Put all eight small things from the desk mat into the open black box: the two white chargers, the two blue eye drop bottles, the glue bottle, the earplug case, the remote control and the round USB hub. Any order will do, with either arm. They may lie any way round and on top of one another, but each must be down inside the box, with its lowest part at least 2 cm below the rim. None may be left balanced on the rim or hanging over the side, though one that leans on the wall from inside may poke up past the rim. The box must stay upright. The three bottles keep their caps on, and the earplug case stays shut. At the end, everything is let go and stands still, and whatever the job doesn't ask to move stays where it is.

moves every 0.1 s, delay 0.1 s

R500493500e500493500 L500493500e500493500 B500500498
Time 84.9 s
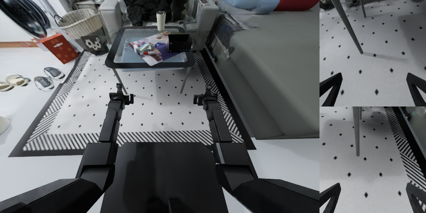C561 R580631349510554583599485498099e584606231 L440630349491553584599513502099e435606231

R499486500e500486500 L501485501e500486501
R499479500e500479500 L501479501e500479501
R499473500e500473500 L501473501e500473501
R499469500e500469500 L501469501e500469501
R499465500e500465500 L501465501e500465501
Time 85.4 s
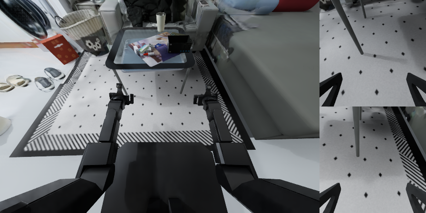C560 R580627345511555583599485497099e584601228 L439625346491553584599513502099e434601228

R499461501e500461500 L501461501e500461501
R499459501e500457500 L501457502e500457500
R500458501e500453500 L500457502e500453500
R499458501e498450500 L498457502e500449500
R498458502e496446500 L498457502e501446500
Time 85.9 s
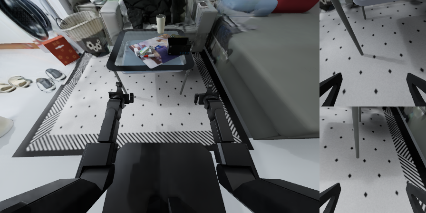C560 R575624345511555583599485497099e580603228 L436623346491554584599512502099e429603228

R498459502e496443500 L498457502e503442499
R499459501e495439499 L499457502e504438499
R499459501e494435498 L498456503e505435499
R498465501e492439498 L498463503e506438499
R498472502e491442498 L498469504e507441499
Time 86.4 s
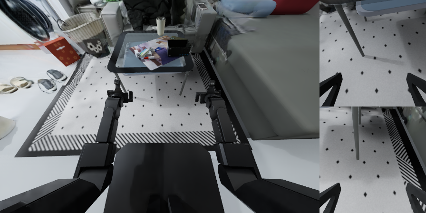C561 R580622346511555583599485497099e585604230 L440621347491554584599512502099e432605230

R498470501e490438498 L498468503e507437499
R498473501e490441498 L498470502e507440499
R498469501e490437498 L498466503e507436499
R498472501e490440498 L498470502e507439499
R498468501e490436498 L498466503e507435499
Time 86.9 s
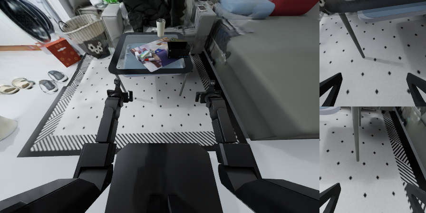C559 R580622347512555583599485495099e585604230 L440621349493554584599512501099e431604232

R498471501e490439498 L498469503e507438499
R498474502e490442498 L498471503e507441499
R498471501e490438498 L498468503e507437499
R498474501e490441498 L498470502e507440499
R498469501e490437498 L498466502e507437499
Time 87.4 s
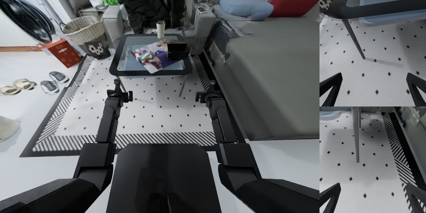C561 R577623347512554583599485496099e582605230 L437622348492554584599512501099e429606231

R498472501e490440498 L498470502e507439499
R498469501e490436498 L498466503e507435499
R498472501e490439498 L498469502e507438499
R498474502e490442498 L498471503e507442499
R498471501e490438498 L498468503e508438499
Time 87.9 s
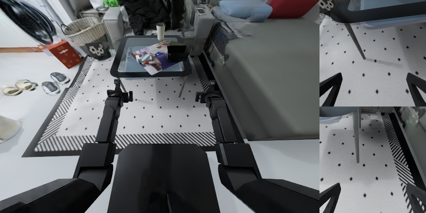C560 R578621349510555583599485498099e585603232 L438620348491554584599512503099e431604231

R498474501e490441498 L497471502e508441499
R498469501e490437498 L497466503e508437499
R498473501e490440498 L497470502e508440499
R498469501e490436498 L498466503e508436499
R498472501e490439498 L497469502e508439499
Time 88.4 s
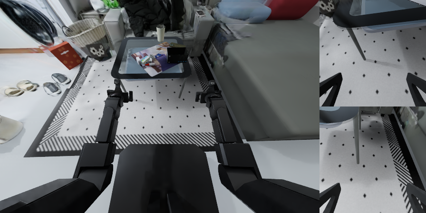C560 R575621349512555583599485495099e579603232 L435620351493554584599512501099e426604235

R498475501e490442498 L497472503e508442498
R498471501e490438498 L497468503e508438499
R498474501e490441498 L498471502e508441499
R498469501e490437498 L498467502e508437498
R498473501e490440498 L497470502e508440498
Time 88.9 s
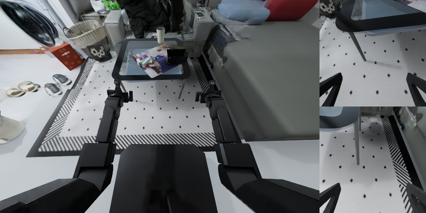C560 R581623346511555583599485497099e587605229 L441622347492554584599512502099e433606230

R498469501e490436498 L497466503e508436499
R498472501e490439498 L497469502e508439499
R498475501e490442498 L497472503e508442498
R498471501e490438498 L497468503e508438498
R498474501e490441498 L498471502e508441499
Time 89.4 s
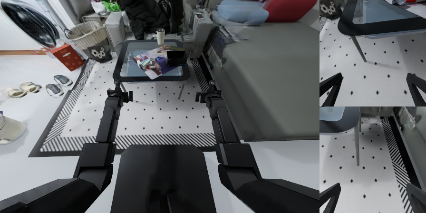C560 R578624347511554583599485497099e584606230 L439623348492554584599512502099e431606231

R498470501e490437498 L498467502e508437499
R498473501e490440498 L497470502e508440499
R498469501e490436498 L497466502e508436498
R498472501e490439498 L497470502e508439498
R498475501e490442498 L497472503e508442498
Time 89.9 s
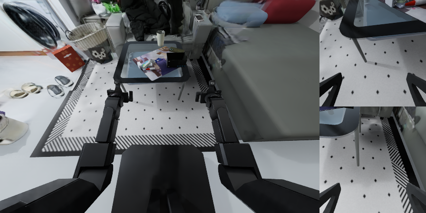C561 R577623347511555583599485496099e582605230 L437622348492554584599512502099e429606231

R498471501e490438498 L497468503e508438498
R498474501e490441498 L498471502e508441499
R498470501e490437498 L498467502e508437499
R498473501e490440498 L497470502e508440499
R498469501e490436498 L497466503e508436498
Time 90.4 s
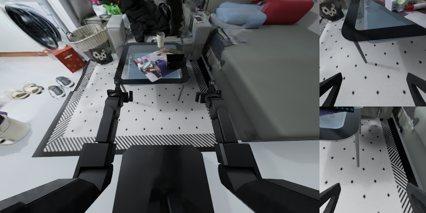C560 R578622348511555583599485496099e584605232 L438621349492554584599512501099e430605233

R498472501e490439498 L497470502e508439498
R498475501e490442498 L497472503e508442498
R498471501e490438498 L497468503e508438498
R498474501e490441498 L498471502e508441499
R498470501e490438498 L498468502e508437498
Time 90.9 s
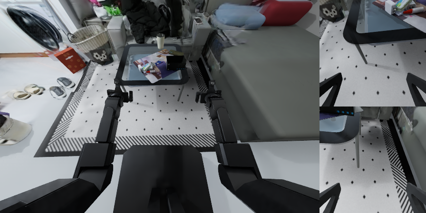C560 R580620349512555583599485495099e584602232 L440619351493554584599512500099e430602235

R498474501e490441498 L497471502e508440498
R498476501e490444498 L497474503e508443498
R498479501e490447498 L497477502e508446498
R499483500e491450498 L498480501e508449499
R499484500e491453498 L498482501e508452499
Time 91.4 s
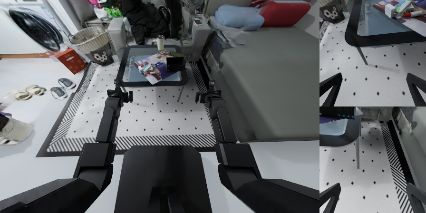C560 R575620349511554584599485497099e580601232 L435618350492553585599512501099e427601233

R499484500e491456499 L498483501e507455499
R498483500e492459499 L498483500e507458499
R499483500e493461499 L499481500e507461499
R500483500e494464499 L501482500e507464499
R500483500e495467499 L502483500e507467499
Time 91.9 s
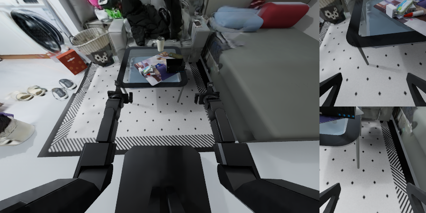C560 R577623348511554583599485497099e583601231 L437621349491553584599514501099e430602232

R500483500e496469499 L503484500e506470499
R502482500e497472499 L501483500e504472499
R502483500e497475499 L500483500e503475499
R501483500e498478499 L500483500e502478500
R500483500e499480500 L501483500e501480500
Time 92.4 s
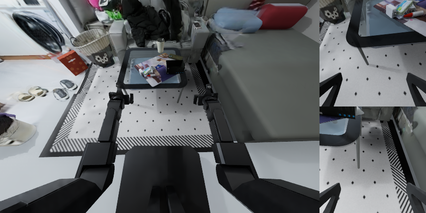C560 R578630348511555583599485497099e582605231 L438628349491553584599514501099e432605231

R500485500e499483500 L501485500e501483500
R500488500e500486500 L502488500e501486500
R500491500e500489500 L501491501e501489500
R500493501 L502494501
R500495501 L502496501
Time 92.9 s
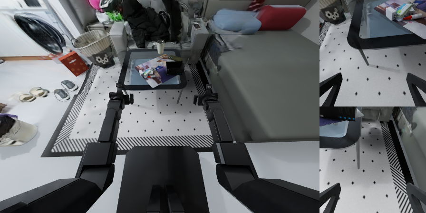C561 R578628349511555583599485497099e582602232 L438626351492554584599513501099e432603234

R499497501 L501498500
R499497501 L501498500
R499497501 L501498501
R500497501 L501498501
R500498500
hold
R499498501
R500498501
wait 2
B505498501
B510497502
B514496503
B518494503
B520494504
B520494504
B520494504
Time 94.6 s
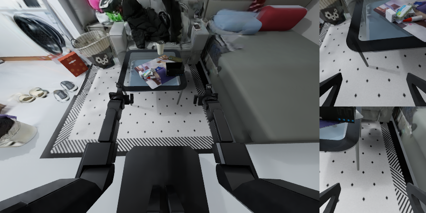C560 R581631351510555583599485498099e585606234 L441629352491553584599513502099e435606234

B520494504
B520494504
B520494504
B520493504
B520493504
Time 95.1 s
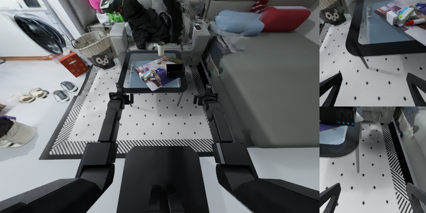C560 R578633350510555583599485498099e582608233 L438631350491553584599513502099e432608233

B520493504
B520494504
B520494504
B520494504
B520494504
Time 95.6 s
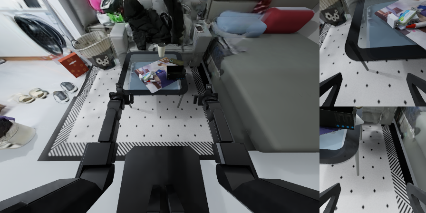C561 R583632351510555583599485498099e589607233 L443630350491553584599513503099e439607232

B520494505
B520494504
B520494504
B520493504
B520493504
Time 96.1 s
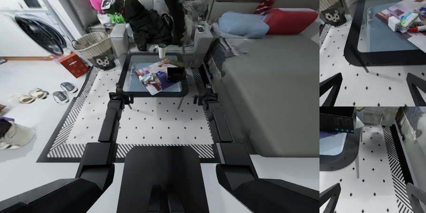C560 R576631349511555583599485497099e580606232 L436630350491553584599513502099e430607232

B520493504
B521494504
B521494504
B521494504
B520494505
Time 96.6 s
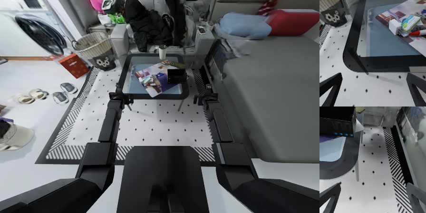C560 R578630350510555583599485498099e584605233 L439629350491553584599513502099e434605232

B520494504
B520494504
B520493504
B520493504
B520493504
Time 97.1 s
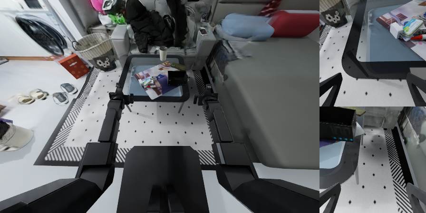C560 R577630353510555583599485498099e582605236 L437628354491553584599513502099e432605236

B520494504
B520494504
B520494504
B520494504
B520494504
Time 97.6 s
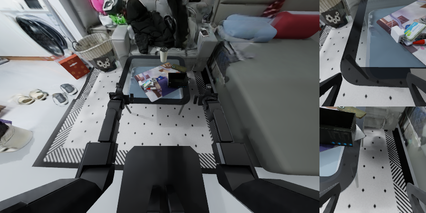C561 R575632348510555583599485498099e580607231 L435631349491553584599513502099e430608231

B520493504
B520493505
B520493505
B520494504
B520494504
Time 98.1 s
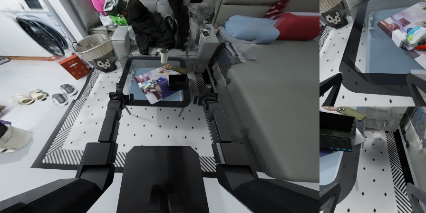C561 R578632352510555583599485498099e582607235 L438631352491553584599513502099e432607234

B520494504
B520494504
B520493504
B520493504
B520493504
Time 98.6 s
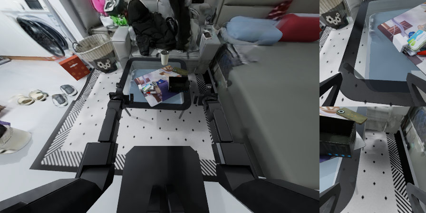C562 R581628348510555583599485498099e586603230 L441627347491553584599513502099e436604230

B520494504
B520494504
B520494504
B520494504
B520493504
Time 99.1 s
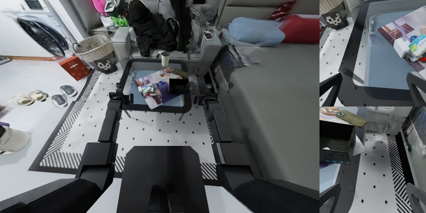C561 R578631348510555583599485498099e583606231 L438629348491553584599513503099e433606230

B520493504
B520493504
B520494504
B520494504
B520494504
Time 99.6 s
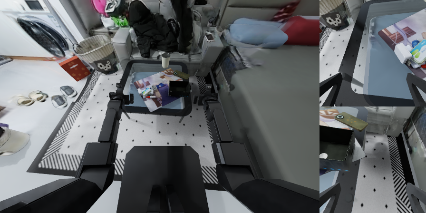C561 R579631348510555583599485498099e584606231 L439630348491553584599513502099e434607230

B520494504
B520493504
B520493505
B520493505
B520494504
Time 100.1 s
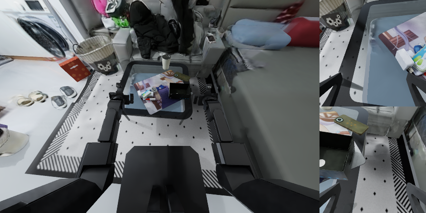C560 R579631349511555583599485497099e583606231 L439629350492553584599513502099e433606232

B520494504
B520494504
B520494504
B520493504
B520493504
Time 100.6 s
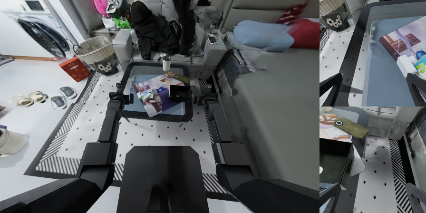C560 R578633355509555583599485499099e584608238 L438632354490553584599513503099e434608236

B520493504
B520494504
B520494504
B520494504
B520494504
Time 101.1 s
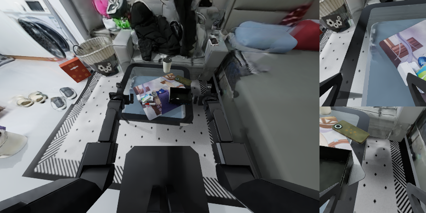C561 R578633350510555583599485497099e583608232 L438631350491553584599513502099e433608233

B520493505
B520493504
B520493504
B520493504
B520494504
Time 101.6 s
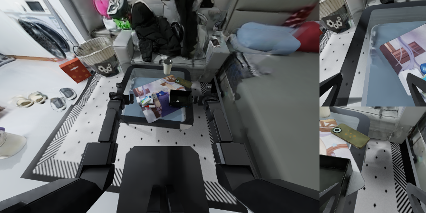C561 R578633349510555583599485498099e583608232 L438631349491553584599513502099e433608231

B520494504
B520494504
B520494504
B520493504
B520493504
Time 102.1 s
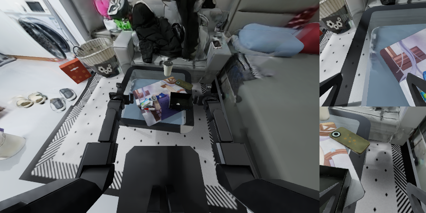C561 R576632348510555583599485498099e581607231 L436631349491553584599513502099e431608231

B520493505
B520493505
B520494504
B520494504
B515495503
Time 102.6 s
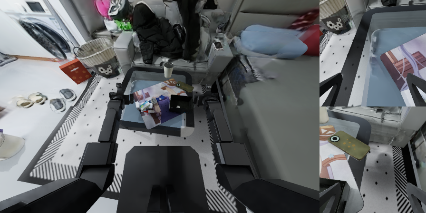C560 R577630354509555583599485499099e583605236 L437629352490553584599513503099e433605234

B510496502
B506497501
hold
hold
hold
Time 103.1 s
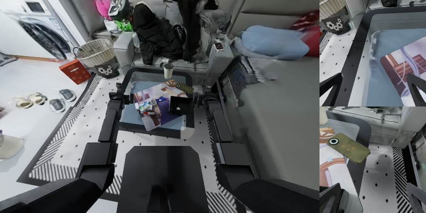C561 R578632346511555583599485497099e581607229 L438630348492553584599513501099e431607230

hold
B501504502
B501509503
B500514503
B500518504
B499520504
B499521504
B498521504
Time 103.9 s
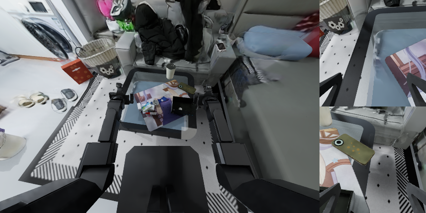C561 R574632348511555583599485497099e578607231 L434631350492553584599513501099e428607232

B498521504
B498520504
B498520504
B498520504
B498520504
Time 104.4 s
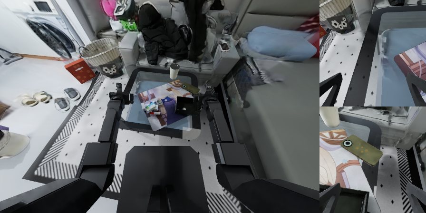C560 R575631347510555583599485498099e580606230 L435629347491553584599513502099e430606230

B498520504
B498520504
B498520504
B498520504
B498521504
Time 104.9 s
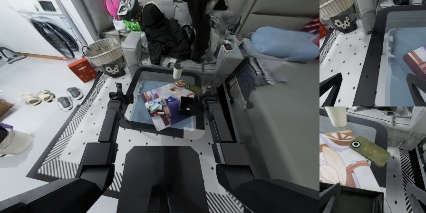C561 R574628343510555583599485497099e578603226 L434627344491553584599513502099e428604226

B498521504
B498521504
B497521504
B497520504
B497520504
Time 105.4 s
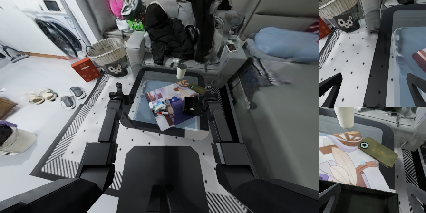C560 R575631346511555583599485497099e579606229 L435629347492553584599513501099e429606230

B498520504
B498520504
B498520504
B498520504
B498520504
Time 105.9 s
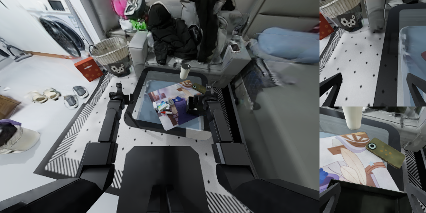C560 R574632350509555583599485499099e580607233 L434630350490553584599513503099e430607232

B498520504
B498521504
B498521504
B498521504
B498520504
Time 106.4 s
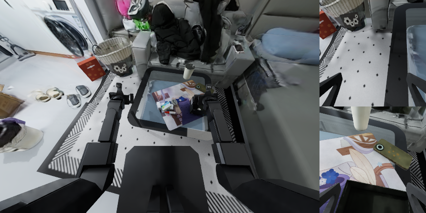C560 R574631349511555583599485497099e578606232 L434629351492553584599513501099e428606233

B498520504
B498520504
B498520504
B498520504
B498521504
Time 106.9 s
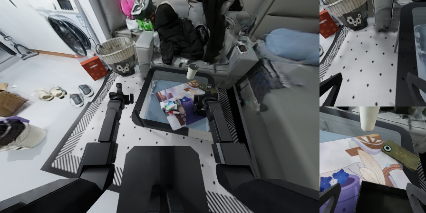C560 R575632349510555583599485498099e580607231 L435630349491553584599513502099e430607231

B498521504
B498521504
B498521504
B498520504
B498520504
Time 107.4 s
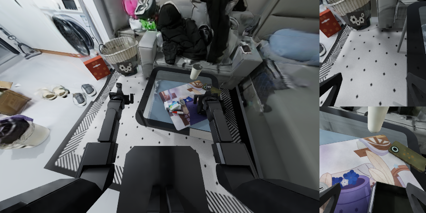C560 R575628352510555583599485498099e580603235 L435626352491553584599513502099e430603234

B498520504
B498520504
B498520504
B498520504
B498520504
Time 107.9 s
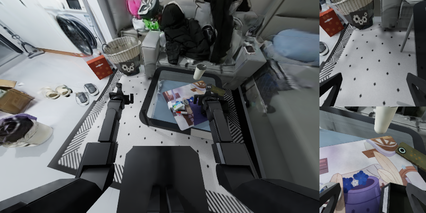C560 R576630348511555583599485497099e580605230 L436629350492553584599513501099e430605232

B498516502
B498511501
B498506501
hold
hold
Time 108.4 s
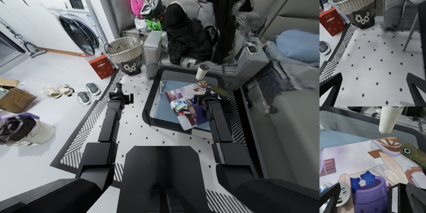C560 R579630354511555583599485497099e583605237 L439629355491553584599513502099e433605237

hold
hold
R494498499497495500477
R488498498495491500477
R482495499491481498489
R476493499486473498500
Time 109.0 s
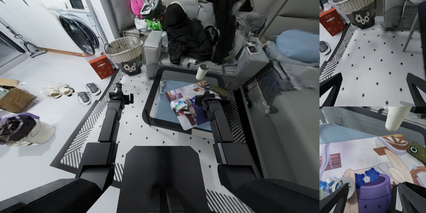C560 R575632352501561579599486509074e586604238 L439629355491553584599513502099e433605237

R480488503486470495500
R481486506486469494500
R482494503484469492500
R484499502483469490500
R485500502483470489500
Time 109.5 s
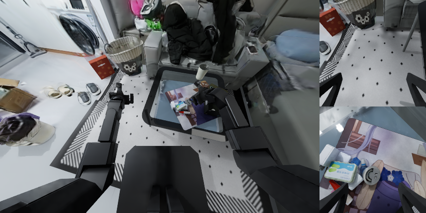C560 R561630350468582548575491565075e601594254 L439629355491553584599513502099e433605237

R486499503485471488500
R486500502485471486500
R486502501485471484500
R483502502487473484500
R477502501489472484500
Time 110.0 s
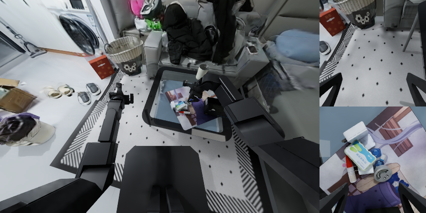C560 R553630349479598503522502597075e599578282 L439629355491553584599513502099e433605237

R477504498490472483500e473463550
R479503499491473481500e469461548
R485505499495472477500
R477508498496474480500
R481516495497478482500e457483524
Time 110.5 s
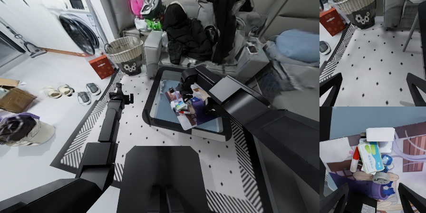C560 R543632347511599489478514597075e586566301 L439629355491553584599513502099e433605237

R489518497499482484500e464484518
R505514503501489489500
R505513503500498497500
R505506503
R501500502e496491505
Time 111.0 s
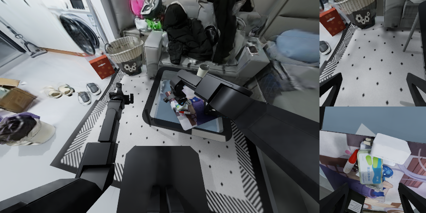C560 R541641346530595491461520590075e572563307 L439629355491553584599513502099e433605237

R497497502e496491505
R501495504
R500495504
R500496504
R499496503
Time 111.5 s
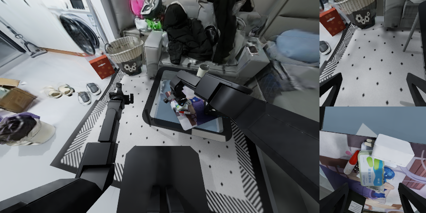C560 R540642345530595491461521590075e572562308 L439629355491553584599513502099e433605237

R500496503
hold
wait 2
R503504497
R507508495500499500500
R511515493
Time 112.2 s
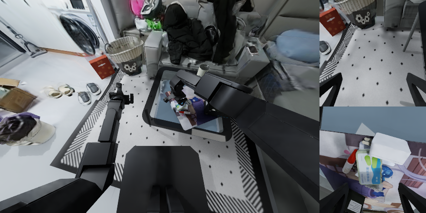C560 R540642346530595492460520590075e571561308 L439629355491553584599513502099e433605237

R512520492499498499500
R512519492e499496502
R510517491e498495502
R512513495
R509508500
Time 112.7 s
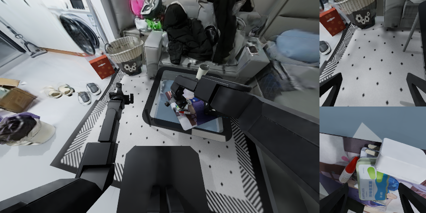C560 R543651343530595492458521589075e570561309 L439629355491553584599513502099e433605237

R508507502
R505507501
R502503500
hold
hold
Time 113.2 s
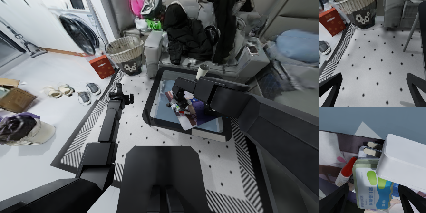C560 R545653344531595492459521589075e569561309 L439629355491553584599513502099e433605237

hold
R501499500500500500466
R501500500500500500466
R501499501500500500480
R501499501500500500492
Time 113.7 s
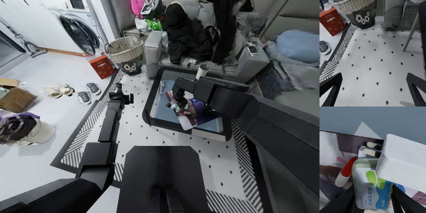C560 R545653344530595492459521589050e569561309 L439629355491553584599513502099e433605237

R504493501500500500492
R507488501500500500492
R505481502
R504476505e519485503
R503464505501507503490e527484501
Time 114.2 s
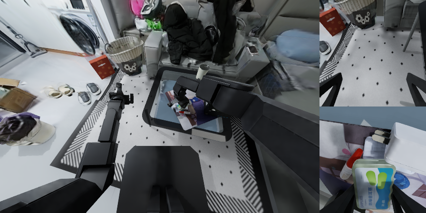C560 R547649343530595490461522589050e575559308 L439629355491553584599513502099e433605237

R509453505501511501490
R520463501500522504490
R531473498500530504490
R536483496500533504490e547483488
R534489495501533505490e544482487
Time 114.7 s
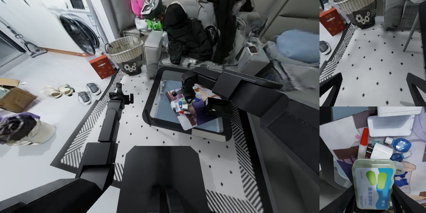C560 R557633343518596477504523597050e591554306 L439629355491553584599513502099e433605237

R533491496501530502490
R527493495500531504490
R524496494500531506490
R525500491501532506490e534493479
R527504488501533505490e533492477
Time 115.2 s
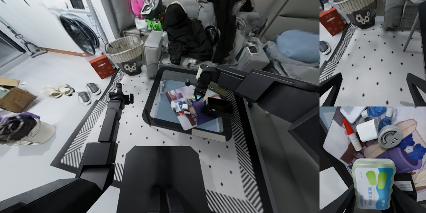C560 R570629345500597474553522582050e608549298 L439629355491553584599513502099e433605237

R531502489501530502490
R525500492502531505490
R523502490502532505490
R526502490502532504490
R527500491503532504490
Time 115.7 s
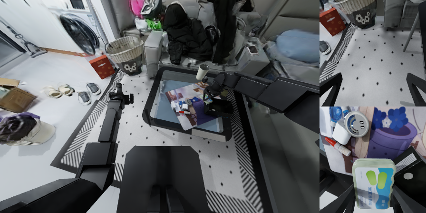C560 R586630343480597485592524531050e623548285 L439629355491553584599513502099e433605237

R530500492504532503490
R531501491504531502490
R531504491503527502490
R529506491503522502490
R520511494501513501490
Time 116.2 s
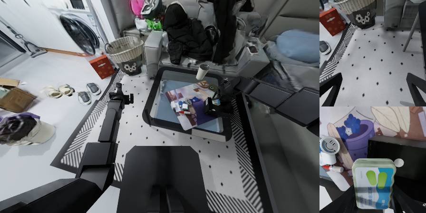C560 R601631342475597503595526484050e631548274 L439629355491553584599513502099e433605237

R512514495500504500490
R506511498
R501507496
R499504496
R499503497
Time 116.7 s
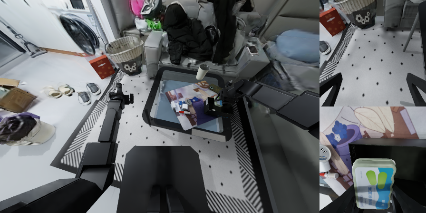C560 R606634341475597506594525477050e632549272 L439629355491553584599513502099e433605237

R499503497
R499503497
R499502497
hold
hold
hold
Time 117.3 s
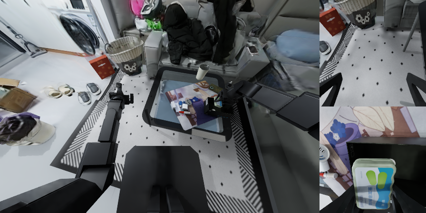C560 R606635340475597506594526477050e632550272 L439629355491553584599513502099e433605237

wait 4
R498505499
R496511498
R495521497
R498528497499499500490
R501532498
R503533498
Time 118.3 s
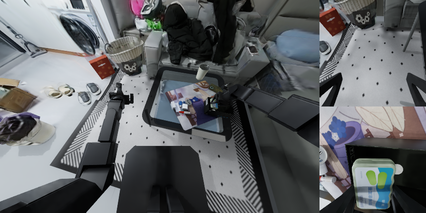C560 R602643341473596507594528479050e629554273 L439629355491553584599513502099e433605237

R504530497498501498490
R505528496498501498490
R506521498
R507516499498501498490
R507509498
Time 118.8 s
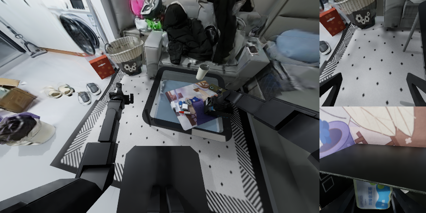C560 R601655342472596507593528478050e622561277 L439629355491553584599513502099e433605237

R506504498
R505500498
R505500498
R505500498
R505500498
R505500498
R504500499
R503500499
R503499499
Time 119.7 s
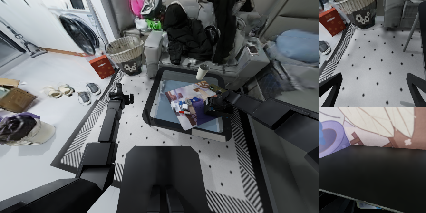C560 R601656342473596506594528478050e621562278 L439629355491553584599513502099e433605237

R503499499
R502500499
hold
R502499500
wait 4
R501499500500500500514
R501499500500500500509
R503493501500500500506
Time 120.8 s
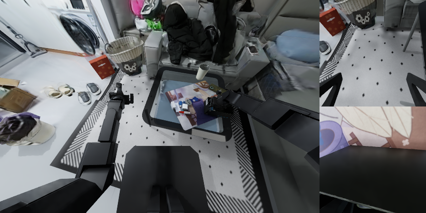C560 R602657342474596506594527478055e622561278 L439629355491553584599513502099e433605237

R503486502
R506473504
R505463505
R500446509503493502500
R494434512504487502500
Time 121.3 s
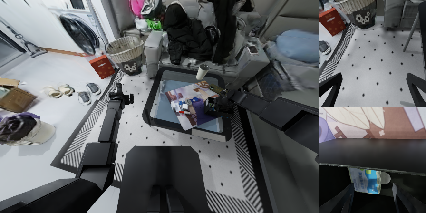C560 R609649338477597501595523477057e626556276 L439629355491553584599513502099e433605237

R477446516505475501521
R461466514504465499521
R452484512502463499511e487500519
R451488514503462500500e483503521
R457489516504465501500
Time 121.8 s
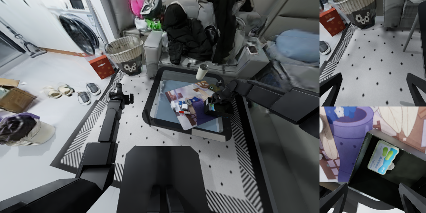C560 R598637340483598491593518532077e626549280 L439629355491553584599513502099e433605237

R468487518504466499500
R471489516504467498500
R470491515504467499500
R467492515505465500500
R468492516505466500500
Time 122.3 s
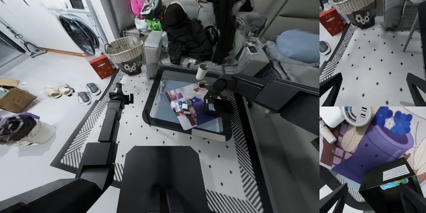C560 R586636345495599489555512583077e617549291 L439629355491553584599513502099e433605237

R466491515505466501500
R466492516506466501500
R463493515505466501500
R461494515505466502500
R459497514504470503500e472499518
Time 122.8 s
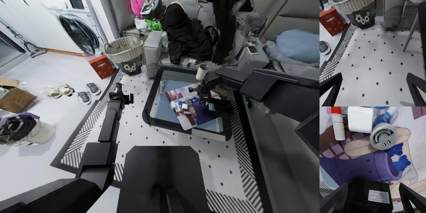C560 R572638350502600496496504600077e605547301 L439629355491553584599513502099e433605237

R461500512503475503500e473500515
R470505509502487504500
R481507507501495502500
R493502505
R496497502
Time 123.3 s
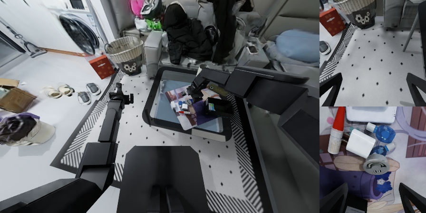C560 R564643353501600499474501596077e596548306 L439629355491553584599513502099e433605237

R492495501
R492495501
R492494501
R492495501
R492495501
R493495501
R494496501
R495496501
R497496502
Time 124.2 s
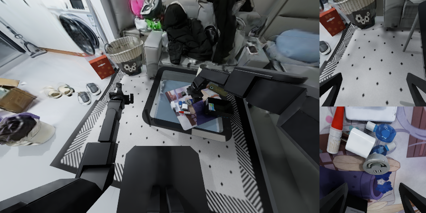C560 R563642353501600499473501596077e595548307 L439629355491553584599513502099e433605237

R498496502
R499497502
R499497501
R500498501
R500498500
R501498500
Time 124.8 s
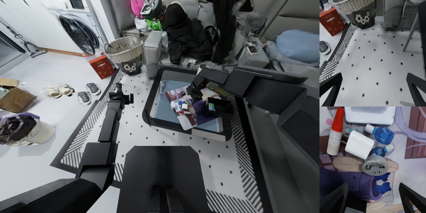C560 R562642353500600499473501596077e594548307 L439629355491553584599513502099e433605237

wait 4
R500505500
R499510500
R501519499
R502526497
R505526495498500497500
R507525491498500497500
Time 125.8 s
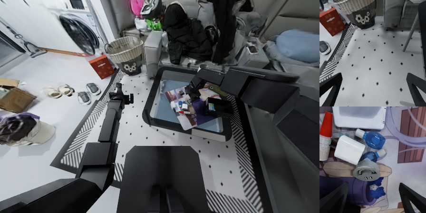C560 R560645357497600502472497596077e591549308 L439629355491553584599513502099e433605237

R508524490498501497500
R508522490497501498500
R506521491497500498500
R506519492498500497500
R506516490498500497500
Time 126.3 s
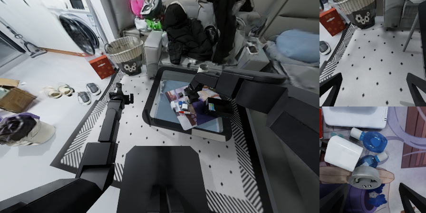C560 R560651357497600502472498596077e586551309 L439629355491553584599513502099e433605237

R506513489498500498500
R506511490
R506511490
R507510490498500498500
R507511490498500498500
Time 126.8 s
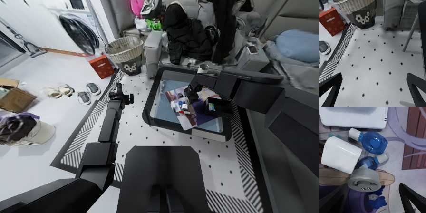C560 R560652357498600502472498596077e585552309 L439629355491553584599513502099e433605237

R505508492
R503503496
hold
hold
hold
R500499500500500500467
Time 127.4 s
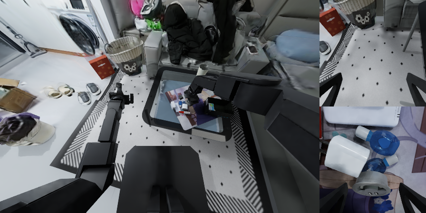C560 R561655355499600500472500596077e585553309 L439629355491553584599513502099e433605237

R500500500500500500467
R500499500500500500480
R501499501500500499491
R502494504500500500491
R502488509500500500491
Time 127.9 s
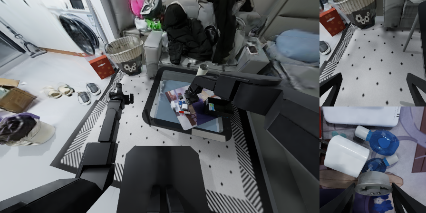C560 R561655355499600500473500596053e586553309 L439629355491553584599513502099e433605237

R503480511
R502474513
R501460514501509500490
R502452511501519501490
R510455509502527503490
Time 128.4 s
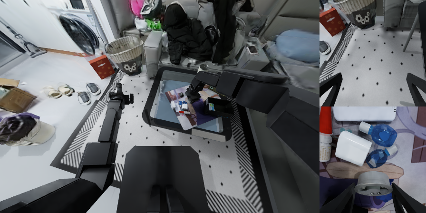C560 R563647355503600496482505598053e589551308 L439629355491553584599513502099e433605237

R516463502501531503490
R520478493499532503490
R520488487497531503490
R519489490498531503490
R519487494500531503490e527509473
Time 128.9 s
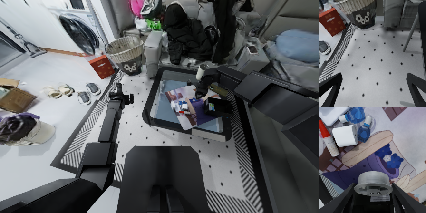C560 R575634354499600493547507588053e608554296 L439629355491553584599513502099e433605237

R519489493500531504490e525508473
R518492492500532505490
R521493493499531503490
R520493494500531504490
R521494495501532504490
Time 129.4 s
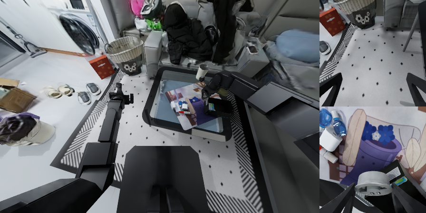C560 R587632350491599494589511544053e619558284 L439629355491553584599513502099e433605237

R522494493501531504490
R525494492501531504490e518496480
R527494493502531504490e517494480
R531496493502526501490
R525502491501522503490
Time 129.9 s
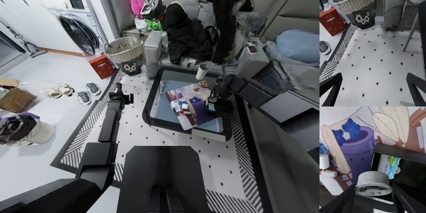C560 R601633346485599501598515488053e625559275 L439629355491553584599513502099e433605237

R515506496501512503490
R509507501502504502490
R505504503
R502501501
R498498503
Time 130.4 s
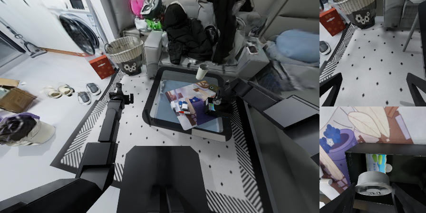C560 R606636344484599503596517477053e627560271 L439629355491553584599513502099e433605237

R497497503
R497497503
R498497502
R498498502
R499498501
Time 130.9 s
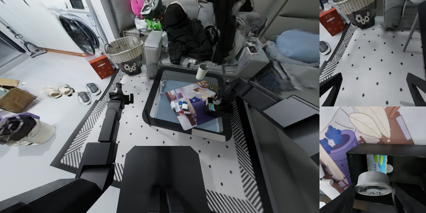C560 R606636344483598504596518477053e627560271 L439629355491553584599513502099e433605237

hold
R500498500
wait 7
R501504499
R500509499
R499519498
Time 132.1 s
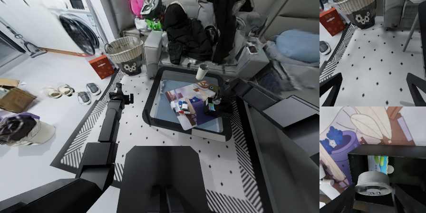C560 R606637345482598505596518478053e626561271 L439629355491553584599513502099e433605237

R498527498
R498528497
R501525497
R503518499
R503514499498500498490
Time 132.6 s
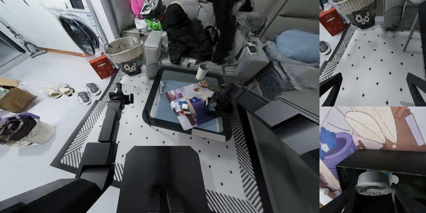C560 R605647345481598506595520477053e622565273 L439629355491553584599513502099e433605237

R502508500
R501502501
hold
hold
R501500501499499498514
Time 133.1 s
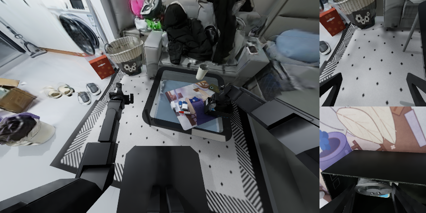C560 R605649345481598505595520477053e621566274 L439629355491553584599513502099e433605237

R501500502499499498508
R502495501499500499505
R502484505
R504472507
R506463508
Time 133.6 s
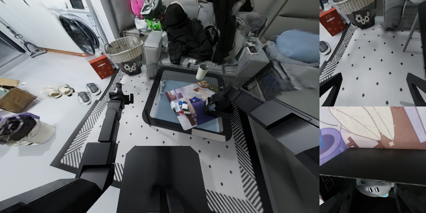C560 R605649343483598501596517476062e622565274 L439629355491553584599513502099e433605237

R490457506503499499507
R470455504503498498507
R441467502503494498500
R427480500502494497500
R419491498501493497500
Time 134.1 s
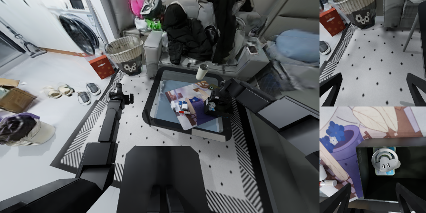C560 R597636342490599501596510473067e623563273 L439629355491553584599513502099e433605237

R418493499501492497500
R425494499500494496500
R429496499501495496500
R439503499501496498500
R450509498500496499500e469504521
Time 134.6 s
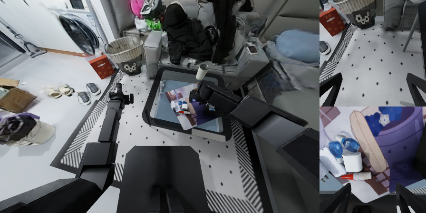C560 R558638340498600499598502479067e607571285 L439629355491553584599513502099e433605237

R476511502e481500514
R495511505
R504505506
R504501502
R500498501
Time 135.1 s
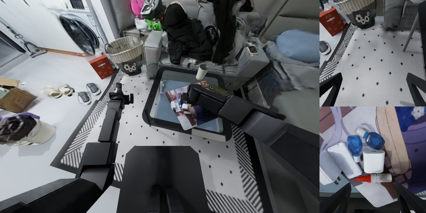C560 R552643340500600499598500481067e599573289 L439629355491553584599513502099e433605237

R499497501
R499497501
R499497501
R499497501
R499497501
R499497501
R499498501
R500498500
R499498500
hold
R500505499
R500510498500501500500
R501518497
R502525495498502500500
R504526492497503499500
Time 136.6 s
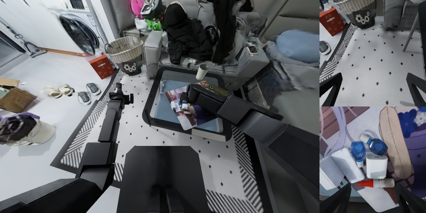C560 R551645342499600502598502481067e598574289 L439629355491553584599513502099e433605237

R504521493498502499500
R503516496
R503516495
R503516494
R502515494
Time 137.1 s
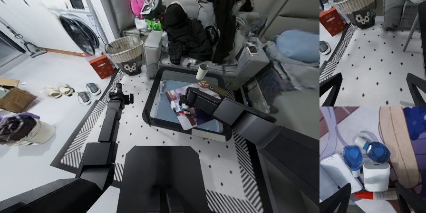C560 R551653342499600501598501480067e595577288 L439629355491553584599513502099e433605237

R503511494
R503507495
R503505494
R502505494
R502505494
R502505494
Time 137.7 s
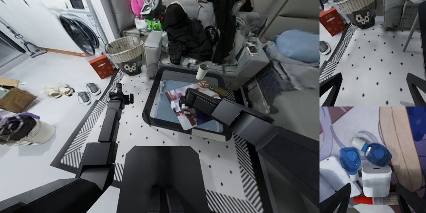C560 R552655342499600501598501480067e594578288 L439629355491553584599513502099e433605237

R502504495
R501501497
hold
hold
hold
R502499500500500500465
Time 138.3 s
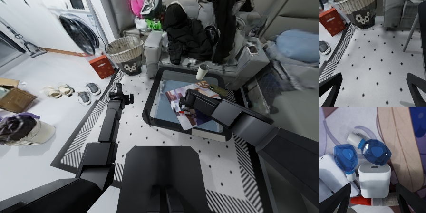C560 R552656341499600500598501479067e594578287 L439629355491553584599513502099e433605237

R502500499500500500465
R502499500500500500479
R502499500500500500493
R501492503500500499493
R500486505500500499493
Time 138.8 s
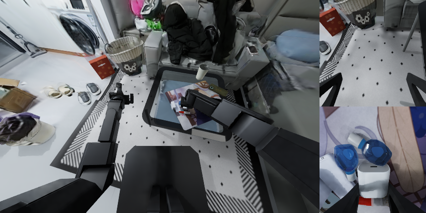C560 R552656341499600500598501479040e594578287 L439629355491553584599513502099e433605237

R499476509
R499468511
R508450514503498499490
R516439513503498498490
R540447509504498495490
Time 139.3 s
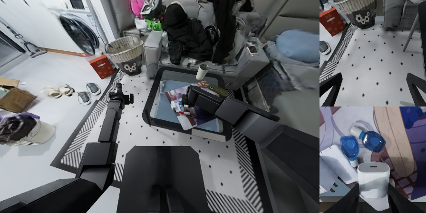C560 R553645340499600495597500477040e599574288 L439629355491553584599513502099e433605237

R558460502504498494490
R572477495501499491490
R574484495500500490490e540465487
R571488498500500491490e533467489
R572487501501499490490
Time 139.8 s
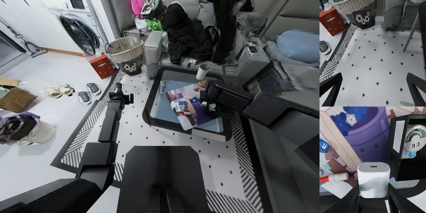C560 R586634337511599494597488479040e619560282 L439629355491553584599513502099e433605237

R575490500500501490490
R576493497499502491490
R570496499500502492490
R562499498500503494490
R538506500500503497490
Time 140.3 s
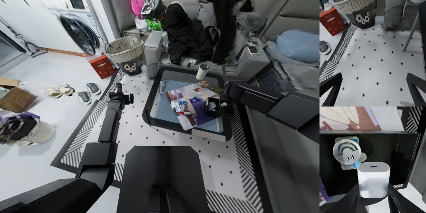C560 R618634335523597494595476479040e628551276 L439629355491553584599513502099e433605237

R522510501500502498490
R510506501
R503502499
hold
R498499501
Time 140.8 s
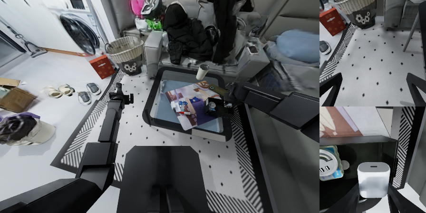C560 R624636336525597493594475477040e629551275 L439629355491553584599513502099e433605237

hold
R499499501
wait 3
R500503498
R500508496
R501518494
R502525494
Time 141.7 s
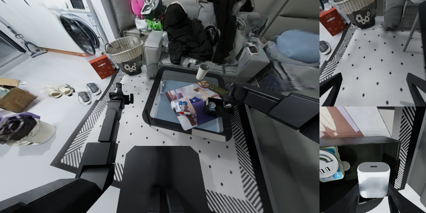C560 R624639335524597495594475478040e628553276 L439629355491553584599513502099e433605237

R503527495
R505526497
R506523498
R507520498
R507514499
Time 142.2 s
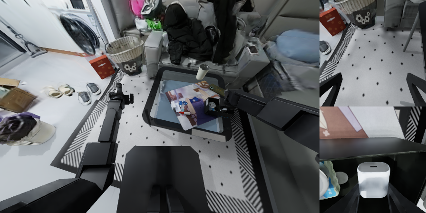C560 R624652335524597494594475479040e624558277 L439629355491553584599513502099e433605237

R506510500
R504504500
R502500499
hold
hold
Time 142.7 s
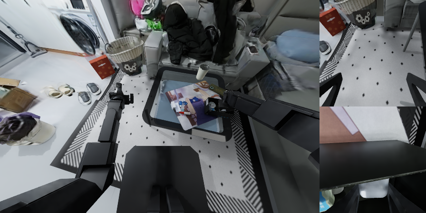C560 R625655335525597494594475478040e622560278 L439629355491553584599513502099e433605237

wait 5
R500499500500500500514
R501499500500500500510
R500493501500500500507
R498487503
R496477505
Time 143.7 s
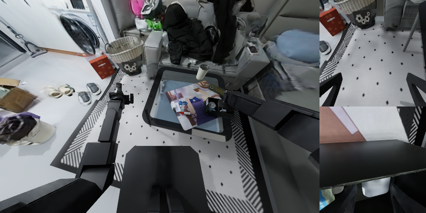C560 R625654334524597493594475477049e623560278 L439629355491553584599513502099e433605237

R495469509
R487455511503494500500
R479441515504489501500
R458452512504477504500
R443471506503467505500
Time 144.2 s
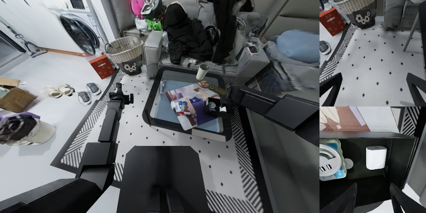C560 R620639335523597495596476485049e628553275 L439629355491553584599513502099e433605237

R438489497500464505500
R444492499500464505500
R453491503500466505500
R456490505500467505500
R457492504500467504500
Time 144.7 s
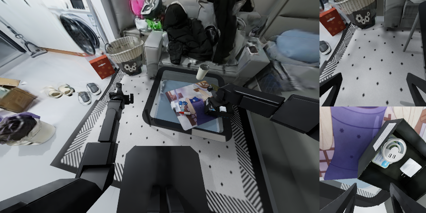C560 R592635333511599504587488549049e628550277 L439629355491553584599513502099e433605237

R455493504499466504500e489500515
R453495503498466503500e485502518
R453496504498468503500
R451497506498468503500
R453503505498469501500
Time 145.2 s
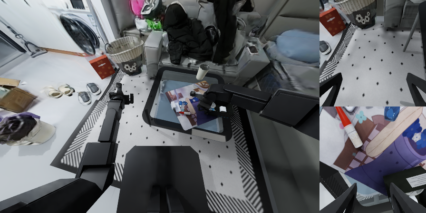C560 R568635330500600502542498591049e621552285 L439629355491553584599513502099e433605237

R460513505498475500500
R467520504498480499500
R487519508500490498500
R499515511501497498500
R507506510
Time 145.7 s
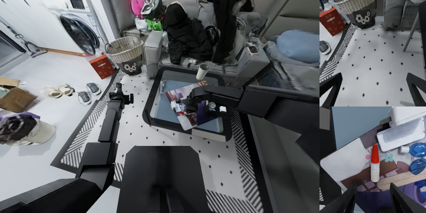C560 R553644331497600499514501599049e610555294 L439629355491553584599513502099e433605237

R507502506
R501498503
R501498503
R501497504
R501496505
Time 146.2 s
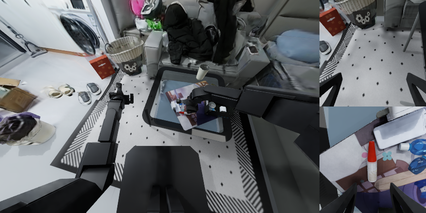C560 R555645331499600499514502599049e609556295 L439629355491553584599513502099e433605237

R500496504
R500498502
hold
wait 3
R501504497
R501511494
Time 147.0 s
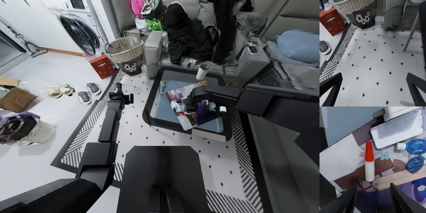C560 R555645332499600500514500599049e608555295 L439629355491553584599513502099e433605237

R501519491
R501525489498499500500
R501526487497499499500
R502523488497500499500
R501518492
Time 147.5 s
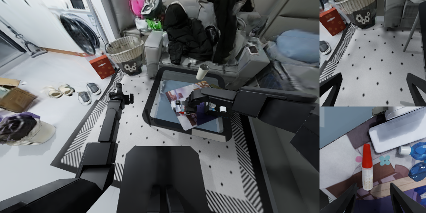C560 R555652333499600502512498599049e606558296 L439629355491553584599513502099e433605237

R501517491
R501517490
R501517490
R501512491
R502508491
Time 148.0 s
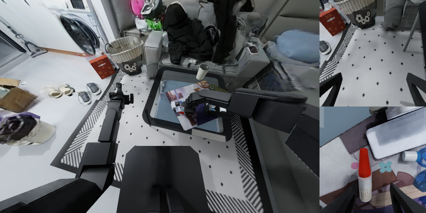C560 R555657333499600502513498599049e603560296 L439629355491553584599513502099e433605237

R501507490
R500507490
R500506490
R500506489
R500504492
R500502496
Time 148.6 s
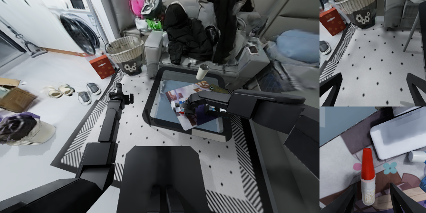C560 R555658331500600500513500599049e603561296 L439629355491553584599513502099e433605237

hold
hold
R499500497500500500460
R499500495500500500460
R499499495500500500475
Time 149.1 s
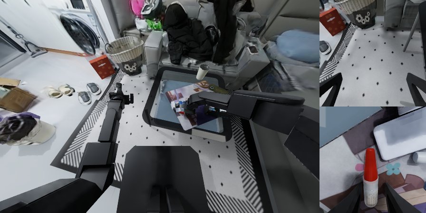C560 R555659331500600500513500599016e603561295 L439629355491553584599513502099e433605237

R499497498500500500494
R500491499500500500494
R500485501500500501494
R499478503
R501473507
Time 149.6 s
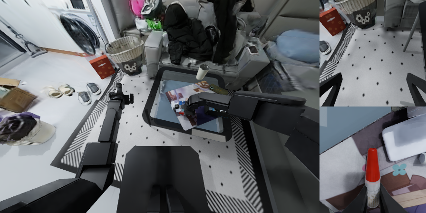C560 R555657327500600498512502599016e605560294 L439629355491553584599513502099e433605237

R502458510502503501490
R503442515503506501490
R519444516505518502504
R534455514505529502500
R544471506502532501500
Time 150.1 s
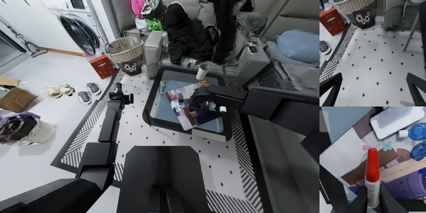C560 R560641330501600498532501595016e614555291 L439629355491553584599513502099e433605237

R542482503501532501490e529497469
R535491498500532501490e522503471
R533493499501533502504
R536492504502532501500
R537492505501532501500
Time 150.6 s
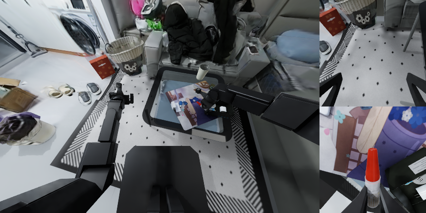C560 R583636332501600499584500554016e627553277 L439629355491553584599513502099e433605237

R538494504501532501490
R540495505501533500490
R547496505501534500504
R550496506501534500500
R550499505500529499500
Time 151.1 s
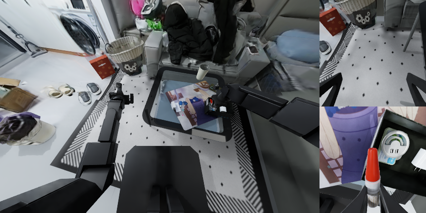C560 R598635332499600499600501504016e631553271 L439629355491553584599513502099e433605237

R547503505501523499490
R532507504501514500490
R521510502500506500504
R510505502
R504500503
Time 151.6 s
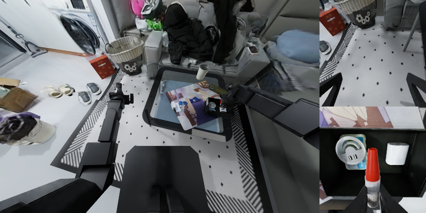C560 R614639333500600499598499478016e632554268 L439629355491553584599513502099e433605237

R498498503501501501490
R498497504
R499497503501501501504
R499497503
R500497502
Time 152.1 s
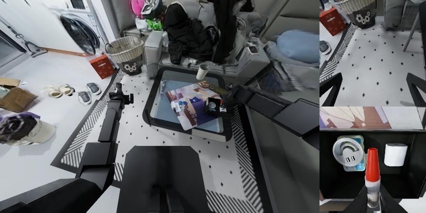C560 R614639334500600499597500478015e632554269 L439629355491553584599513502099e433605237

R500498501
R500498501
hold
R500499500500500500490
R501503499
R502507498500500500504
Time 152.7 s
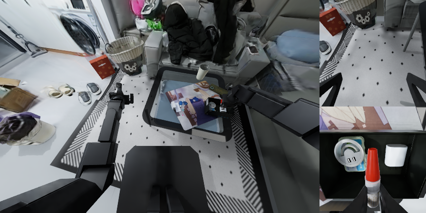C560 R615639334500600500597500477015e631555269 L439629355491553584599513502099e433605237

R502516497
R503522497
R502526497
R503526497
R503523498
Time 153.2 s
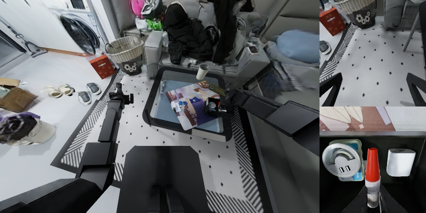C560 R615648334499600501597501477015e629559270 L439629355491553584599513502099e433605237

R503520498
R504515498
R504511498499501499490
R504506498499500499504
R502503497
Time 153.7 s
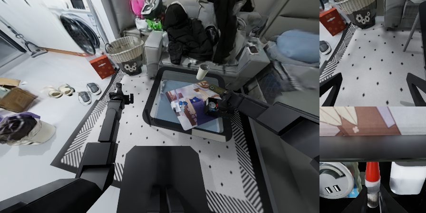C560 R615656335499600501597502476015e625562272 L439629355491553584599513502099e433605237

R501501498
R501500498
R501500498499499499490
R500500498
R500500499499500499504
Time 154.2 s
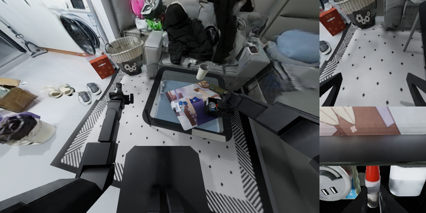C560 R616656335499600500597501476015e625563272 L439629355491553584599513502099e433605237

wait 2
R501498501
R501497501
R501497501
R501498501501500500490
R500498500500500500504
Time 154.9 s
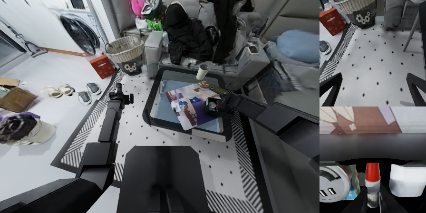C560 R616657334499600500597501476015e624563272 L439629355491553584599513502099e433605237

R501497501500500500514
R501498502501499500514
R501492501500500500509
R502486501
R501476504
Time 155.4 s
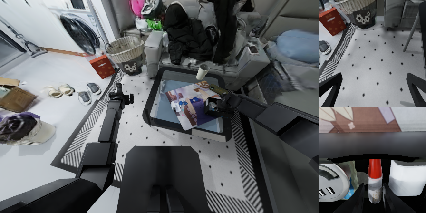C560 R616656333500600498597500475027e626561272 L439629355491553584599513502099e433605237

R502466507
R493451511503495501500
R483441514503491501500
R458455519504481501527
R438475522504473502527
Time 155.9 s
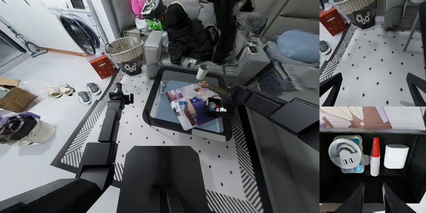C560 R614639335501600498598499483033e629555271 L439629355491553584599513502099e433605237

R425492519501467503515
R425496521500465502500
R433494523501466501500
R439494524501467501500
R443499522500469500500
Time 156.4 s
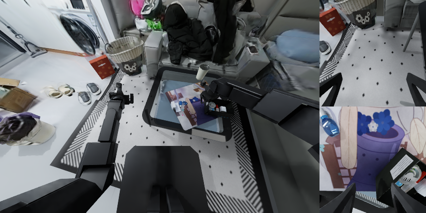C560 R577636345499600499588501548053e618556285 L439629355491553584599513502099e433605237

R443503523501471500500
R451510520501479500500
R463516517501486500500
R484518511500494499500
R499515509
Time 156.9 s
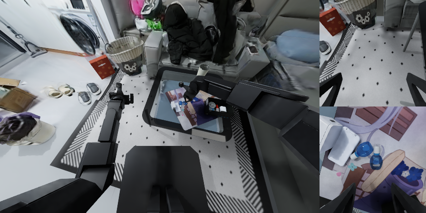C560 R554643351499600499565502576053e602558298 L439629355491553584599513502099e433605237

R505506507
R505501504
R500498503
R499497502
R499497502
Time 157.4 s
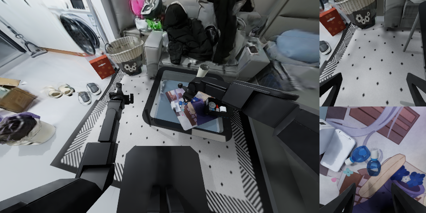C560 R556645353500600499566501575053e599559299 L439629355491553584599513502099e433605237

R499497502
R499497502
R499497502
R499497502
R499497502
R499498501
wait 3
R501505499
R501511497
R502520496499502500500
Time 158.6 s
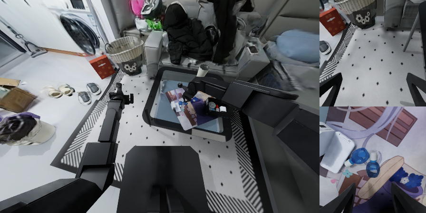C560 R556646354499600501566500575053e598560300 L439629355491553584599513502099e433605237

R502525495
R503526493498502499500
R504525490497501499500
R504522489497501499500
R504519492498502499500
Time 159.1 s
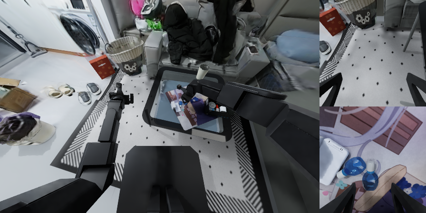C560 R555653356499600502567500575053e593561301 L439629355491553584599513502099e433605237

R502517491
R502517491
R502514491
R503511491
R503508490
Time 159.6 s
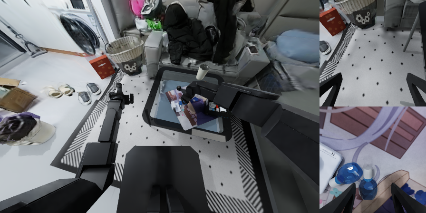C560 R556656356499600502567499574053e590563302 L439629355491553584599513502099e433605237

R502508490
R501508490
R501508490
R501506492
R501502496
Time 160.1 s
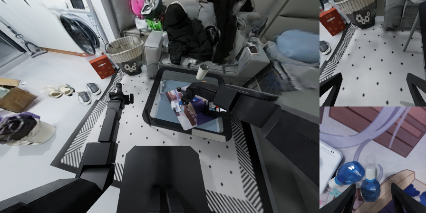C560 R556658354499600500568500574053e590564301 L439629355491553584599513502099e433605237

R501499499
hold
R500499499500499500468
R499499499500500500468
R500499499500500500481
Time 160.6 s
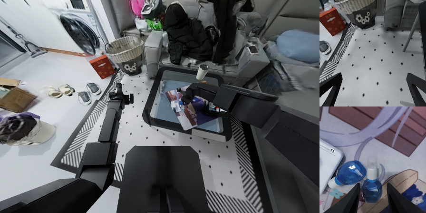C560 R556659354499600500567500574028e590564301 L439629355491553584599513502099e433605237

R499499499500500500494
R501493502499500500494
R503487506499499500494
R504479510501500500504
R505472513
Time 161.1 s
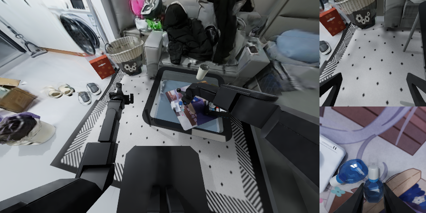C560 R556658352501600497566502575027e592563301 L439629355491553584599513502099e433605237

R507453515503499501500
R507437515504497501500
R527439509507491501500
R545450501508485500500
R564470493508483497500
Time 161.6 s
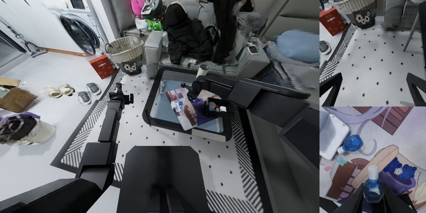C560 R567639351502600501556498583027e607554296 L439629355491553584599513502099e433605237

R568480493509482496500e545477472
R566487491507482497500e537480473
R562490492507484500500
R558497491505489498500
R551501491503493498500
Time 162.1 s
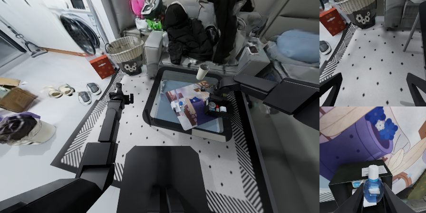C560 R600636346503599515527485595027e624545285 L439629355491553584599513502099e433605237

R531506498502497499500
R518509502
R509506503
R503503501
hold
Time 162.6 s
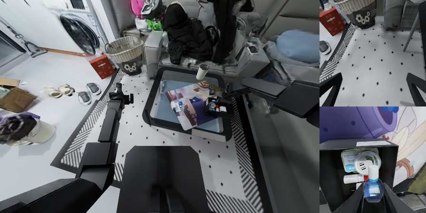C560 R609639345503599516524483596027e627543282 L439629355491553584599513502099e433605237

R500499502
R500499502
R500499502
R500499502
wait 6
R500504500500499500500
R500510498
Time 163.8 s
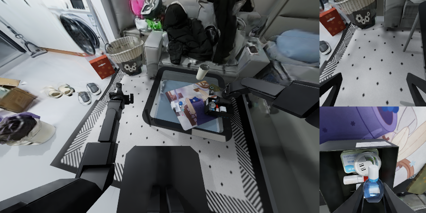C560 R609639346503598517523483596027e626544283 L439629355491553584599513502099e433605237

R499517498500499499500
R500523496
R501520497
R503514499
R505505501
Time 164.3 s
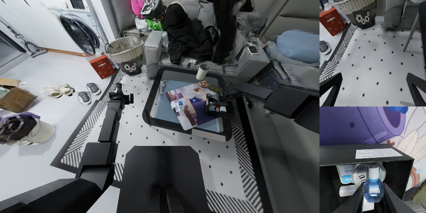C560 R608648346503598518522482596027e624547285 L439629355491553584599513502099e433605237

R503502499
R501500498
R501500498
R501500498
R501500498
R501500498
R501500498
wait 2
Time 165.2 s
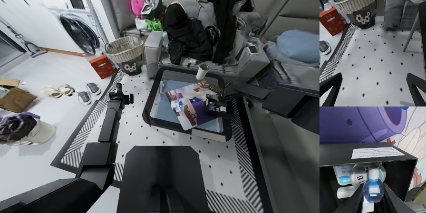C560 R609648346504598517522482596027e623548286 L439629355491553584599513502099e433605237

hold
R501499500500500500514
R500499500500500500511
R501492500500500500507
R501486500
R499472500
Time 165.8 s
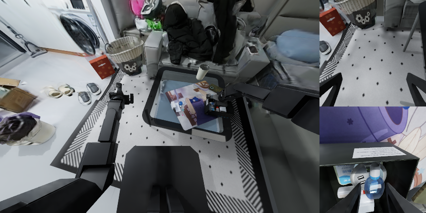C560 R609648345504599516522483596037e624547285 L439629355491553584599513502099e433605237

R496461501501501501500
R469459505501509503515
R442460512502516503515
R419475511502518505509
R410489505500521507500
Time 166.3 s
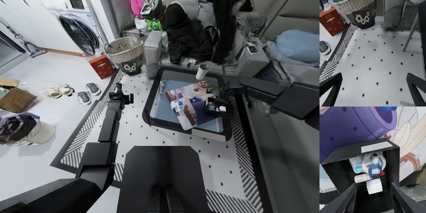C560 R601635344510599512543485589051e626546282 L439629355491553584599513502099e433605237

R410498499497524507500e470539511
R414497501497526507500e464540513
R415494505499528509500
R418493505499528508500
R419495503499526508500
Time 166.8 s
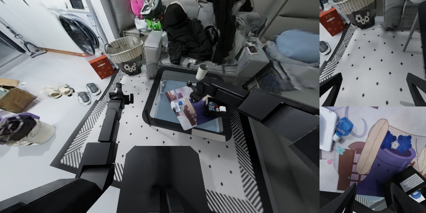C560 R560635345508600502587492549051e608563289 L439629355491553584599513502099e433605237

R419497502499523508500
R431502502499517506500e451512520
R445507503499513504500e456504518
R473511505500507499500
R488507512502503500500
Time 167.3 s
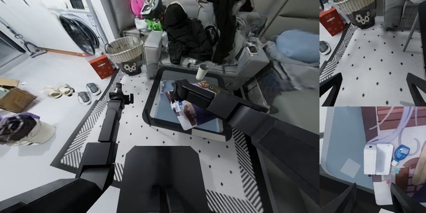C560 R529640343499600498597501522051e587573296 L439629355491553584599513502099e433605237

R498501509
R501497506e499492506
R499494505e500492505
R500492507
R500490509
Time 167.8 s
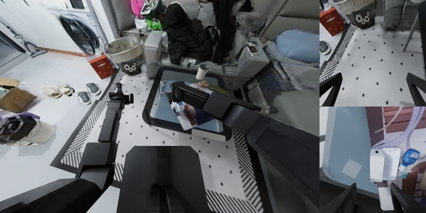C560 R528643343499600497598501522051e584573297 L439629355491553584599513502099e433605237

R501490509
R500492508
R500495504
R500498501
hold
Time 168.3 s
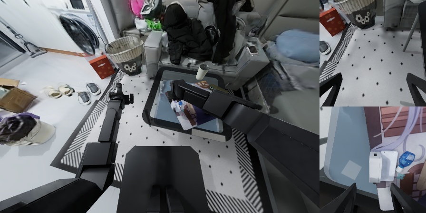C560 R528640346499600499598501521051e584572298 L439629355491553584599513502099e433605237

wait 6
R501498501
hold
hold
hold
hold
R502505499
R503511499
R503519498499502500500
R501525495498502500500
R498524493497502500500e491504499
R494522489496501501500e490504499
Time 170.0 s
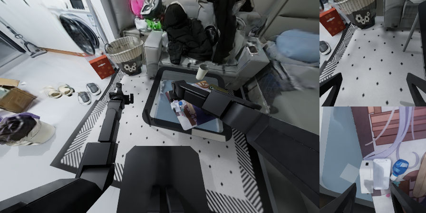C560 R531645349500600502598500519051e583573298 L439629355491553584599513502099e433605237

R496518492
R496516493
R495516492
R495516491
R495513489
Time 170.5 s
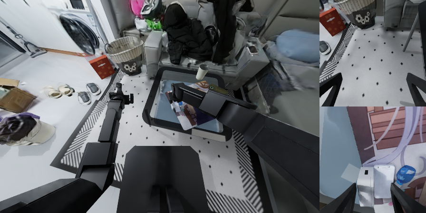C560 R531651350500600502598500519051e580573298 L439629355491553584599513502099e433605237

R495510488
R494508488
R494508488
R494508488
R493508489
R494505491
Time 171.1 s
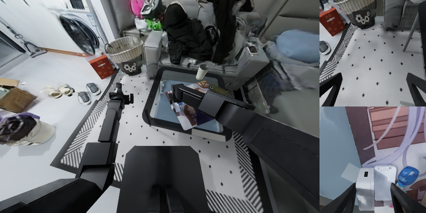C560 R531653349500600500598500518051e580574298 L439629355491553584599513502099e433605237

R497501496
hold
hold
R498500498500500500463
R496501498500500500463
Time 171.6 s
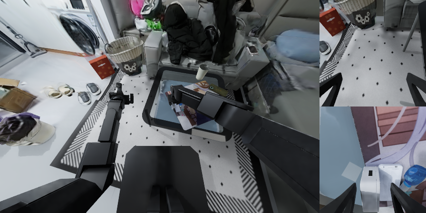C560 R530654347499600499598501519038e579575297 L439629355491553584599513502099e433605237

R496500499500499500477
R497499500500499500493
R496493500500500500493
R493488500500500500493
R491480502
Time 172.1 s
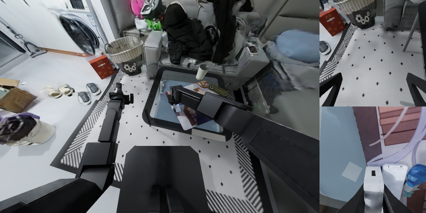C560 R529654347500600499598500518023e579575297 L439629355491553584599513502099e433605237

R489474505
R499461507502493501490
R510447511503488502490
R536444512505482503490
R553450506504478504490e565457498
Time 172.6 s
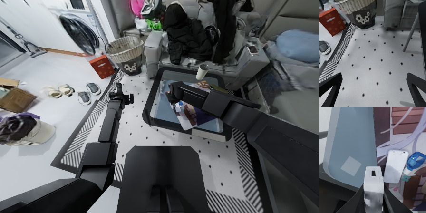C560 R528641344497600496595504531023e586570298 L439629355491553584599513502099e433605237

R565466497501476503490e566456490
R569474499502473502490
R567482498501473503490
R568487498500473502490
R571490501499475500490
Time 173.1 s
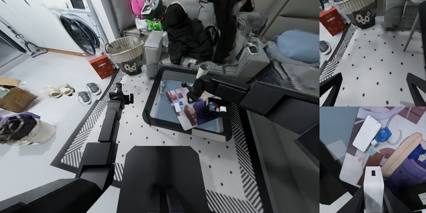C560 R558631338491599491566513574023e613554292 L439629355491553584599513502099e433605237

R575492504499477500490
R577493505499480499490
R578493504499483498490
R566496505500489497490
R556499505501494497490
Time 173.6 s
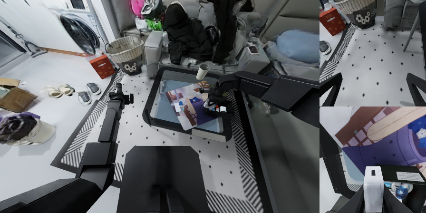C560 R592632334494598482524519595023e622544289 L439629355491553584599513502099e433605237

R534503506501497499490
R519504509
R509501509
R500497507
R498494507
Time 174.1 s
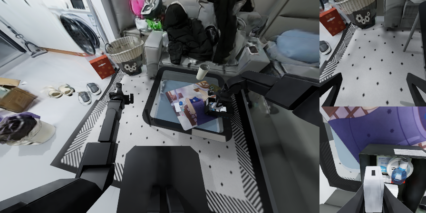C560 R602635334496598481522519596023e622543289 L439629355491553584599513502099e433605237

R500494507
R500494507
R500494506
R500495505
R500496504
R501496503
R500496503
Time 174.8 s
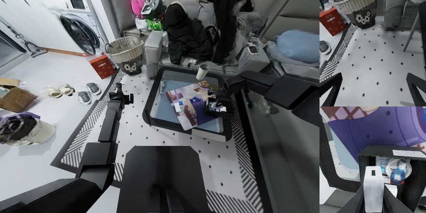C560 R602635335496598482522519596023e622543289 L439629355491553584599513502099e433605237

R500497503
R500497503
R500498502
R500498501
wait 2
R500503500
R500508499500501500490
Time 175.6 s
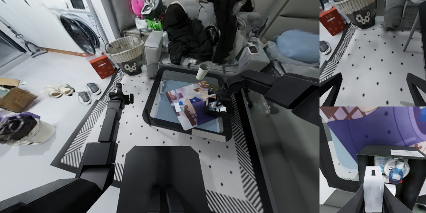C560 R602635336496598483522518596023e621544290 L439629355491553584599513502099e433605237

R499517498
R500525495499502499490
R500527493498502500490
R502528489497501500490
R504521490497501499490
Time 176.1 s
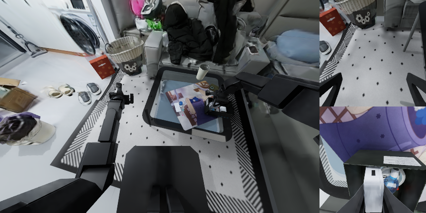C560 R601642338495599485523516596023e618546292 L439629355491553584599513502099e433605237

R504517491497501499490
R502512490
R502511489
R502510489
R502510488
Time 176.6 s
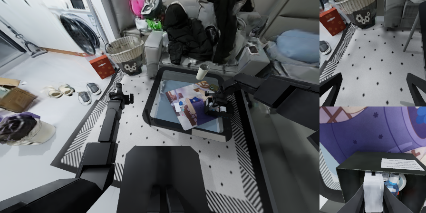C560 R601644339494599485524516596023e616548293 L439629355491553584599513502099e433605237

R502510488
R502510488
R502510489
R502510488
R502510488
R502510488
R502510488
R502510488
R502510488
R502510489498500499514
R502510489498500499510
R503503490497499499506
R503489499
R500472509501502500500
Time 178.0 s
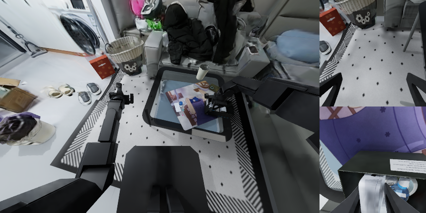C560 R602646336495598482524518595032e616549292 L439629355491553584599513502099e433605237

R496462512502504500500
R472462515506513500534
R444468515508522500534
R423481503507524501521
R415494492505527502500
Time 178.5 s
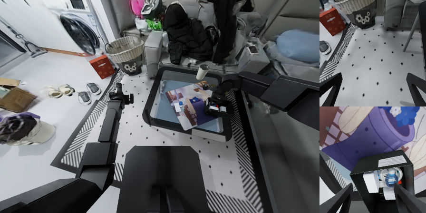C560 R592634341497599489554511584063e620547289 L439629355491553584599513502099e433605237

R417496490504527502500e487532494
R416492496505528501500e476534503
R415494499505528501500
R417499497504527500500
R431511497503521500500
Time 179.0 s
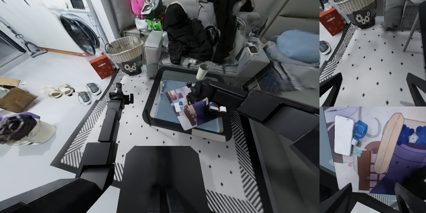C560 R553636340500600498595500532064e609563289 L439629355491553584599513502099e433605237

R445521496501514501500
R476523501500509500500e473511508
R497521504500504499500e487502505
R510509505500502497500
R506500505
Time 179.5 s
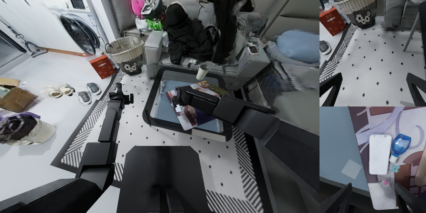C560 R539646338499600498598501519064e594572293 L439629355491553584599513502099e433605237

R500495505
R500495504
R500495504
R500495504
R500496503
R500496503
R500496503
R500496503
R500496503
R500496502
R500498501
hold
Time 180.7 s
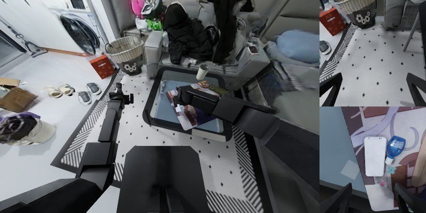C560 R539646339500600499598501519064e593572293 L439629355491553584599513502099e433605237

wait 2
R502505499500501500496
R502511497
R503519495
R502525494498502500500
R501526490497503500500
R500524489497502500500
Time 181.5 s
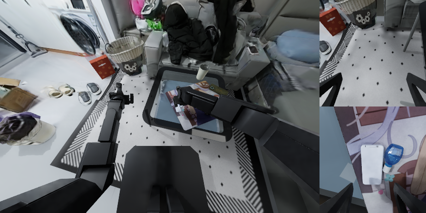C560 R540651341500600502598500518061e592573293 L439629355491553584599513502099e433605237

R500519492
R499517493
R499517492497501500500
R499517492497501500500
R499512492497502501500
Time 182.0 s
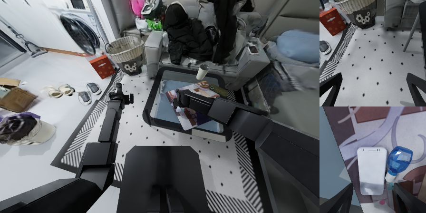C560 R540657342500600502598499518061e589575292 L439629355491553584599513502099e433605237

R499509491497502501500
R499507491
R499507492
R499507492
R499506491
R499505493
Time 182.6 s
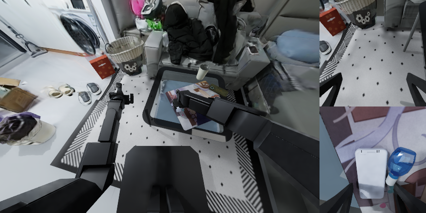C560 R540659340500600500599500517061e589576292 L439629355491553584599513502099e433605237

R498501497
hold
hold
hold
hold
R501500500500500500471
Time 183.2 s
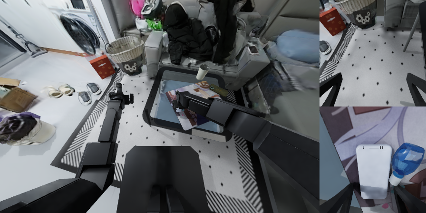C560 R540659339499600500599501517061e588577292 L439629355491553584599513502099e433605237

R501500500500500500471
R501500500500500499484
R500499500500500500493
R497494502500499500493
R494489504500500500493
R492481506
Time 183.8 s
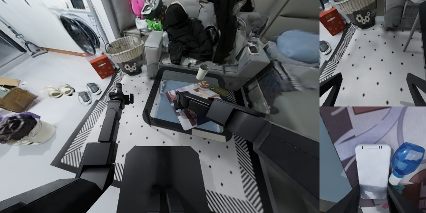C560 R540659339500600499599500516039e589576292 L439629355491553584599513502099e433605237

R491475507
R497459510503499500490
R506446512504501499490
R529444510505502498504
R546450505504504497500
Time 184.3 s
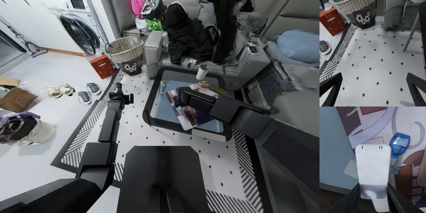C560 R540646338500600496599500512039e593573292 L439629355491553584599513502099e433605237

R560464499503506496500
R562472500504507497490
R563480499503508497490e542473483
R564487496502509496504e538474482
R567490497502508494500
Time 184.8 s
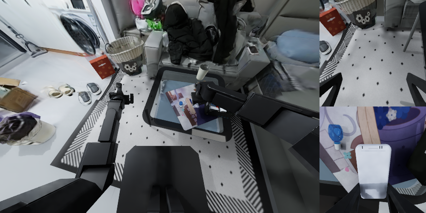C560 R573635336507600497600493497039e615561284 L439629355491553584599513502099e433605237

R565491497501509495490
R566493497501509495490
R569495496501510496504
R571499491499510496500
R572500491499509495500
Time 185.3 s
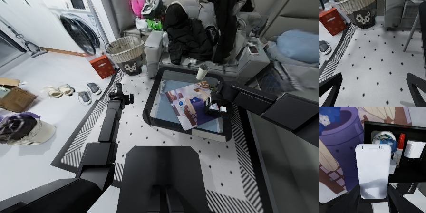C560 R603633334513599497598487483039e628554276 L439629355491553584599513502099e433605237

R561502494500507496490
R552506494499506497490
R533510495499504498504
R520512497500503498500
R508507498499501499490
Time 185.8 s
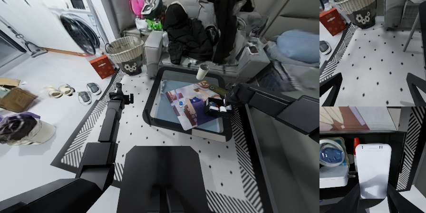C560 R623636333516599496596483477039e632551270 L439629355491553584599513502099e433605237

R504502499
R499499501500500500504
R499498501
R499498501501499500490
R499498501
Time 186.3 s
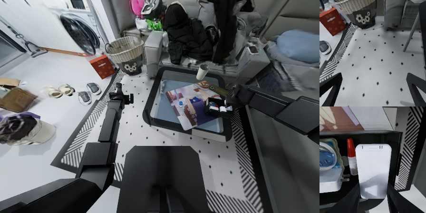C560 R625638332517598495595483476039e632551270 L439629355491553584599513502099e433605237

R500498500500500500504
hold
R500498501500500500490
hold
R500498501500500500504
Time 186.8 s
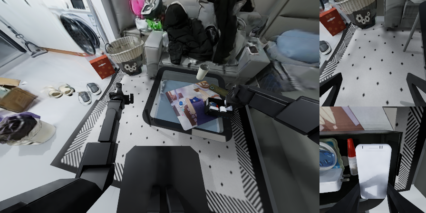C560 R625638332517598495595483476039e632551270 L439629355491553584599513502099e433605237

hold
R500498501500500500490
R498502498
R495506494500499500504
R495516494
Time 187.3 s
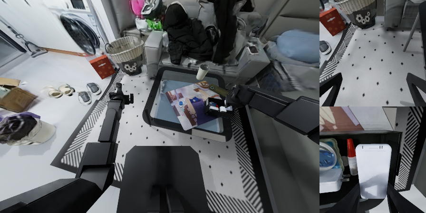C560 R625638332517598496595483476039e632552270 L439629355491553584599513502099e433605237

R496526493499498501490
R498528494
R503525494498502500504
R505518496
R505514497498501499490
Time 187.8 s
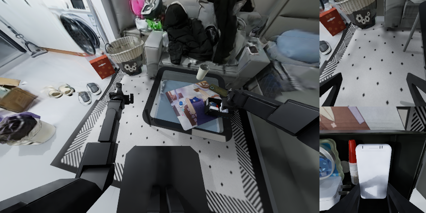C560 R623647332516599497596484477039e629556271 L439629355491553584599513502099e433605237

R503508497
R502504497499500499504
R501502497
R500502497500500500490
R500502497
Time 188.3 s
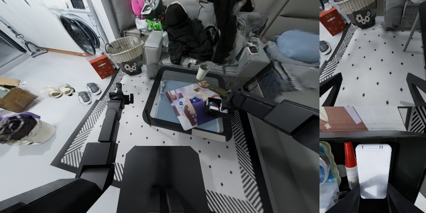C560 R624649332516599496596483477039e628557272 L439629355491553584599513502099e433605237

R500502496499500500504
R501502496
R501501498500500500490
hold
R500499499500500500504
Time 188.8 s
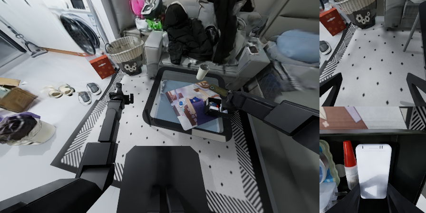C560 R624650331516599496596483477039e628557272 L439629355491553584599513502099e433605237

hold
R500499501500500500490
R500499501500500500514
R501499501500500500511
R500492502500500500507
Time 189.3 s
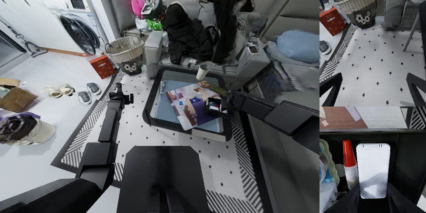C560 R624650331516599496596483477048e628557272 L439629355491553584599513502099e433605237

R500486503
R497476506
R496469507
R481460514503499501508
R466454520504498502508
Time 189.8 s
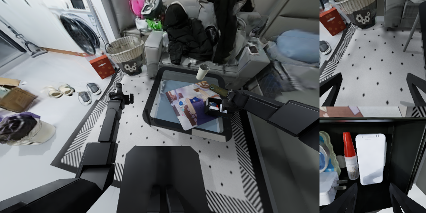C560 R623644329516598493595482475050e629555271 L439629355491553584599513502099e433605237

R444467524504495504505
R434480525504494504500
R425493523502493505500
R423495524502493506500
R430492526503495505500
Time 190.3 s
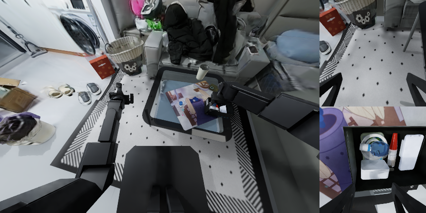C560 R594636338510599495597489479055e622557280 L439629355491553584599513502099e433605237

R434491526503495505500
R434493525503495505500
R436494524502497504500
R440499523502497503500
R442503524502497503500
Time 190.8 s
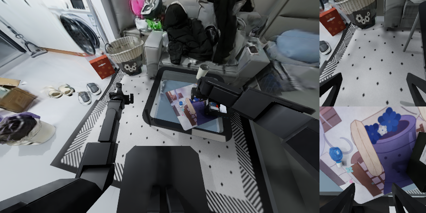C560 R564636346502600498599498485055e607563291 L439629355491553584599513502099e433605237

R455512519
R467518516501499501500
R487517511
R500516507
R504508505
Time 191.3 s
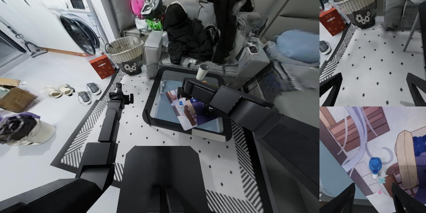C560 R546644353499600500599501489055e590568298 L439629355491553584599513502099e433605237

R503503502
R496499500
R495499500
R497499500
R497499500
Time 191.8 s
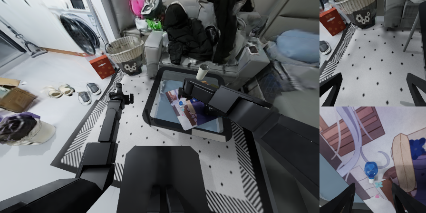C560 R547645353500600500599500488055e589569298 L439629355491553584599513502099e433605237

R498499501
R499498501
hold
R500498501
R500498501
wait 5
R500504498
R500510496500499500500
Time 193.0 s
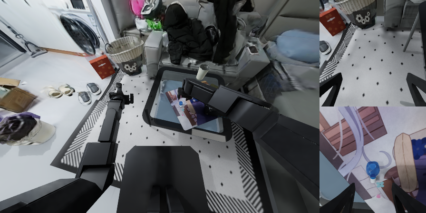C560 R547645354500600500599500488055e588569298 L439629355491553584599513502099e433605237

R499519494499498500500
R499526492499497500500
R500524493
R502518495
R502514497
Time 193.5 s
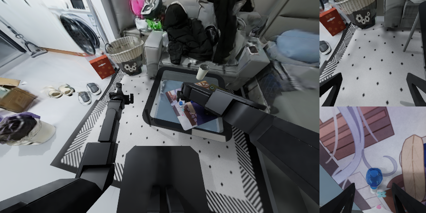C560 R546653353499600501600501491055e586572297 L439629355491553584599513502099e433605237

R500513497
R500513496
R500512497
R501508497
R501504497
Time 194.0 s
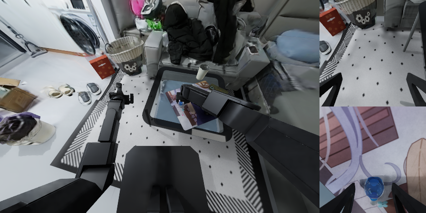C560 R546658353499600500600501491055e583573297 L439629355491553584599513502099e433605237

R500502497
R500502497
R500502497
R500502497
R499502497
R499501498
hold
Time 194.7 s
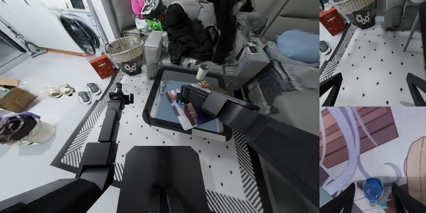C560 R546659353499600500600501491055e583573297 L439629355491553584599513502099e433605237

hold
hold
hold
R500499500500500500466
R500499500500500500466
R500499500500500500479
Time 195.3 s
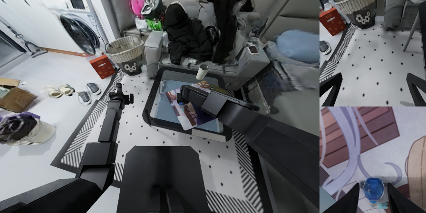C560 R546659353499600500600501491028e583573297 L439629355491553584599513502099e433605237

R500499501500500500493
R500492502500500500494
R500486502500500499494
R500478504501500500504
R500472506
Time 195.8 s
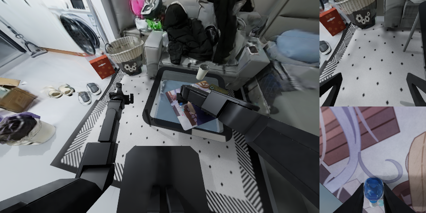C560 R545657351499600498599501490027e585572297 L439629355491553584599513502099e433605237

R512459507
R520446509503500499500
R539445507504500499500
R551453500504500500500
R564469491503502499500
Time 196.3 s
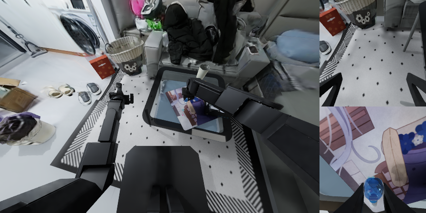C560 R558639350499600498599500487027e600566294 L439629355491553584599513502099e433605237

R566478489502503500500
R564486488501503500500
R565495484500503500500
R567498483500504500500
R570497486501505499500
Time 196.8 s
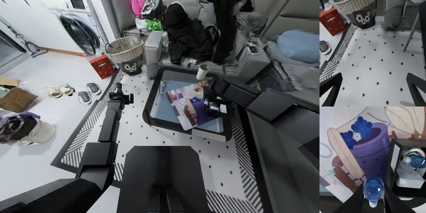C560 R590634344498600499598502482027e621557281 L439629355491553584599513502099e433605237

R570497487500504498500
R572498486500505498500
R565502487500505498500
R558506487499504498500
R536510492499503499500
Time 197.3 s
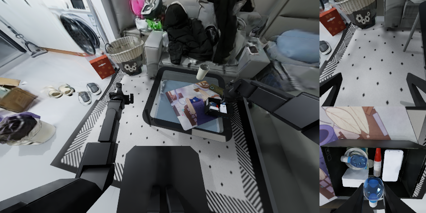C560 R617635339498600501598502479027e631552271 L439629355491553584599513502099e433605237

R521513496499503498500
R509508498
R502503499
hold
hold
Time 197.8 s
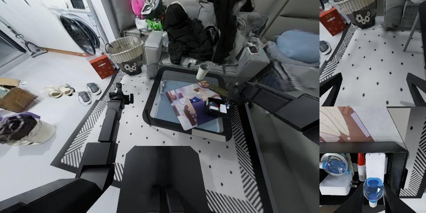C560 R625638338500600500597500476027e631553271 L439629355491553584599513502099e433605237

hold
R501506497
R501512496
R501520495
R500523497
R501520499
R503515500
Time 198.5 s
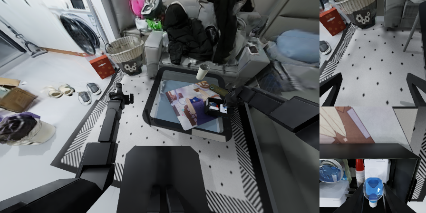C560 R624646338499600501597501477027e629556272 L439629355491553584599513502099e433605237

R505507499
R504502499
R502499500
hold
hold
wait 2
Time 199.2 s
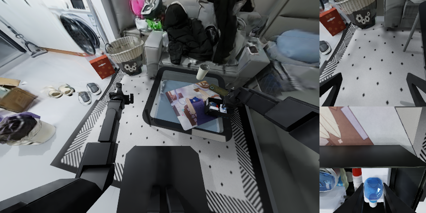C560 R625649338499600500597501476027e628557273 L439629355491553584599513502099e433605237

hold
R500498501
R500498501
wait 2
R500499501500499500514
R500499501500499500511
R501492501500500500507
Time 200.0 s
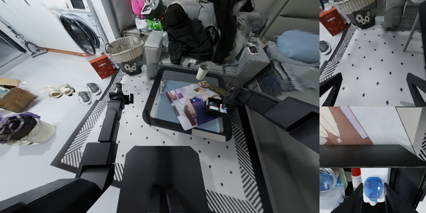C560 R625649337500600499597500477034e628557273 L439629355491553584599513502099e433605237

R501486502
R500473505
R502461507
R502449509503499501500
R499444508503499501500
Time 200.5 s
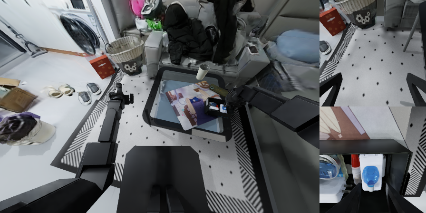C560 R627639336501600497597498476037e631553271 L439629355491553584599513502099e433605237

R495454506503499501500
R493465506504498502500
R493480503503498502500
R497487504
R500491504
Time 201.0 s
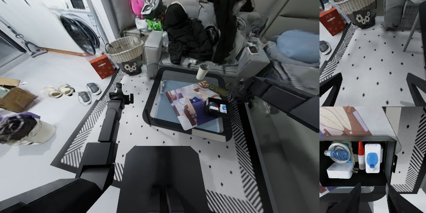C560 R625628336501600498597499477037e635546268 L439629355491553584599513502099e433605237

R500492504
R500492504
R500492504
R500493503
R500494503
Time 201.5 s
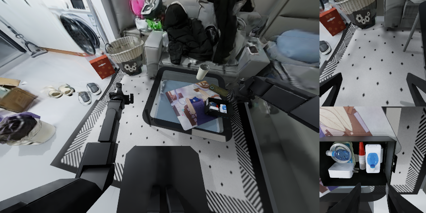C560 R625627337500600499597500477037e636546267 L439629355491553584599513502099e433605237

R499496502
R500497501
hold
hold
hold
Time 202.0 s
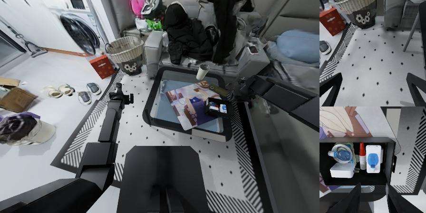C560 R625626337500600500597500477037e636546267 L439629355491553584599513502099e433605237

hold
hold
hold
hold
hold
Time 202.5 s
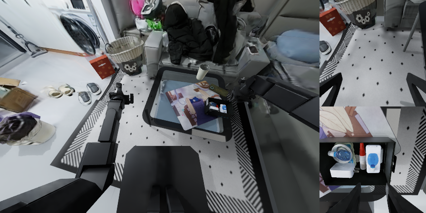C560 R625626337500600500597500477037e636546267 L439629355491553584599513502099e433605237

hold
hold
hold
hold
hold
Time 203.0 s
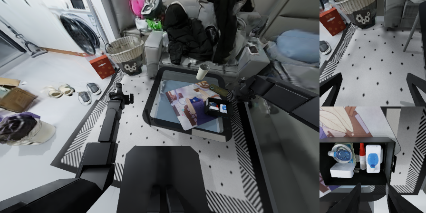C560 R625626337500600500597500477037e636546267 L439629355491553584599513502099e433605237

hold
hold
hold
hold
hold
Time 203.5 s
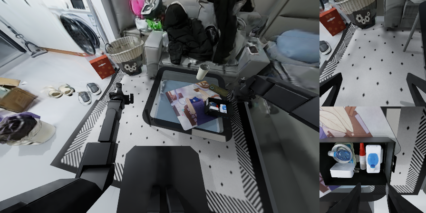C560 R625626337500600500597500477037e636546267 L439629355491553584599513502099e433605237

done
